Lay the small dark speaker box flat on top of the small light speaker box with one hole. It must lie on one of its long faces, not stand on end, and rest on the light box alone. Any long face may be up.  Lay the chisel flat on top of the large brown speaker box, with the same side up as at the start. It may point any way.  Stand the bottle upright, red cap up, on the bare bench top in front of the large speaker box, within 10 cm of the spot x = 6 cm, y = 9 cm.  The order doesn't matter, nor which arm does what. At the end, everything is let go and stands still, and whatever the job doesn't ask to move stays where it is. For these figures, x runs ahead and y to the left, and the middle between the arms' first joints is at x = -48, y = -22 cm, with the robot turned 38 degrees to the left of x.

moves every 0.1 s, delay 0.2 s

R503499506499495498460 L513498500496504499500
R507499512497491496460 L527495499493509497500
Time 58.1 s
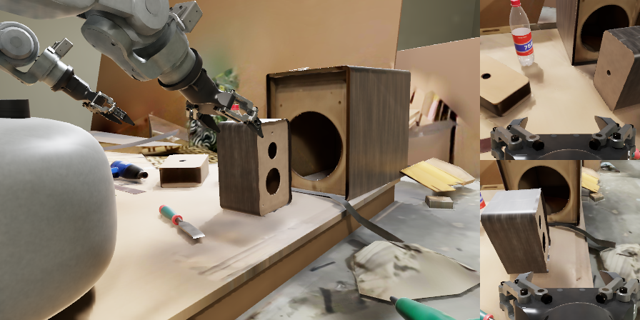C511 R497521415546559566581503441097e412464291 L423521485565561544559496419097e303464399

R511499514496488494460 L535491503492511496500e506510551
R510500515496487494460e545498494 L535494502491511498500e508508556
R509500512496489494460e541496494 L530495502493510499500
R509500513497489494460 L531495500492510499500
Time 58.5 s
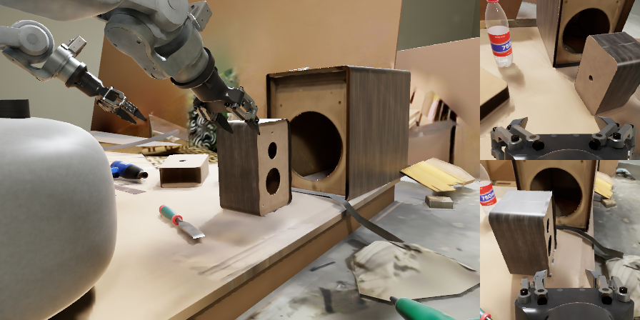C511 R500520420540559570589495454045e422464291 L435519484573563527546484413097e306466413

R508500515497488494470 L533497499490511500500
R510500512496489494485 L530495503492510501500e505482581
R509500512497489494500 L529498502493510502500e512477578
R509501514497488494500 L532498499491511502500
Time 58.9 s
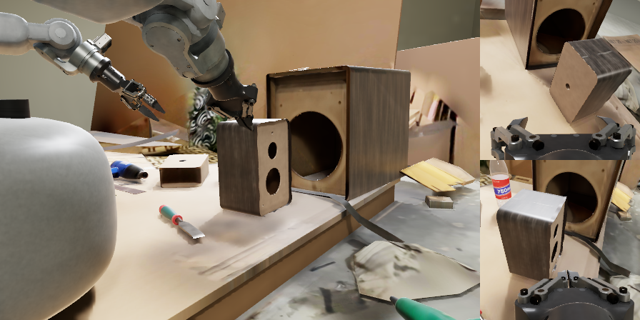C511 R503519426533559574594486468000e437463290 L449516484576564508533471410097e310464439

R510501512497489494500e535492504 L530497503493510502500
R510500512497489494500e534491504 L530498502493510504500e532471560
R509502513497488494500 L532499500491510505500e540464562
R510501513498489494500 L530497506493509504500
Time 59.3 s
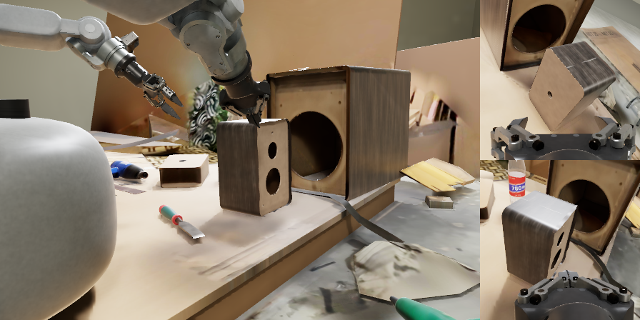C511 R506518432526559577596478484000e450461293 L462514482575565487521460411097e320454465

R510501512498489494500 L529499505494510505500
R509501513497488493500 L531500501493511506500e556458542
R510501512498489494500 L532496505494509506500
R509501512498489494500 L529500507495509507500
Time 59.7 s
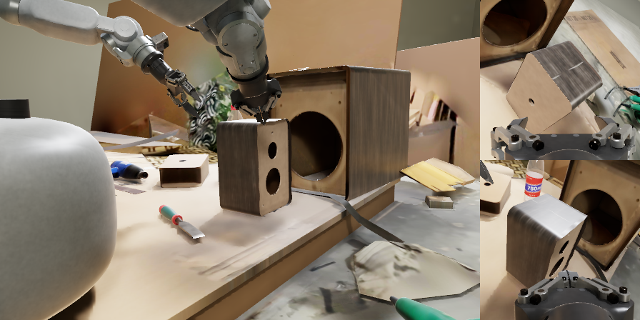C511 R510517439518559579595469501000e460459296 L476511481568566468509450414097e339440483

R510502512498489493500 L531500504494510508500
R510501513499490494500 L532497507495509507500
R511502515498488493500 L517501511499504505500
R513501518498485491500 L502505512501500503500
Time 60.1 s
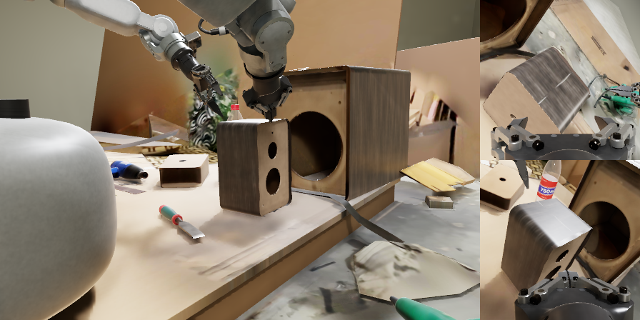C511 R513517444511558581591461516000e469456302 L489508480556567452501442419097e361426492

R516500520499483491500 L496505505e504486504
R515502518499484491500 Le505484505
R515502519499484491500
R512502521499484492500
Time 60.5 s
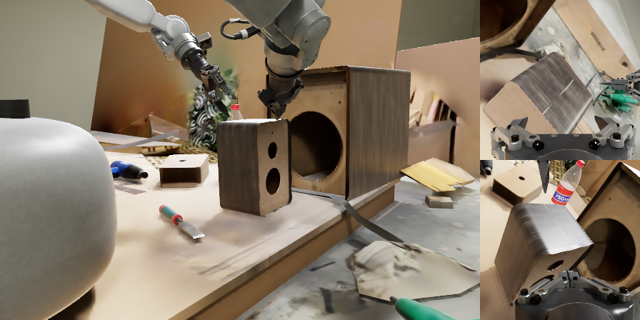C511 R518515453500558581578450536000e478454312 L490509483555569453503442419097e370420493

R513502519500486492500
R510503516500488493500 L501498500e506484504
R508504512500490495500 Le508481504
R505502508500495498500 L499501502
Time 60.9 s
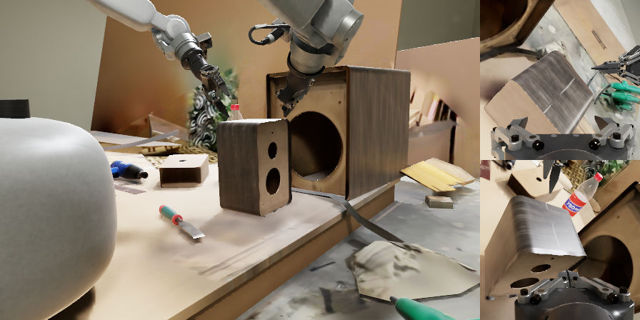C511 R522515460489559580562441552000e484452323 L490509482555569452503442419097e371418493

R504503505500496498500
R503502506500494497500
R505500507500495497500 Le507484502
R504501507500496498500 L501499501e508483502
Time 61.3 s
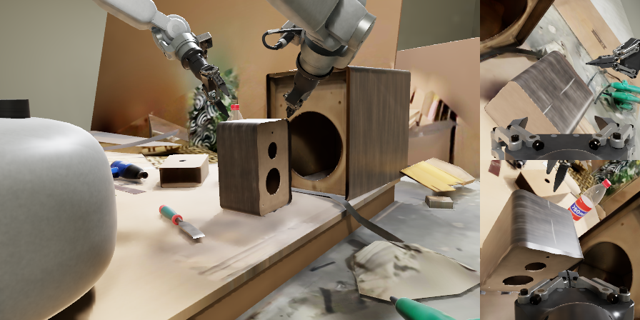C511 R524515463485559580555438556000e486451329 L489510483554569453503442418097e373414494

R502502506500495498500 L499501502
R503501507500495497500 L499500501
R503501505500496498500
R501501503 Le505489501
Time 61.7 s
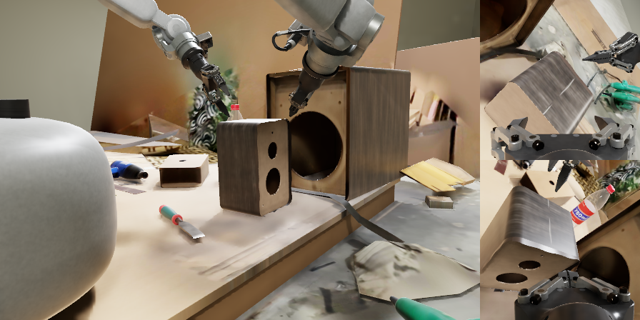C511 R526515466482559579549436559000e488450334 L490510483554570453502443418097e375411494

Le505489501
hold
hold
hold
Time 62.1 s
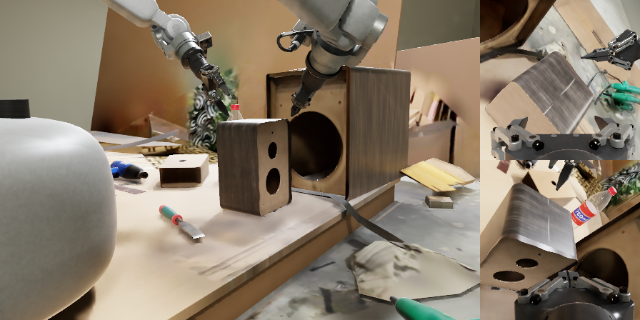C511 R526515467481559578548436560000e489449336 L490510483554570453503443418097e376410494

R500514505 L506514501
R501528510 L512528502
R499531510 L510532503
R495527512 L511527505
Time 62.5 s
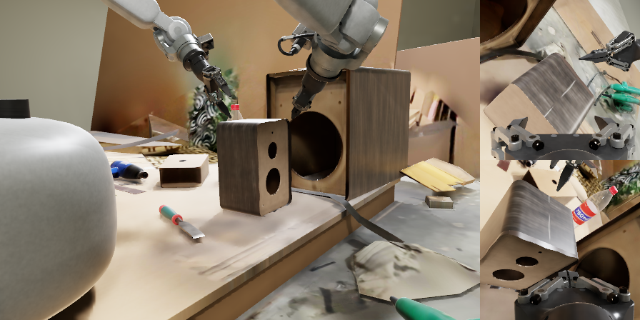C511 R527520469481559579547435560000e488449340 L492514482554569452501442419097e380412491

R495525516 L517523505
R490516516 L517515498
R488506513 L513506498
R490498510 L511497497
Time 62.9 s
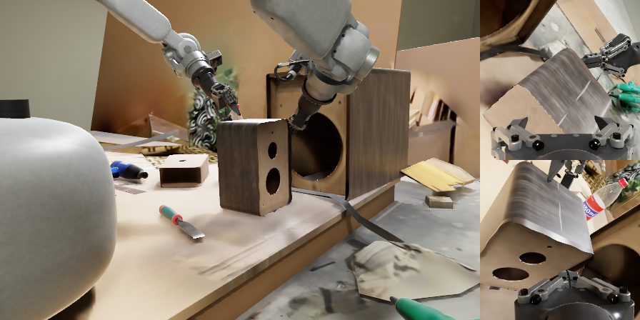C511 R524529474480559578547436560000e486451348 L498524481554569452502442419097e388420485

R489496509 L511495491
R488496508 L511492486
R484494510 L513490481
R481492510 L513487477499501497500
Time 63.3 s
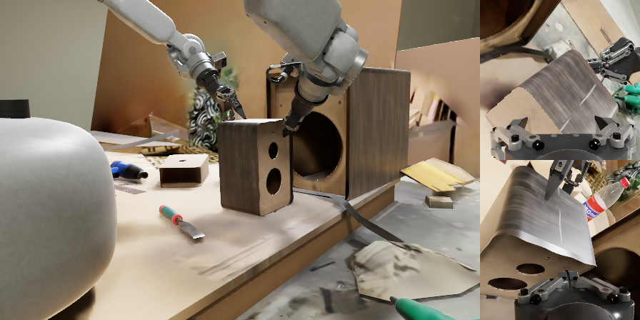C511 R523528476482560578548436560000e485452349 L500524481553571455505444417097e391420483

R477489511502498501500 L513484474499502496500e502487504
R474485507503497501500e501501486 L509480469499504494500e496482509
R471481504503496501500e502500481 L505476467501506493500
R468478500503496501500 L501473463503508491500
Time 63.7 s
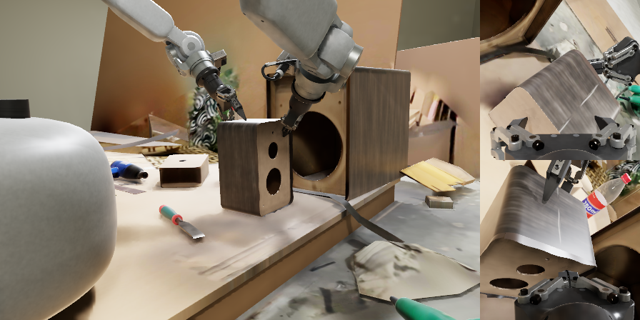C511 R522528475484562577549437560000e485452344 L499524480554573458505448415097e388416486

R467476498504496502500 L499472462506510490500
R468474499504496502500 L500472462509511489500
R472473502504497502500 L501472463510511488500
R474470506504497502500 L502473466511511487500
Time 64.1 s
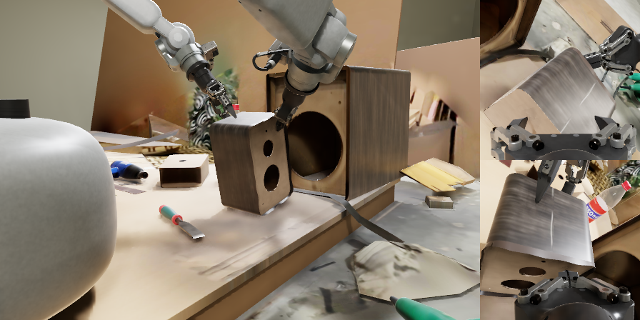C511 R517523469484562577548437561000e486452335 L494520475556575464493461408097e380409492

R475470508504496502500 L503475468512511488500
R476470509504496502500 L504476470512510488500
R476471510505497502500 L505476471512509488500
R475474510505496502500 L506477473510507489500
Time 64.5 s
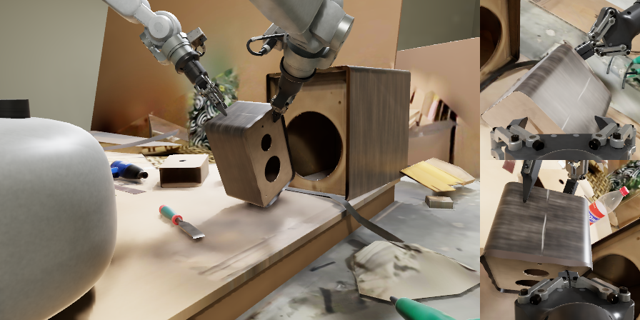C511 R516516466485563577548437561000e487451329 L491516472561575474479484404097e374403496

R476476510504496502500 L509477475508506489500e493497502
R477477512504496503500 L511478478506505490500e494501502
R477478513504496503500 L512479479504503490500
R478479512504496502500 L513479478504503490500
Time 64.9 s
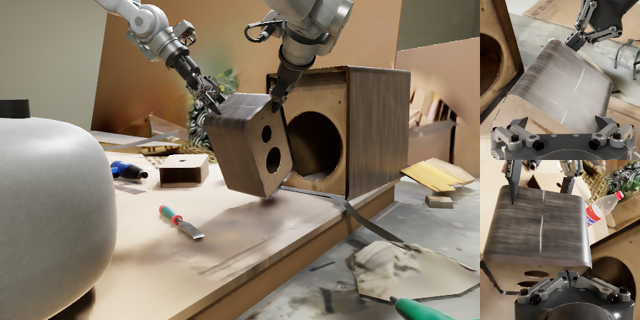C511 R515512465485562577548437561000e487449326 L489513470567573484474503403097e370401497

R478478512504496502500 L512479479504504490500
R477478513504496502500 L511481479504504491500
R476478513505496502500 L510482480504504491500
R476481514505496503500 L510484479502504493500
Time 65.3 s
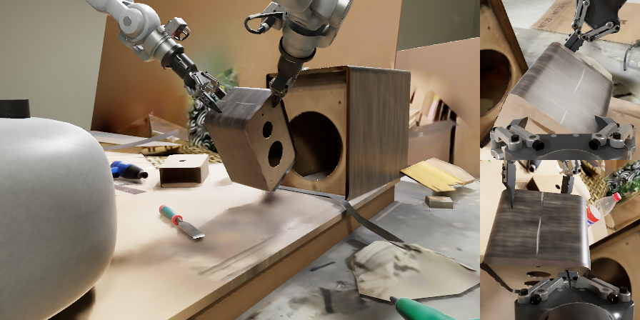C511 R515509464485563576548437561000e488448325 L489511470573568491474515404097e368402498

R476485514504496503500 L509487479499504496500
R477487514504496503500 L510487479498504497500
R477486515504496503500 L510487480498504496500
R477486515505496503500 L510487480498504496500
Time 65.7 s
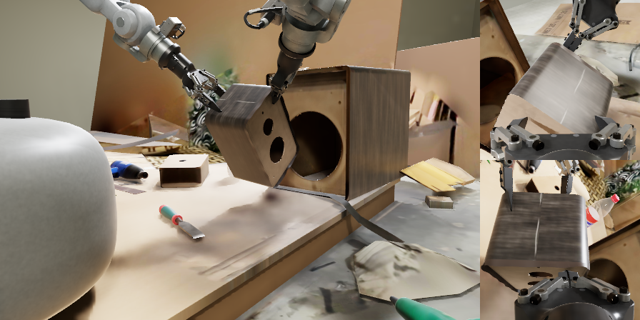C511 R515507464485563576548437561000e488448325 L489510470575566493475519405097e367402498

R477486515505496503500 L510487480497503497500
R477487515505496502500 L510488479497503497500
R477488514504496502500 L510487480498504497500
R477488514504496502500 L511487480498504496500
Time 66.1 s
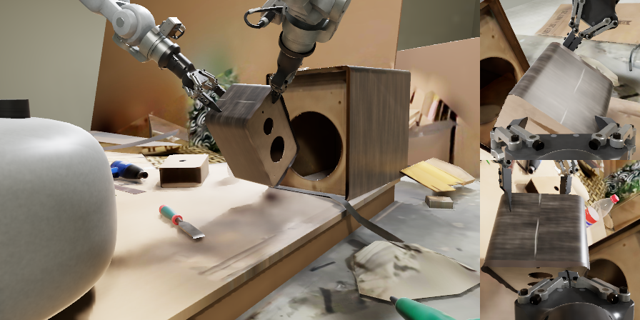C511 R515507464485562577548437561000e488448325 L489510470575566493475519405097e367402498

R477488513504496502500 L511486481498504496500
R477488513504496502500 L511486481498504496500
R477488513504496502500 L511486481498504496500
R477489513504496503500 L511486481498503497500
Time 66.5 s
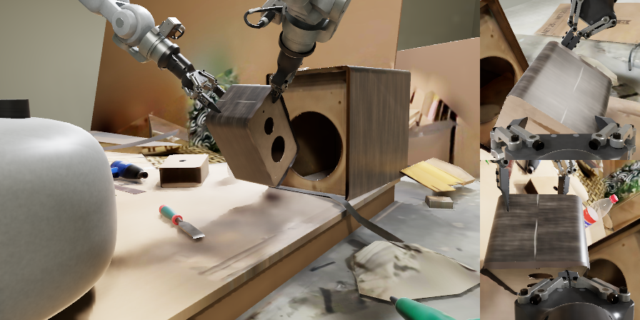C511 R515507464485562577549437560000e488448325 L489510470575566493475519405097e366402498

R477489514504496503500 L511486481497503497500
R464488521505495501500 L499487490501502495500
R452487528505495500500 L488488499504501492500
R454488525505495501500 L490490496502501494500
R453489524505494500500 L490491495502501495500
R450488527505495499500 L488488497504501493500
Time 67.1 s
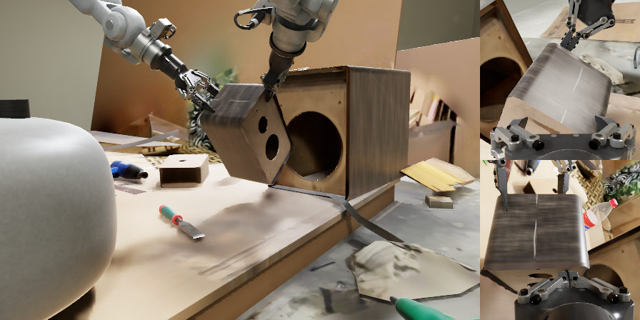C511 R509506468485561578547435560000e487450326 L483510474577564498478524406097e361402499

R440487532505494500500 L479491502505500493500
R449487525505494501500 L489491496503501494500e482504501
R451487525505494501500 L491490496503502494500e482505500
R448486529505495500500 L489488499504501493500
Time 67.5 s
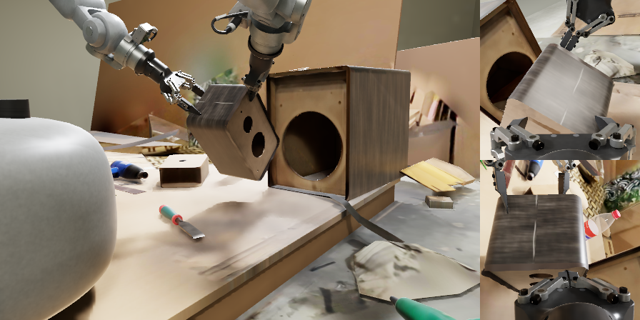C511 R499506474487561578543432560000e485452328 L473511479580559506482533408097e353402500

R439485533506494500500 L483490504505500493500
R448486525505494501500 L491491496503501494500
R449486525505494501500 L493491497503501494500
R446485530505494500500 L491490501505501493500
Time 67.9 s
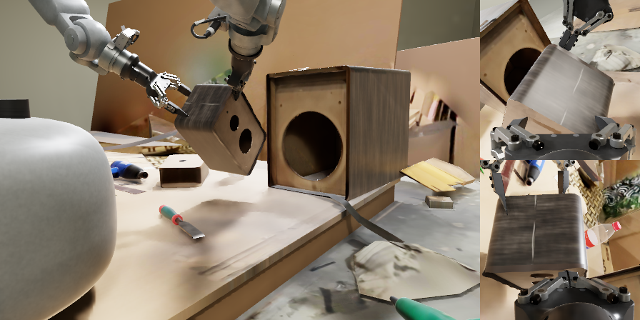C511 R490506480489560579540430559000e483455332 L464511485583555513487542410097e345404500

R438485535506493500500 L484493508506500493500
R447485527505493501500 L494492500503502494500e487504498
R448484528505493502500 L496492501503502495500e487505498
R447483533506494501500 L495490507505501493500
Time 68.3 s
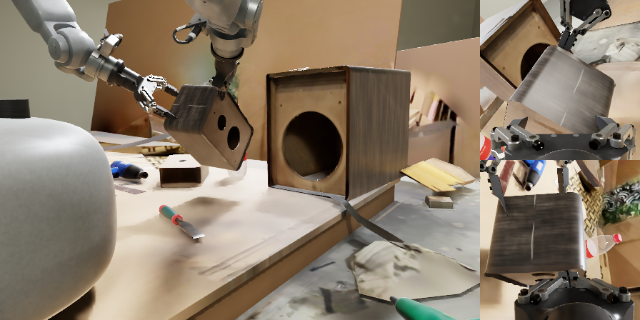C511 R481506487490559580537427558000e480457337 L456512492585549521492550414097e339405499

R440483539507494500500 L491491513506500492500
R448486528505494502500 L498493502504502495500
R448487528505493502500 L499494503504502495500
R447486533505493501500 L498492507506502493500
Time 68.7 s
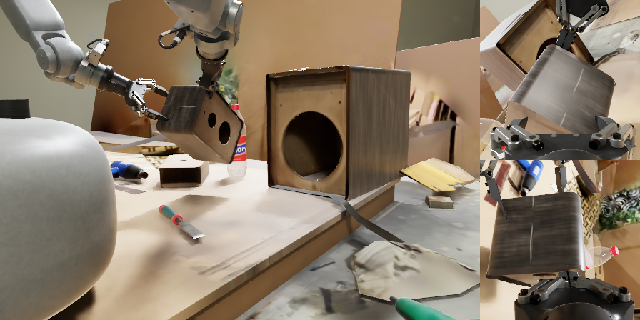C511 R473505496491557582534424556000e477459344 L448512501586543528498558418097e333407498

R438485539505493501500 L492494514507501493500
R446485529505493502500 L499494505504502495500
R447485529505493502500 L501494506504502495500e494507497
R447486534505493501500 L500494509505502494500e494510496
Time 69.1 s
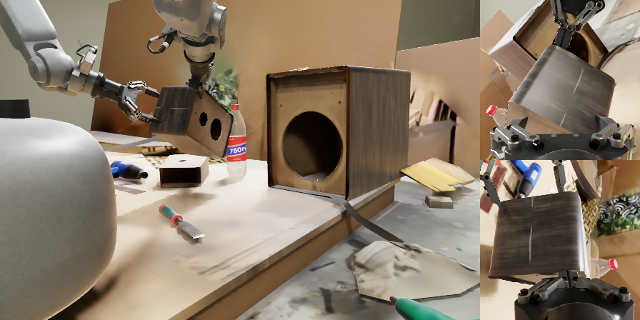C511 R465504505492556583531422555000e474461352 L441513510586536535503565424097e330409497

R439484540506493501500 L496495517507500494500
R447483530506494501500 L503493508505502495500
R448484529505493501500e494495526 L504494507504503495500
R446485533505493501500e493492532 L502495511506502494500
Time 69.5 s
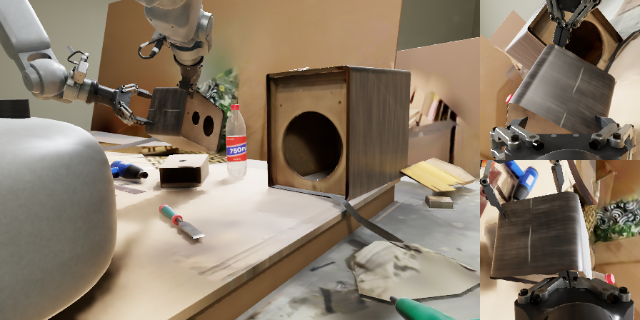C511 R458505514493554584527420553000e471461361 L434514519586530541508571431097e327412496

R440485538505493501500 L498497517507501494500
R447486527504493502500 L505497506504502495500
R454491528505493502500 L511502507503503496500
R459497533505494502500 L515508511504503495500
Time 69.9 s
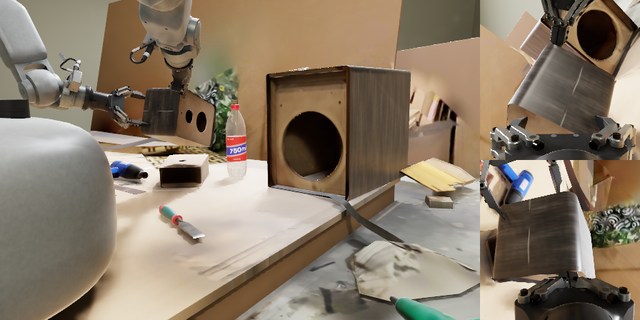C511 R451505524492552585525418552000e468459370 L427515529586523546514577437097e328416495

R457498530504494502500e489490531 L513508511504503496500e511521495
R461505522503494502500e493490524 L515514505502503497500e511523493
R468514515503494502500 L518521500500504497500
R468522501502494503500 L513524489499504498500
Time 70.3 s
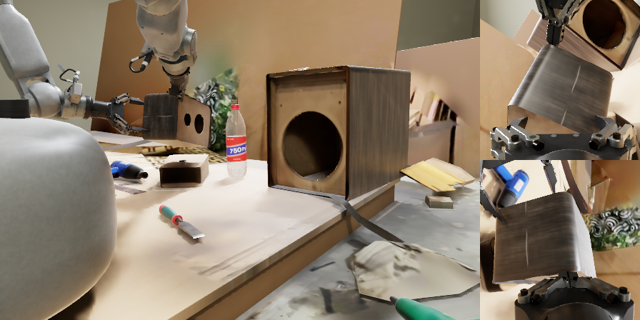C511 R450508533493549587523416550000e465457377 L425521537586518548516579441097e331423493

R466520492502494503500 L507521483500503498500
R465517488502494503500 L505518480500503498500
R470518487501495503500e499505493 L507517478499503498500
R472516487501496502500e500503494 L506518477498503499500e502519489
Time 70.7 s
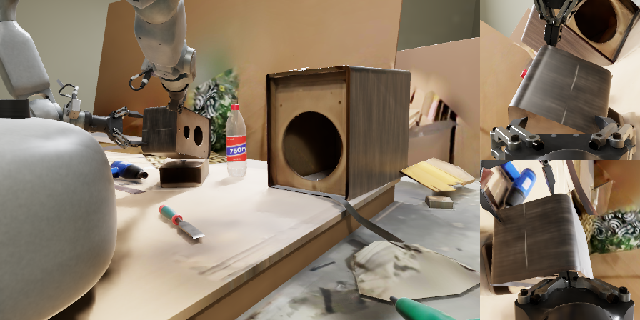C511 R448519530491549587523416549000e464458377 L423531534586517547516580442097e334431489

R475515488501496501500 L507516477498503499500e500517489
R477509492501497502500 L508510483499503498500
R483503496501497502500 L507503491499503498500
R489499499501497502500 L506499496
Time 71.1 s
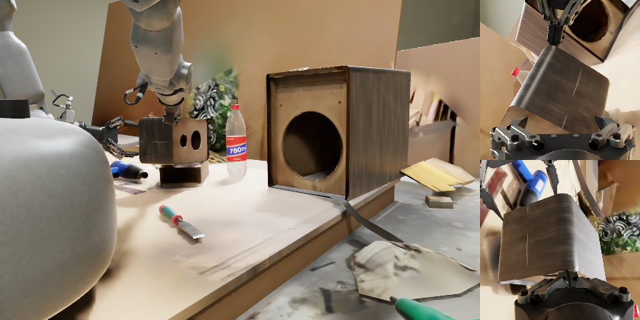C511 R445526525490549587522416550000e464459374 L421538529587518547516579441097e334436486

R492499499501497502500 L505497498
R495499500501498502500e506495502 L503497500
R498498500e507494502 L501497501
R500499499 L500498503
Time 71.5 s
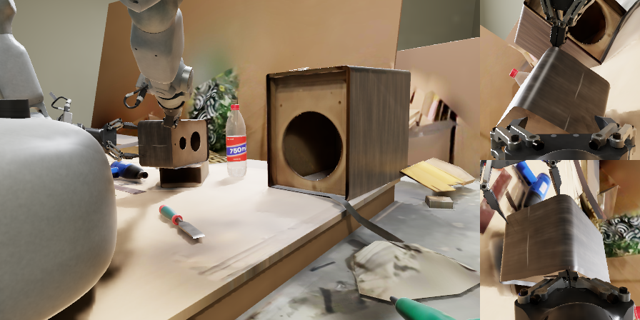C511 R445527524488548587523416550000e465459374 L421538529588517545515578440097e334438485

R503500498 L498498504
R504501498 L497499504e493501498
R504501499 L498499503e494501498
R503501500 L497500503
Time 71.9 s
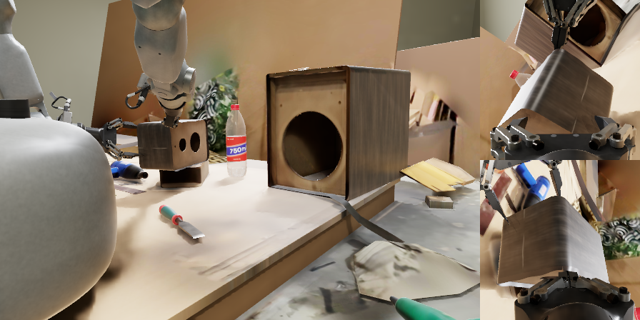C511 R445527523487548587522416549000e466458374 L421537529588517544515578440097e333438485

R502500500 L498500502
L499500502
L499500502
L499500502
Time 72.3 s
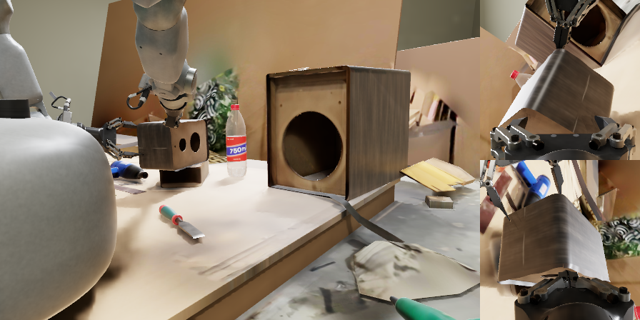C511 R446527523487548587523416550000e467458374 L421537529588517544515578440097e332438485

hold
hold
hold
hold
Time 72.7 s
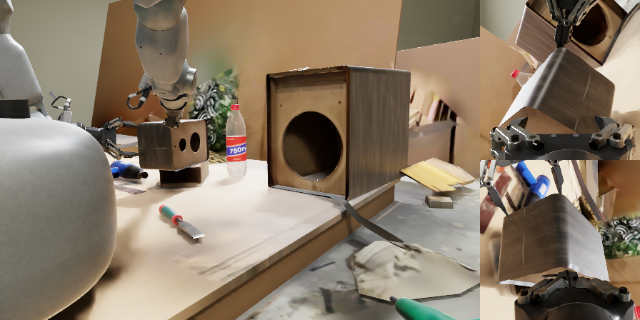C511 R446527523487548587523416549000e468458372 L421537530588517544515578440097e332438485

R502489490 L501500500495498499500
R503478480 L503500500490497497500
R504476477 L506499498490497496500
R503476476 L506499498490497496500
R503474475 L506499498489496496500
R504473473 L506498500488496496500e488500497
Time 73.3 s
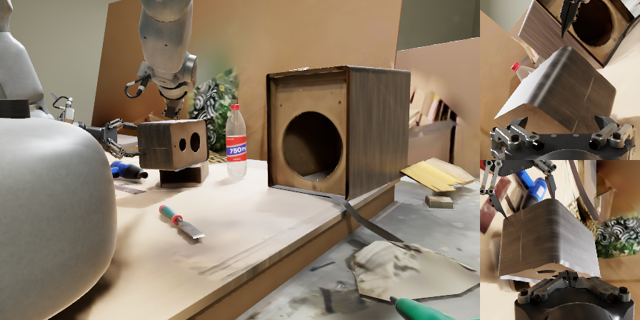C511 R447519516487548587523416549000e474457364 L422538530587519546521568430097e331437485

R503481482 L505498498492498497500e488502496
R504483481500501501500 L502498500493497497500
R505481475 L504501499490496496500
R507477471500502502500 L506500498488496495500
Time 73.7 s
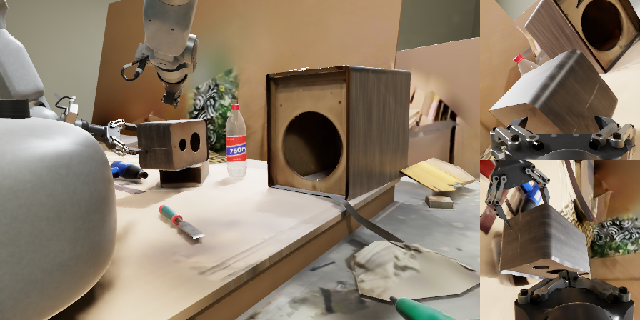C511 R448510507487548587523416549000e480455354 L423537530586522547527558423097e328436485

R506484480 L504500498492497497500
R506487479500503503500 L504499498493497498500e489503495
R509486473499505505500 L505499499491496497500e487504493
R512485467499506506500 L505499500490495496500
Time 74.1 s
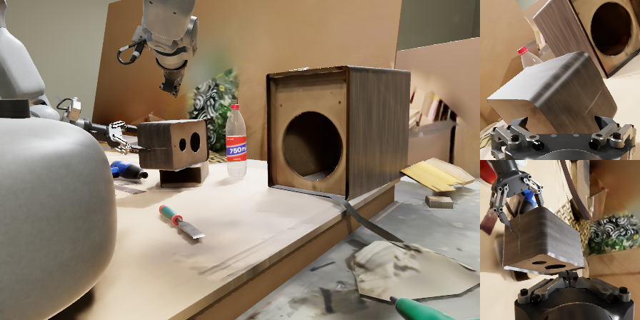C511 R451503498488547587527417548000e484454345 L425538530584525548533546418097e327436485

R509488478500504504500 L504499499493497497500
R510491477500505504500 L505499498494497497500
R513491472500508507500 L505500499493496497500e493505494
R516491466500509508500 L508500498492496497500e491507492
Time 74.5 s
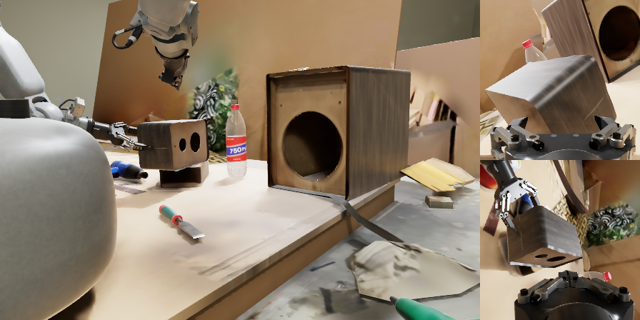C511 R455498488491547588537420547000e485453334 L426537530582526550540535415097e323437483

R511493479500506505500 L505500498495497498500
R512495479500507506500 L508499499497496498500
R514495473501509509500 L512499499498494499500
R516498469500509508500 L515500497498494499500
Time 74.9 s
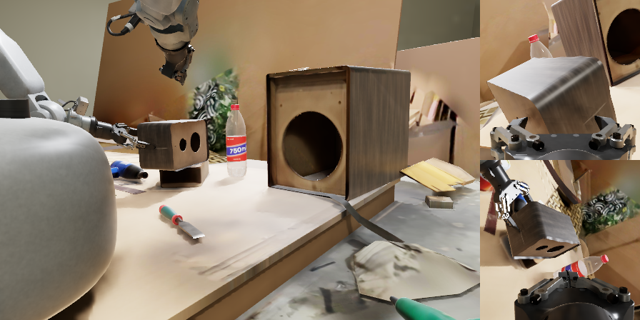C511 R460495478496546589550424542000e484452322 L427537531580528553546527416097e322439481

R518496470500510508500 L517499496498494498500e503513491
R518495469501511509500 L519498498499494499500e504515490
R516497472501509508500e488497469 L517498498499494499500
R516497472501509508500e487496469 L516498503500494499500
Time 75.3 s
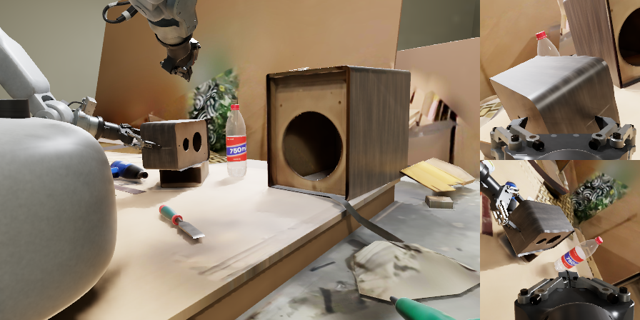C511 R466494466503545589565432533000e481450310 L432538531575528560554526420097e324442479

R518495470501510509500 L515499508500493499500
R516496472501509508500 L513498510500494499500
R517496472501509508500 L507497517500496499500
R517496469502510509500 L502497524501496500500
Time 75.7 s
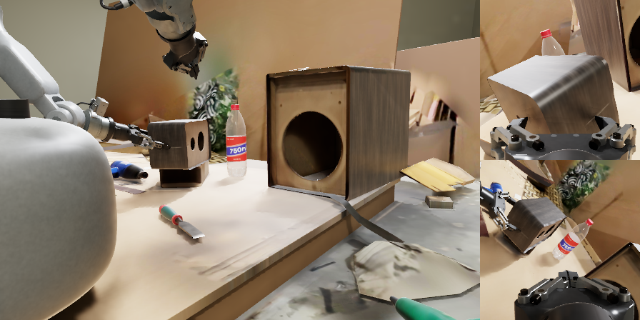C511 R472493455509545589577440523000e477447298 L437538533570528566561525425097e327446477

R516496472502509508500 L499497526501496500500e501505496
R516496472502509508500 L498497526501497500500e500505495
R518495469502510509500 L496499526500497500500
R516497471501509507500 L496498525501497500500
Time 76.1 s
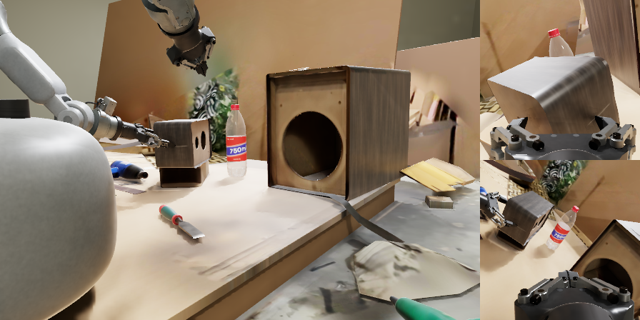C511 R478491443514544589586451510000e474441288 L438538540568528568563525426097e330448477

R516496472502509507500 L496497526501496500500
R516496470503510509500 L498497526501496500500
R516497472502509507500 L499497525501497500500
R517496472502509507500 L496497511
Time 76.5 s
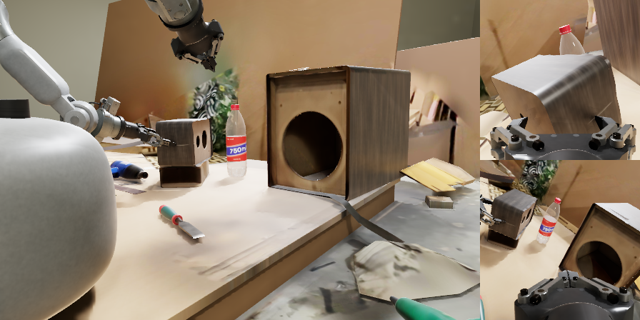C511 R484490431521544587593463496000e473432279 L437538548566528570565525428097e331448476

R516496471503509508500 L494497499e492503495
R515497473502508507500e498473485 L495499491e490503494
R509499484501504504500e497485491 L497501492
R508497488502504503500 L500500496
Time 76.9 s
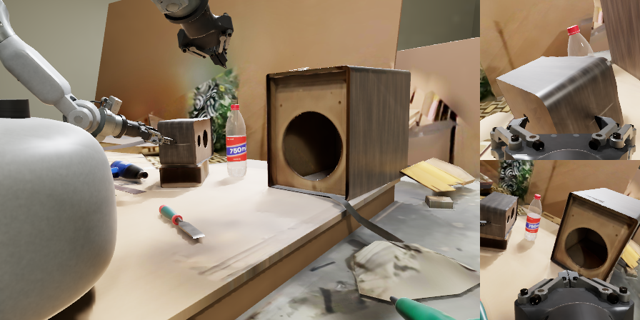C511 R490489420527544586595474483000e472422272 L436537550564528571567526430097e331449476

R508498487502504503500
R507499486501504503500
R506499489501503503500
R504499491501502502500
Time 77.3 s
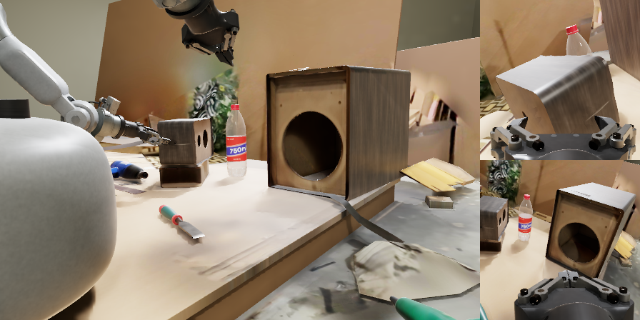C511 R494488415530543585595479477000e473416270 L436537549565528571567525430097e330449475

R505499492501502501500
R504500493500502502500
R504500493500502502500
R504498494501502502500
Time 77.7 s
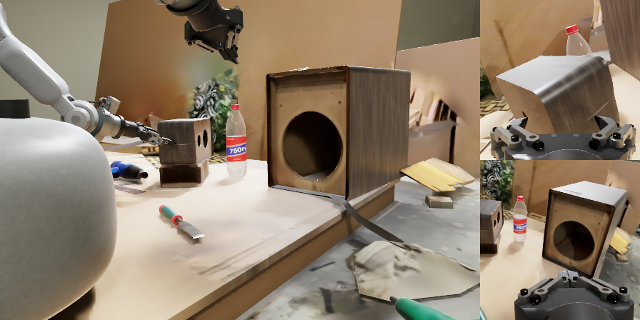C511 R495488412532543585595482473000e474411269 L436537549564528571567525430097e330449475

R502499495
R501500498
hold
hold
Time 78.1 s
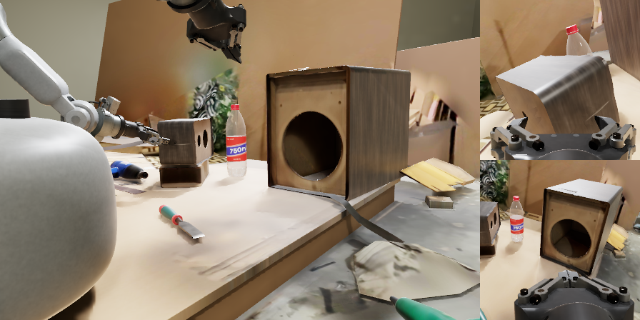C511 R496488410532542585595484472000e475408270 L436537549564528571567525430097e328448475

hold
L497498486498505500500
L494496471496510501500
L492496469496510502500
L498498465496512502500
L501500460495515502500
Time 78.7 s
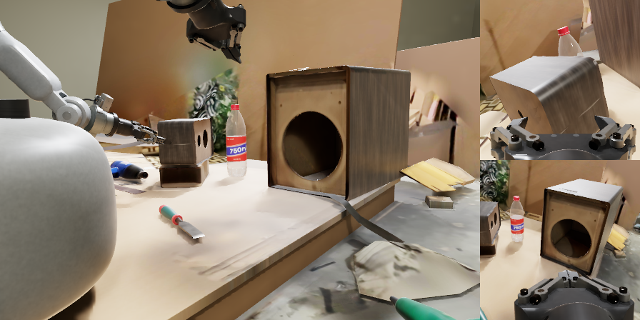C511 R496488410532542585595484472000e475408270 L433536541570531564559524423097e323445477

L498501472497511502500
L500503475498512503460e488494499
L504507469497517504460e490494500
L501509472498518505462
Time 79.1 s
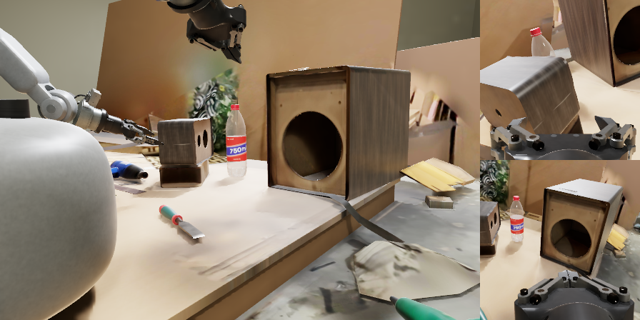C511 R496488410532542585595484472000e475408270 L434537528580536548543522412088e317440479

L503509475499517505481
L505510474499517505493
L505511474499518505500
L504512476500518505500
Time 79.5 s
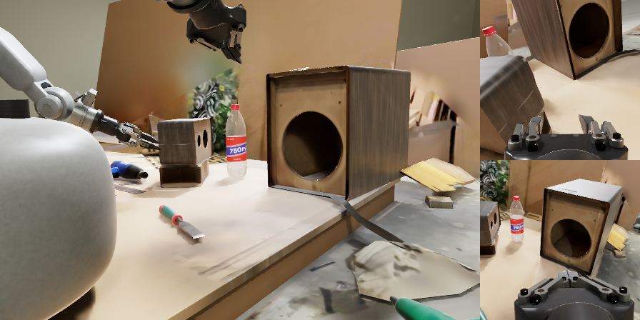C511 R496488410532542585595484472000e475408270 L435540516587543525517521404051e316437480

L505511477501518505500
L506511474501518505500
L506510475501518505500e511505501
L505511474501518505500e512506500
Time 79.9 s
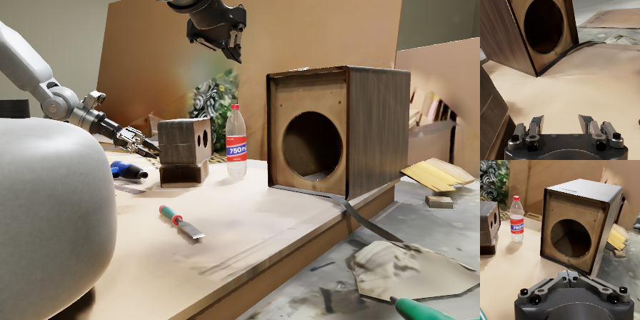C511 R496488410532542585595484472000e475408270 L437545505587550502489522403051e319437481

L506510477501517504500
L507510476502517504500
L506511476502518504500
L506511474502518504500
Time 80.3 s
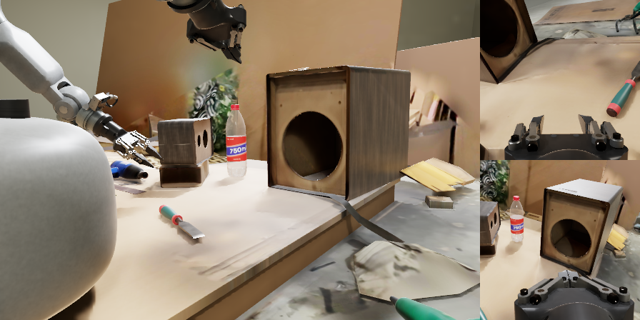C511 R496488410532542585595484472000e475408270 L439550494581556481463522410051e325439482

L505511476503518505500
L505511475503518504500
L507510475503518504500
L505511477503517504500
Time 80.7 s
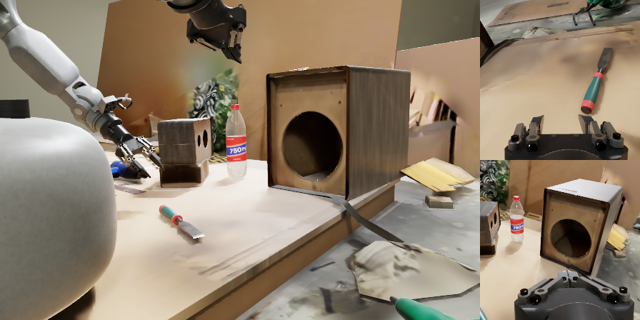C511 R496488410532542585595484472000e475408270 L441554483569562463440522423051e334441483

L505508481503514502500e519508496
L503507485502511502500e514508495
L502504492501505501500
L503502494501505501500
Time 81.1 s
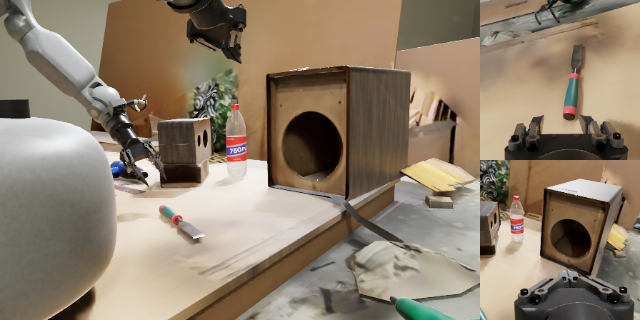C511 R496488410532542585595484472000e475408270 L442558474557566452424521439051e342443483

L502502493501506501500
L504502491501506500500
L502503492501505501500
L501504493501505501500
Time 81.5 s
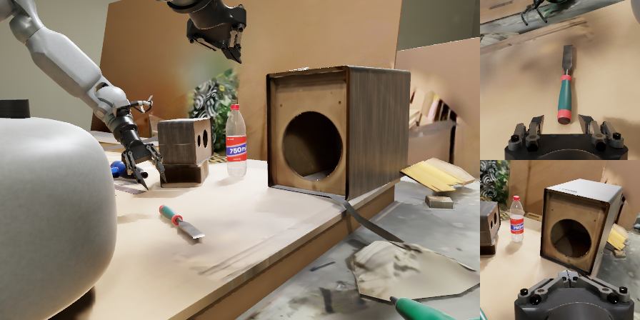C511 R496488410532542585595484472000e475408270 L443559471553567449420521444051e346444482

L503502493501505501500
L501503493501505501500
L501501496501503500500
hold
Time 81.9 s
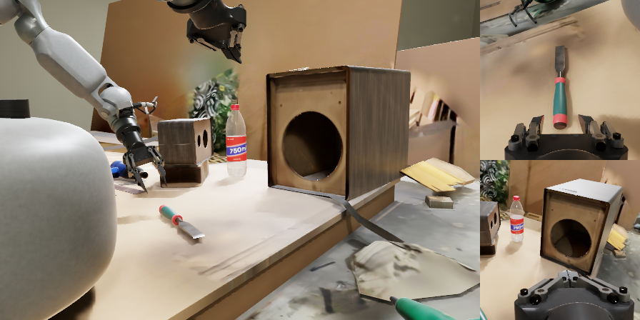C511 R496488410532542585595484472000e475408270 L443560468549569447416521450051e348444482

hold
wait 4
L508511493
L514520487
L514522482
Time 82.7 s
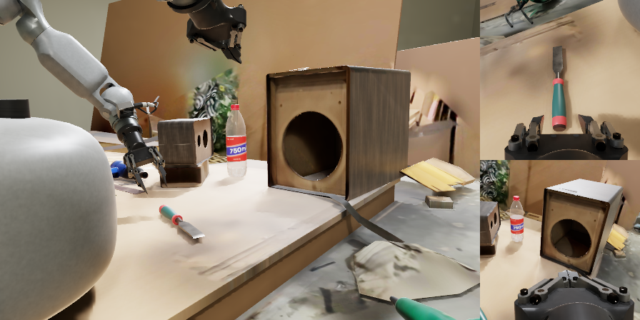C511 R496488410532542585595484472000e475408270 L444561468548569447416521451051e351445481

L505514492
L504511496
L506511494
L508511489
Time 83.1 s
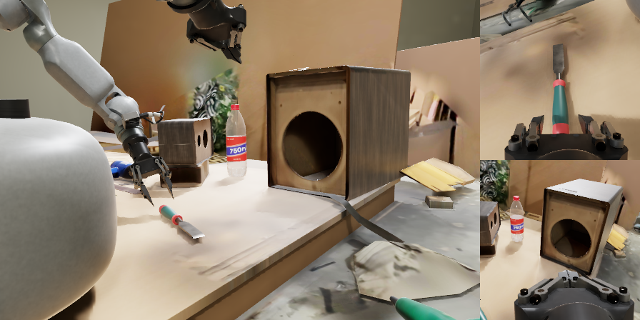C511 R496488410532542585595484472000e475408270 L448568464548569447415521451051e357449477

L504510492
L503508496
L503507495
L503507495
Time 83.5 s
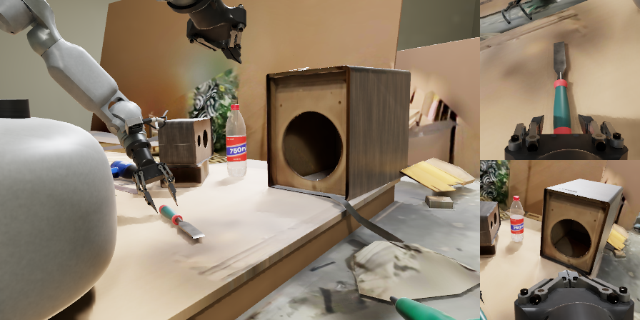C511 R496488410532542585595484472000e475408270 L451571461548569446415521451051e361451474

L503507494
L503507495
L502504496e501506493
L500502498500499500463e498504496
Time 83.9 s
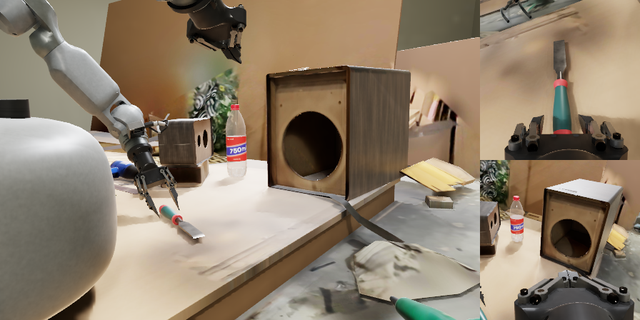C511 R496488410532542585595484472000e475408270 L453573459548569446415521451051e363453472

L501501499499498500463
L500500499500499500472
L500501499500500501487
L500501499500500500487
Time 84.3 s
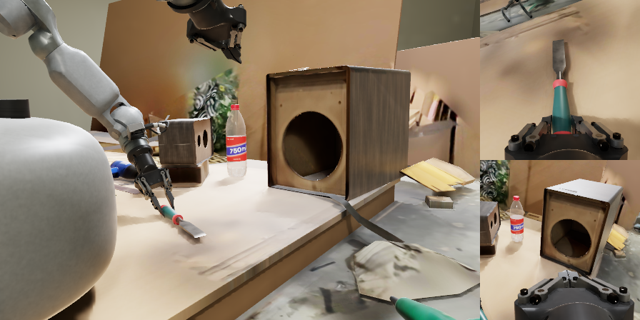C511 R496488410532542585595484472000e475408270 L453574459549569447416521450027e363454471

L500501499500500500487
hold
hold
hold
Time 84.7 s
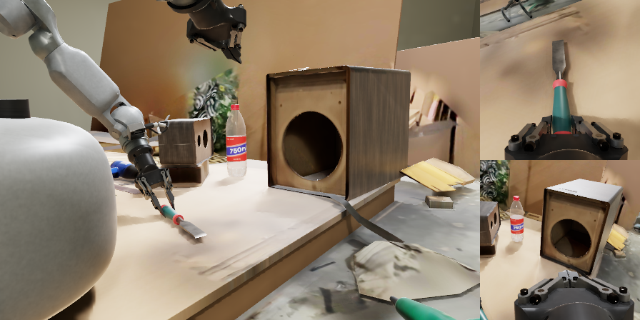C511 R496488410532542585595484472000e475408270 L453573459549569447416521451026e361453472

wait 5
L498481503496497498490
L497461507491493494490
L498445513489491491489
L501440510489492490489
L504438508489492490489
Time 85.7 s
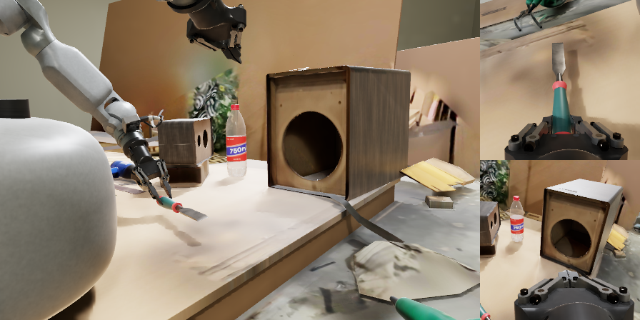C511 R496488410532542585595484472000e475408270 L451562462557561445422521441025e352451476

L506438510489491490490e460492504
L512440513491489491490e463494501
L518441516492487492490
L526442518493486493490
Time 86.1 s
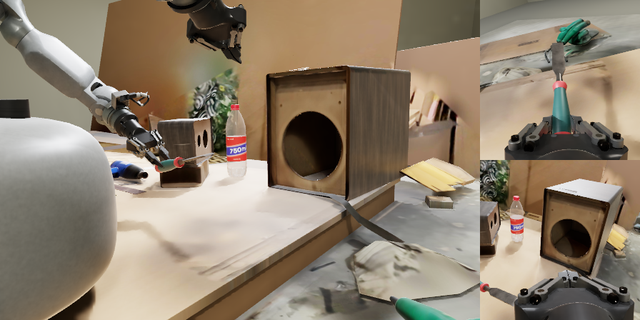C511 R496488410532542585595484472000e475408270 L452539468571545447434520428025e337446480

L529446518494485495490
L534450518496485496490
L537452519497485497490
L540454520497485498490e497501498
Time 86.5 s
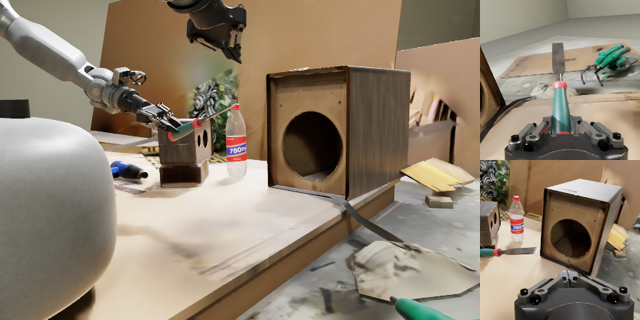C511 R496488410532542585595484472000e475408270 L463519477584537461453518414025e328443480

L542454521497484498490e502504497
L543455521497483498490
L543456518497484498490
L543455520498485497490
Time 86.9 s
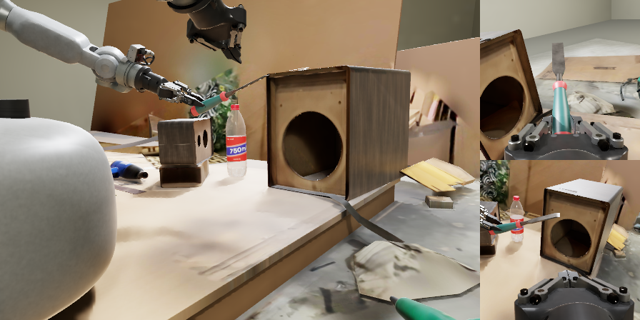C511 R496488410532542585595484472000e475408270 L478505487591536482475514404024e329443480

L543454521498484497490
L543456522498484498490
L543456521498485498490
L537463521498488499490
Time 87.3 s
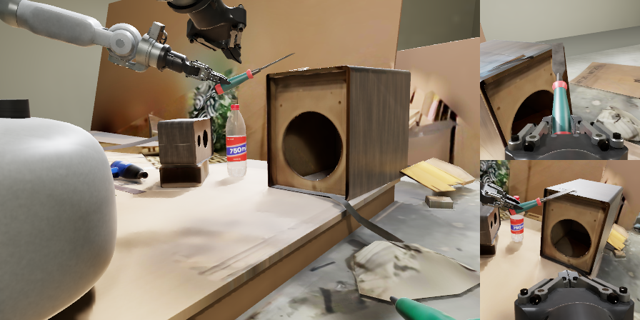C511 R496488410532542585595484472000e475408270 L494490497594535503499511401024e336445480

L531471519498491500490e530508495
L528477521499491501490e530507495
L519482514499494500490
L519483515499495500490
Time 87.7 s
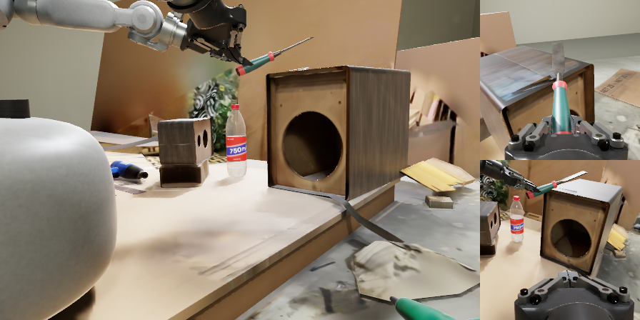C511 R496488410532542585595484472000e475408270 L507480505591537517515509401024e348448479

L522487522499493503490
L529481523499493503490
L520484516499496501490
L518490519499497502490
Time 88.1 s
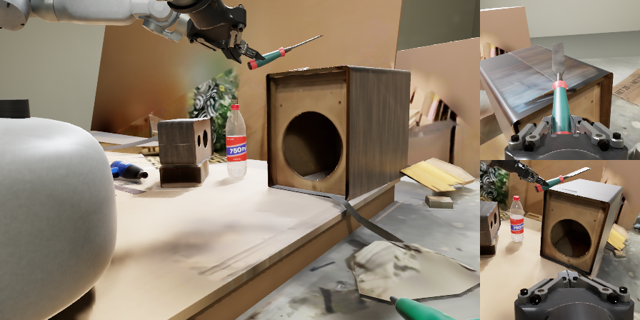C511 R496488410532542585595484472000e475408270 L516475511588540524522508403024e359447479

L521495525498496505490
L529489527498496505490e540474508
L519491519499497504490e526477508
L516499522500497506490
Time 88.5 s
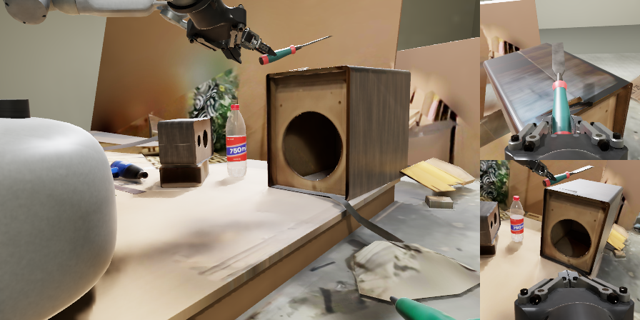C511 R496488410532542585595484472000e475408270 L525472519585545526526506404024e371442479

L521503524498497508490
L525498524498497507490
L516497521499497505490
L506510515499498506490e521477501
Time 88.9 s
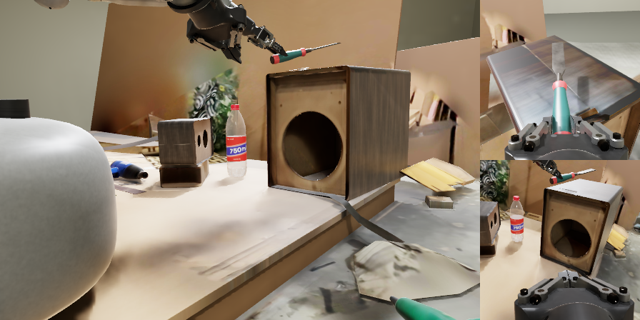C511 R496488410532542585595484472000e475408270 L533472527580554528529507405024e384432480

L504516509498499507490e518479500
L504512507499499506490
L504508505499499504490
L502507504499500503490
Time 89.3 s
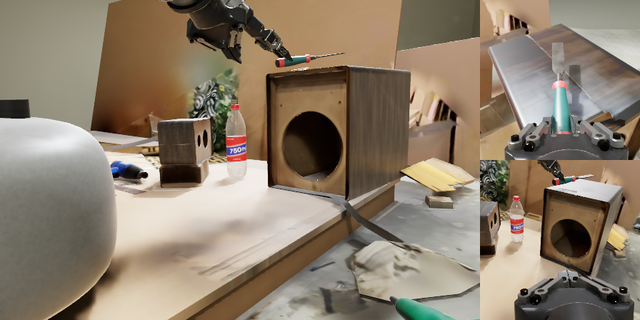C511 R496488410532542585595484472000e475408270 L535477531574561528530508405024e393425479

L502505504499500503490
L502504504499499503490e511486498
L502506504500499503490e511486498
L501507504500500503490
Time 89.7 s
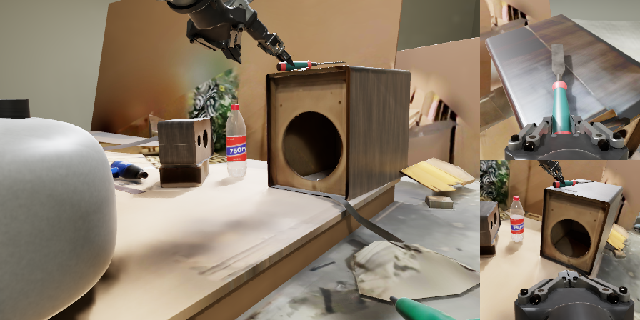C511 R496488410532542585595484472000e475408270 L536480532571565527530506405024e398421477

L499508503499500503490
L500500500500500500490
L500500500500500500490
hold
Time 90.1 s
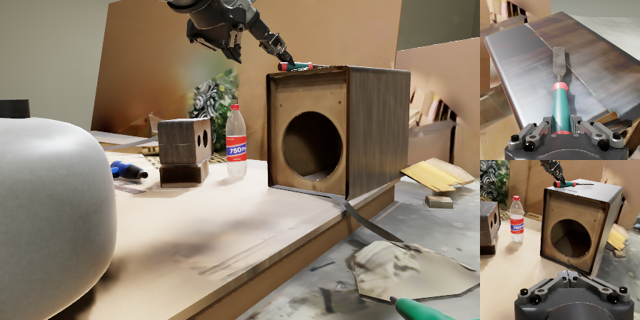C511 R496488410532542585595484472000e475408270 L537480532570565528530508405024e401419477

hold
hold
hold
L500500500500500500514
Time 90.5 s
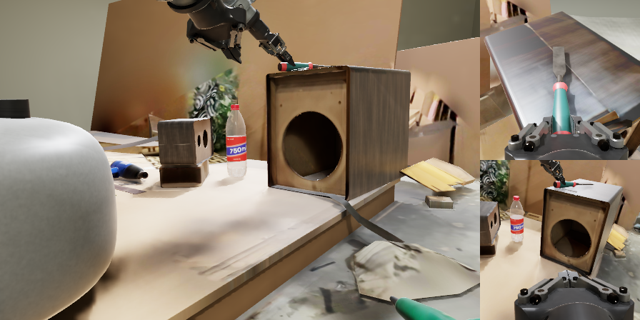C511 R496488410532542585595484472000e475408270 L537480532571565527530507405024e401419477

L500500500500500500513
L500500499500500500511
hold
hold
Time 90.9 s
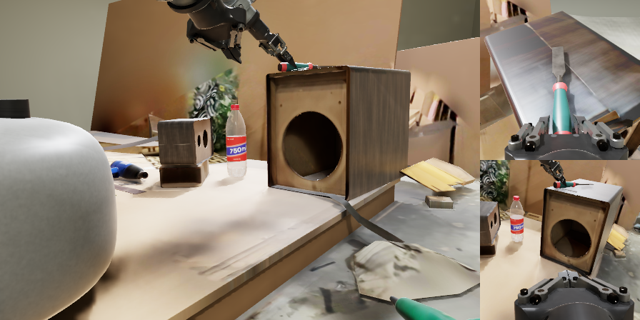C511 R496488410532542585595484472000e475408270 L537480532571565527530507405036e401419477

hold
hold
L490488497501499498526
L481476494502498495526
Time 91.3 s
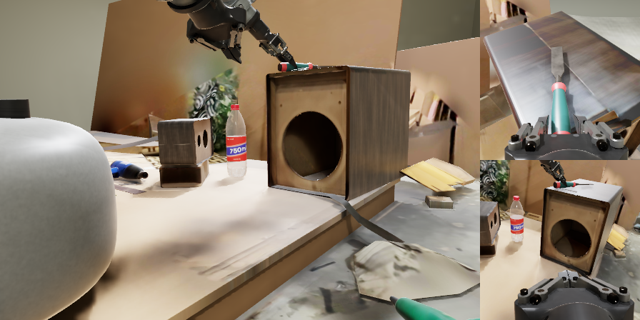C511 R496488410532542585595484472000e475408270 L537480532571565527530507405036e397420478

L474474494502497494519
L475477490501497493505
L473480492501496493500e458509516
L470491501501494495500e461504514
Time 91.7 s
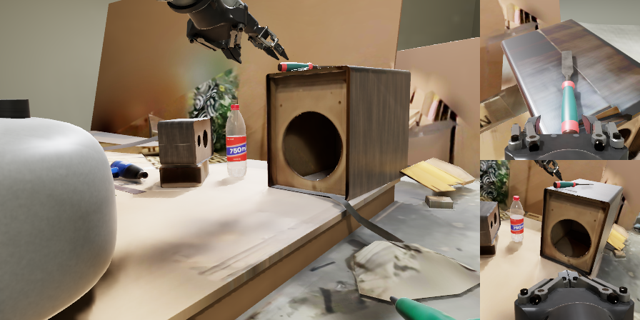C511 R496488410532542585595484472000e475408270 L526472532573560533536507407061e384425484

L470499507502494496500
L469508508501493496500
L480505506500495498500
L483504507500496498500e483499505
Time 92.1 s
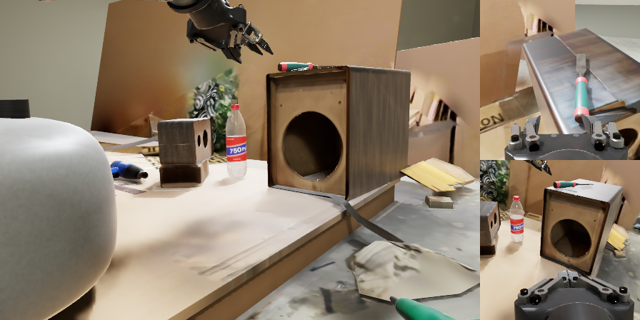C511 R496488410532542585595484472000e475408270 L513472536572555542546506412061e370429488

L478505512500494496500e480498506
L468514519501492497500
L481511509500495499500
L486512509500496499500
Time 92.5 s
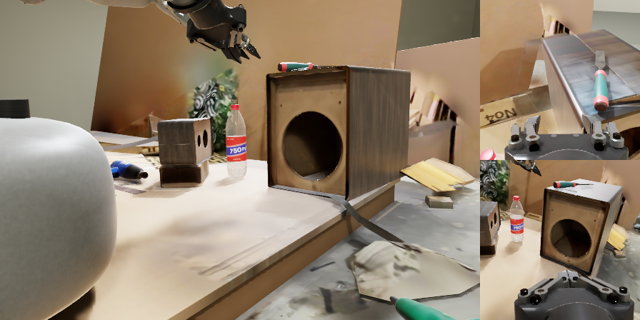C511 R496488410532542585595484472000e475408270 L503475541570552548554505416061e362431489

L484512517500494497500
L476522523500493498500
L484515515500495499500e493501500
L489514516500495500500
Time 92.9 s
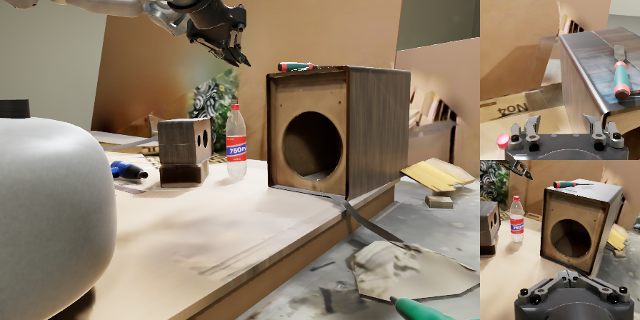C511 R496488410532542585595484472000e475408270 L497481546568551553560503420061e358433489

L490518520500495499500
L485526525500494499500
L488520516500496500500
L492518514500497500500
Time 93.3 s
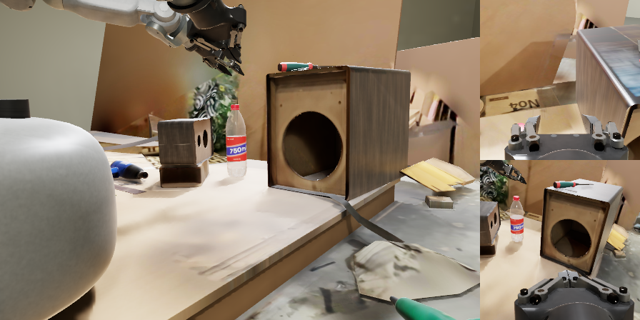C511 R496488410532542585595484472000e475408270 L491488554565550558566502425061e357435488

L493520519500496499500
L488527523499494500500
L490520516500496500500
L494514513500497500500
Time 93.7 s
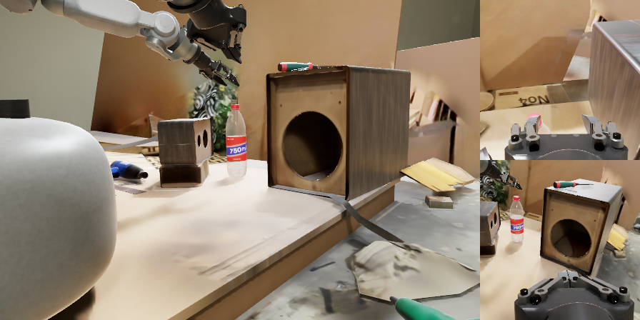C511 R496488410532542585595484472000e475408270 L488497561561550561570501429061e358437487

L495513513500497500500
L495513512
L495511510500498500500
L496509508e504507494
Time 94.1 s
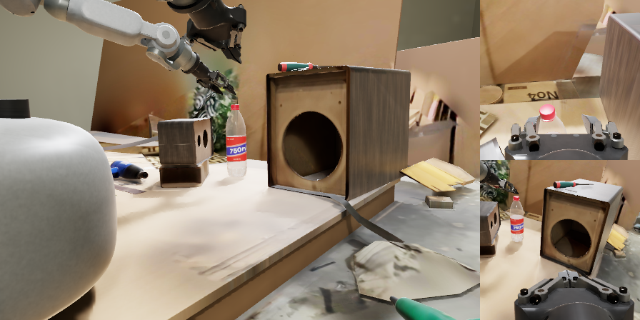C511 R496488410532542585595484472000e475408270 L486502566559549563573501431061e360439485

L498507505500498500500e504507495
L497506505
L498505505
L498505505500499499500
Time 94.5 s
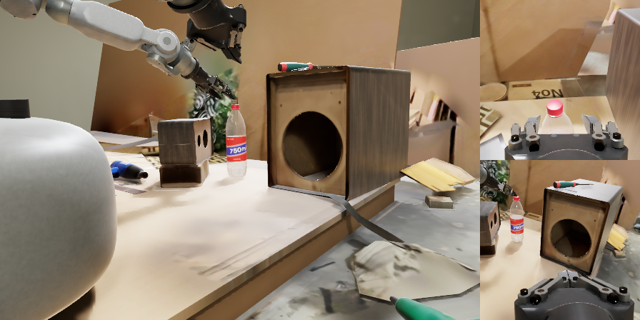C511 R496488410532542585595484472000e475408270 L484505568557550565574501433061e362440484

L499505505
L499504503
hold
hold
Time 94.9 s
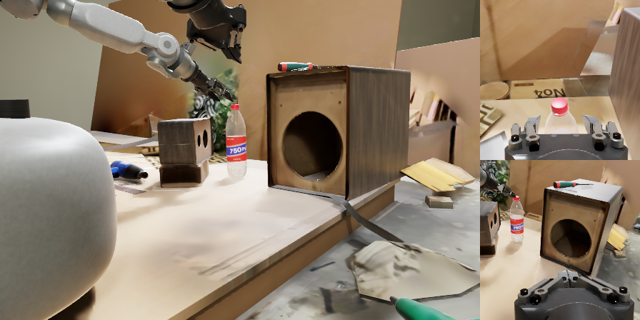C511 R496488410532542585595484472000e475408270 L483507570557549565575500434061e363441483

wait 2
L508504508
L514508514
L513508517
L505506515
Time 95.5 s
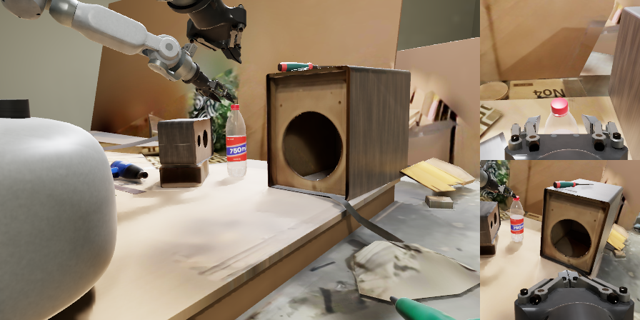C511 R496488410532542585595484472000e475408270 L487508572558549565574500433061e367440482

L502506513
L505505510
L506504509
L503503509
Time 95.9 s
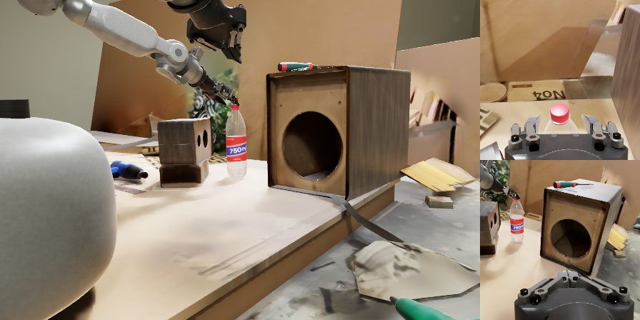C511 R496488410532542585595484472000e475408270 L490511576558549565575500434061e377439480

L501503508
L502503507
L504503507
L503502507
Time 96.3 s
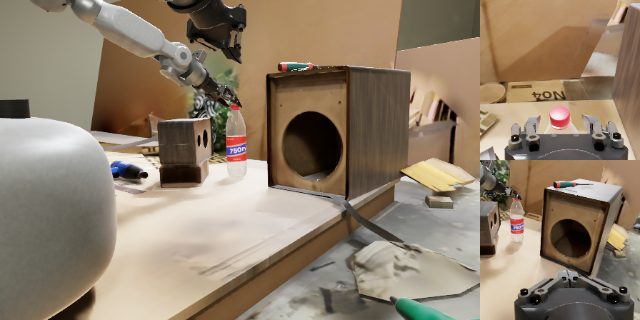C511 R496488410532542585595484472000e475408270 L492512579558549565575500434061e384437478

L499501506500499501460
L496501504500499501460
L498500502500499500466
L500500500500500500485
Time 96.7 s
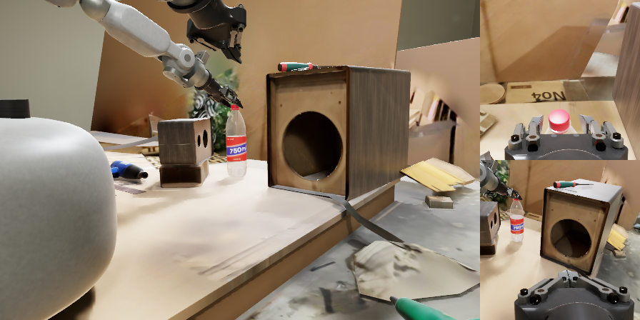C511 R496488410532542585595484472000e475408270 L493513580557549565575500434033e390435475

L500500500500500500490
L500500500500500500491
L500500500500500500491
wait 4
L498483492
L496466485
L502466471500504498490
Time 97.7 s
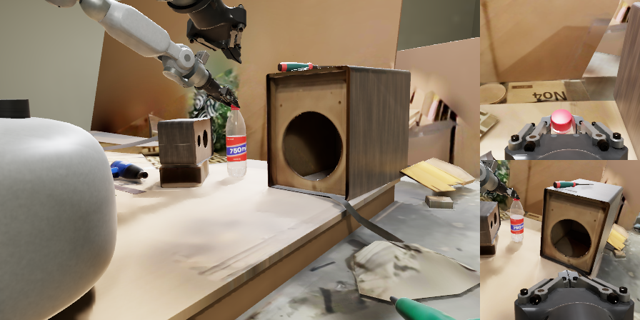C511 R496488410532542585595484472000e475408270 L491512580555550566576501435028e385436477

L513477456500507497490
L508491452500507499490
L502494469500505499490
L503493472500504499490
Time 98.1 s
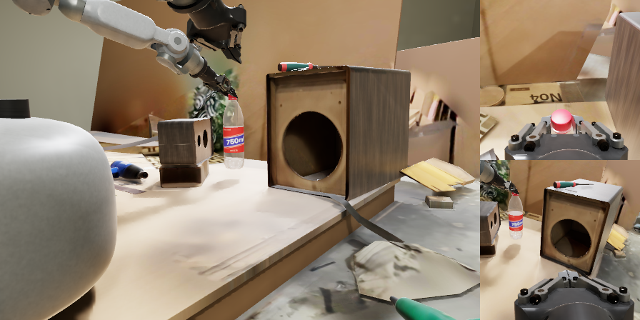C511 R496488410532542585595484472000e475408270 L490503568559550563573501431028e368439483

L501496467500504500490
L501497460500506500490
L501497470500505499490e484510496
L502497471500504499490e487510494
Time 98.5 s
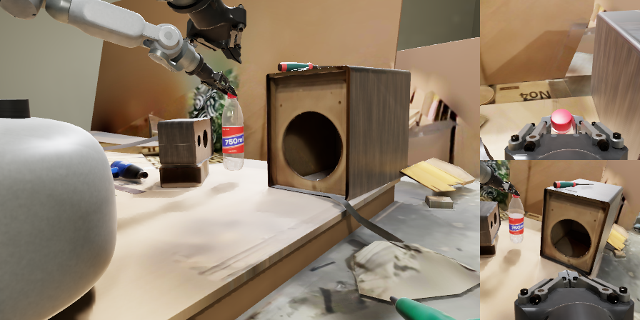C511 R496488410532542585595484472000e475408270 L490502556563550560569501427028e360441483

L503497467499504499490
L505496461500505500490
L503496473500504500490
L506498471500505499490
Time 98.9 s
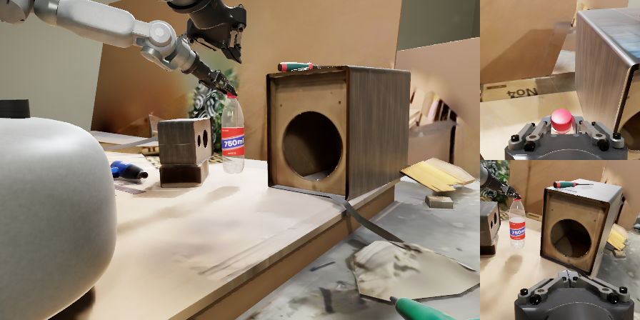C511 R496488410532542585595484472000e475408270 L491501543566549556564501423028e355444482

L506498469500505500490
L508500462500506500490
L507498472500504499490e497508494
L508499473500504500490e499509493
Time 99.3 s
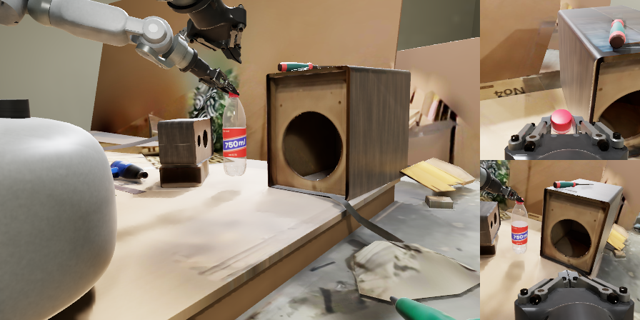C511 R496488410532542585595484472000e475408270 L494501531570550551559501419028e352445481

L511499469500505500490
L515496463500506499490
L510499474500504500490
L511500474500504500490
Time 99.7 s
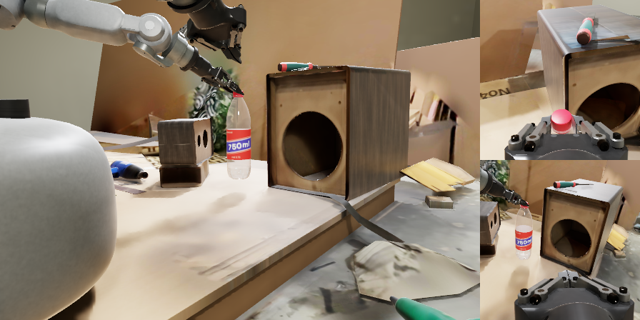C511 R496488410532542585595484472000e475408270 L497500519573549547553501415028e353448479

L514499471500505500490
L517500463499506499490
L513499474500505499490e506507493
L513499475500505500490
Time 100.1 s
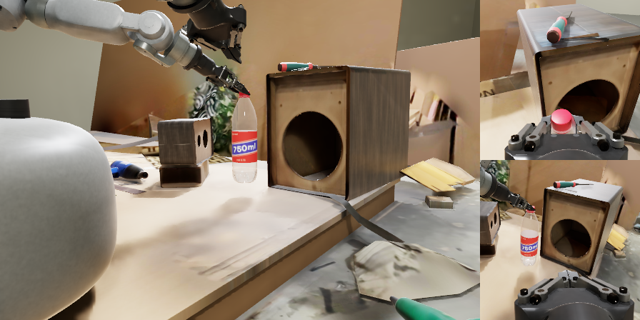C511 R496488410532542585595484472000e475408270 L502501507576550541548500412028e355449477

L514500472500505500490
L518498466500506499490
L513499474500504500490
L513498476500504500490
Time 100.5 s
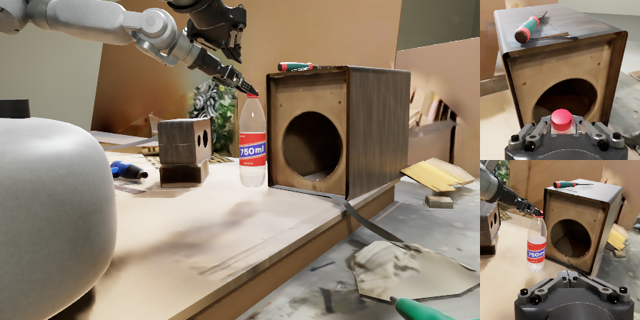C511 R496488410532542585595484472000e475408270 L508501496579549536541500409028e358451475

L516498472500505500490
L518499466500506500490
L513500476500504499490
L510505482500503499490e507506492
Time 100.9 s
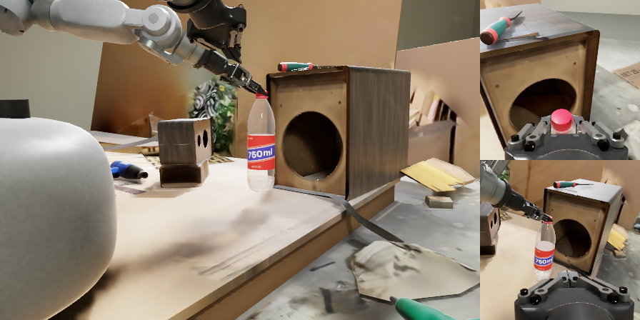C511 R496488410532542585595484472000e475408270 L514501485581550530535500406028e362452473

L509510484500503500490
L509512481
L507508487500502500490
L504506492
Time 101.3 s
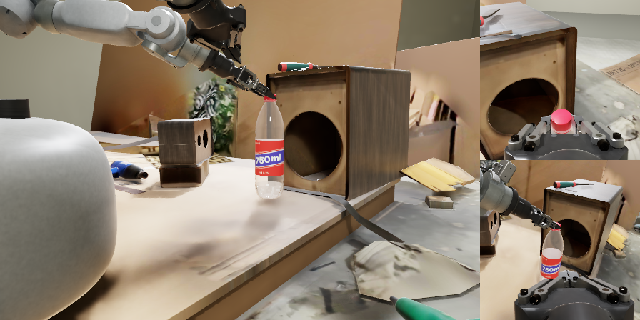C511 R496488410532542585595484472000e475408270 L518504477583549527531500405028e366454470

L501507498
L501508499
L501509498
L501508499
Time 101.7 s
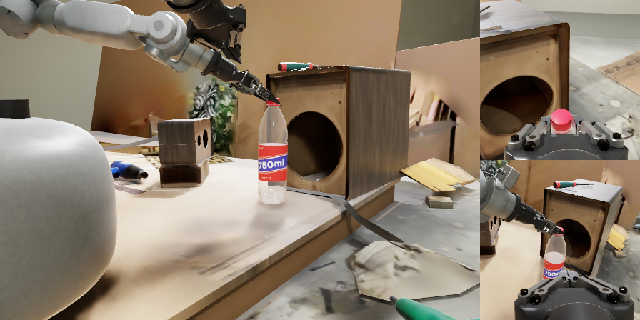C511 R496488410532542585595484472000e475408270 L519507475583549526529500404028e367455469

L501507499
L501508499
L501508499
L500505499
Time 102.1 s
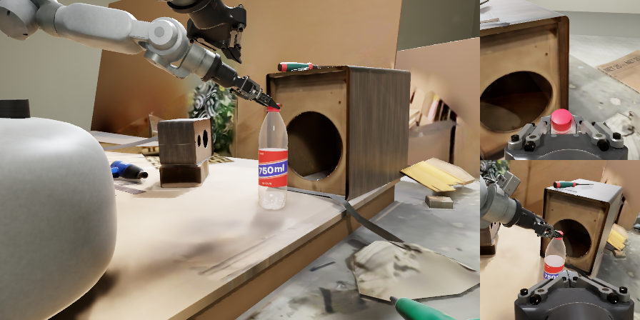C511 R496488410532542585595484472000e475408270 L519510475583549526530500404028e368455468

L498505499
L498505499
L498505499
L498505499
L498505499
L498505499
L498505499
L498505499500500501515
L497505499500500501515
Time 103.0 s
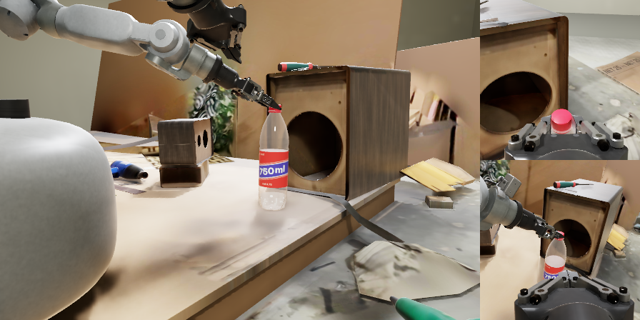C511 R496488410532542585595484472000e475408270 L520510475584549526529500404028e368455468

L498504500500500501512
L501498501
L501496502
L501497501
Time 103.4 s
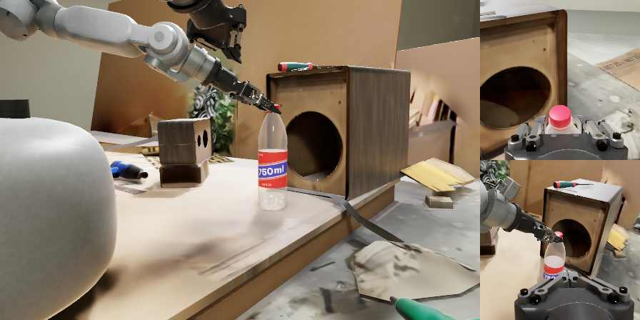C511 R496488410532542585595484472000e475408270 L519512474583550526529500404041e368456467

L501498501
L491492498500500500524
L481487495500500500524
L472480490500500499517
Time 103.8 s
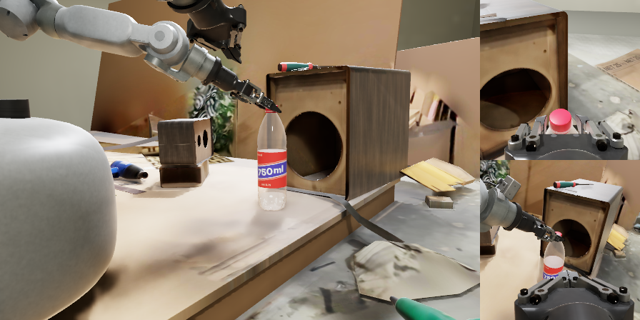C511 R496488410532542585595484472000e475408270 L518510475583550526530501404047e366455468

L467476485500501499505
L465473483
L465471484
L465471483
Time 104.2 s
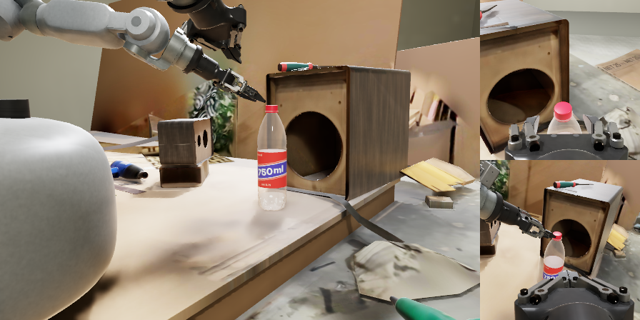C511 R496488410532542585595484472000e475408270 L505502472583550527530501405065e354455471

L464471483
L479482488
L494492493
L500499498
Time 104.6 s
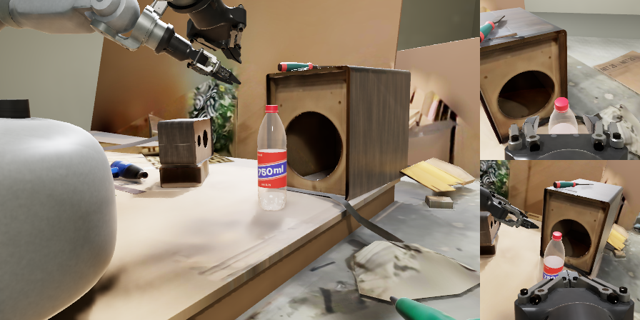C511 R496488410532542585595484472000e475408270 L492493467583549526529501404065e344453474

hold
hold
hold
hold
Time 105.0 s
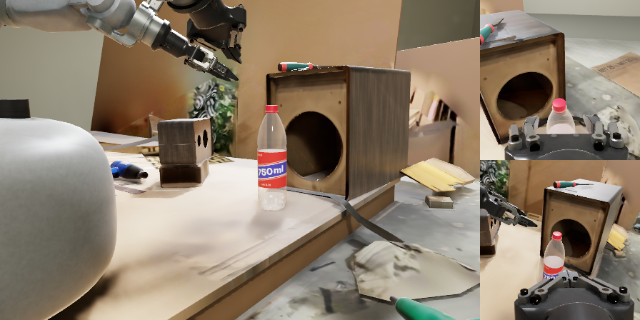C511 R496488410532542585595484472000e475408270 L492492466583549526529501404065e343453474

hold
hold
hold
hold
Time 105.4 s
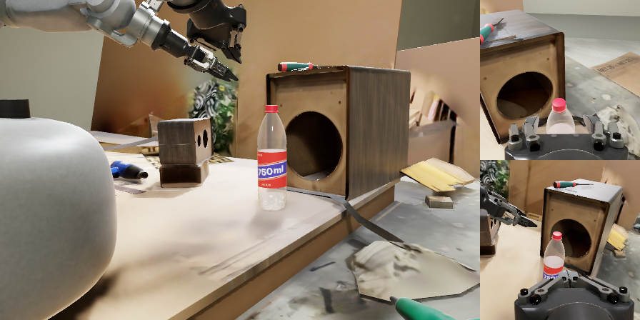C511 R496488410532542585595484472000e475408270 L492493466583549526529501404065e343453474

hold
hold
hold
hold
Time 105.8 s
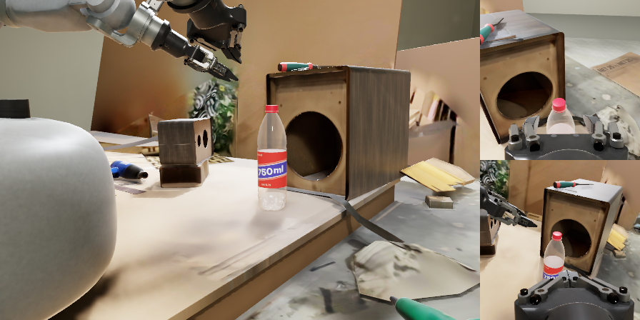C511 R496488410532542585595484472000e475408270 L492493466583549526529501404065e343453474

done
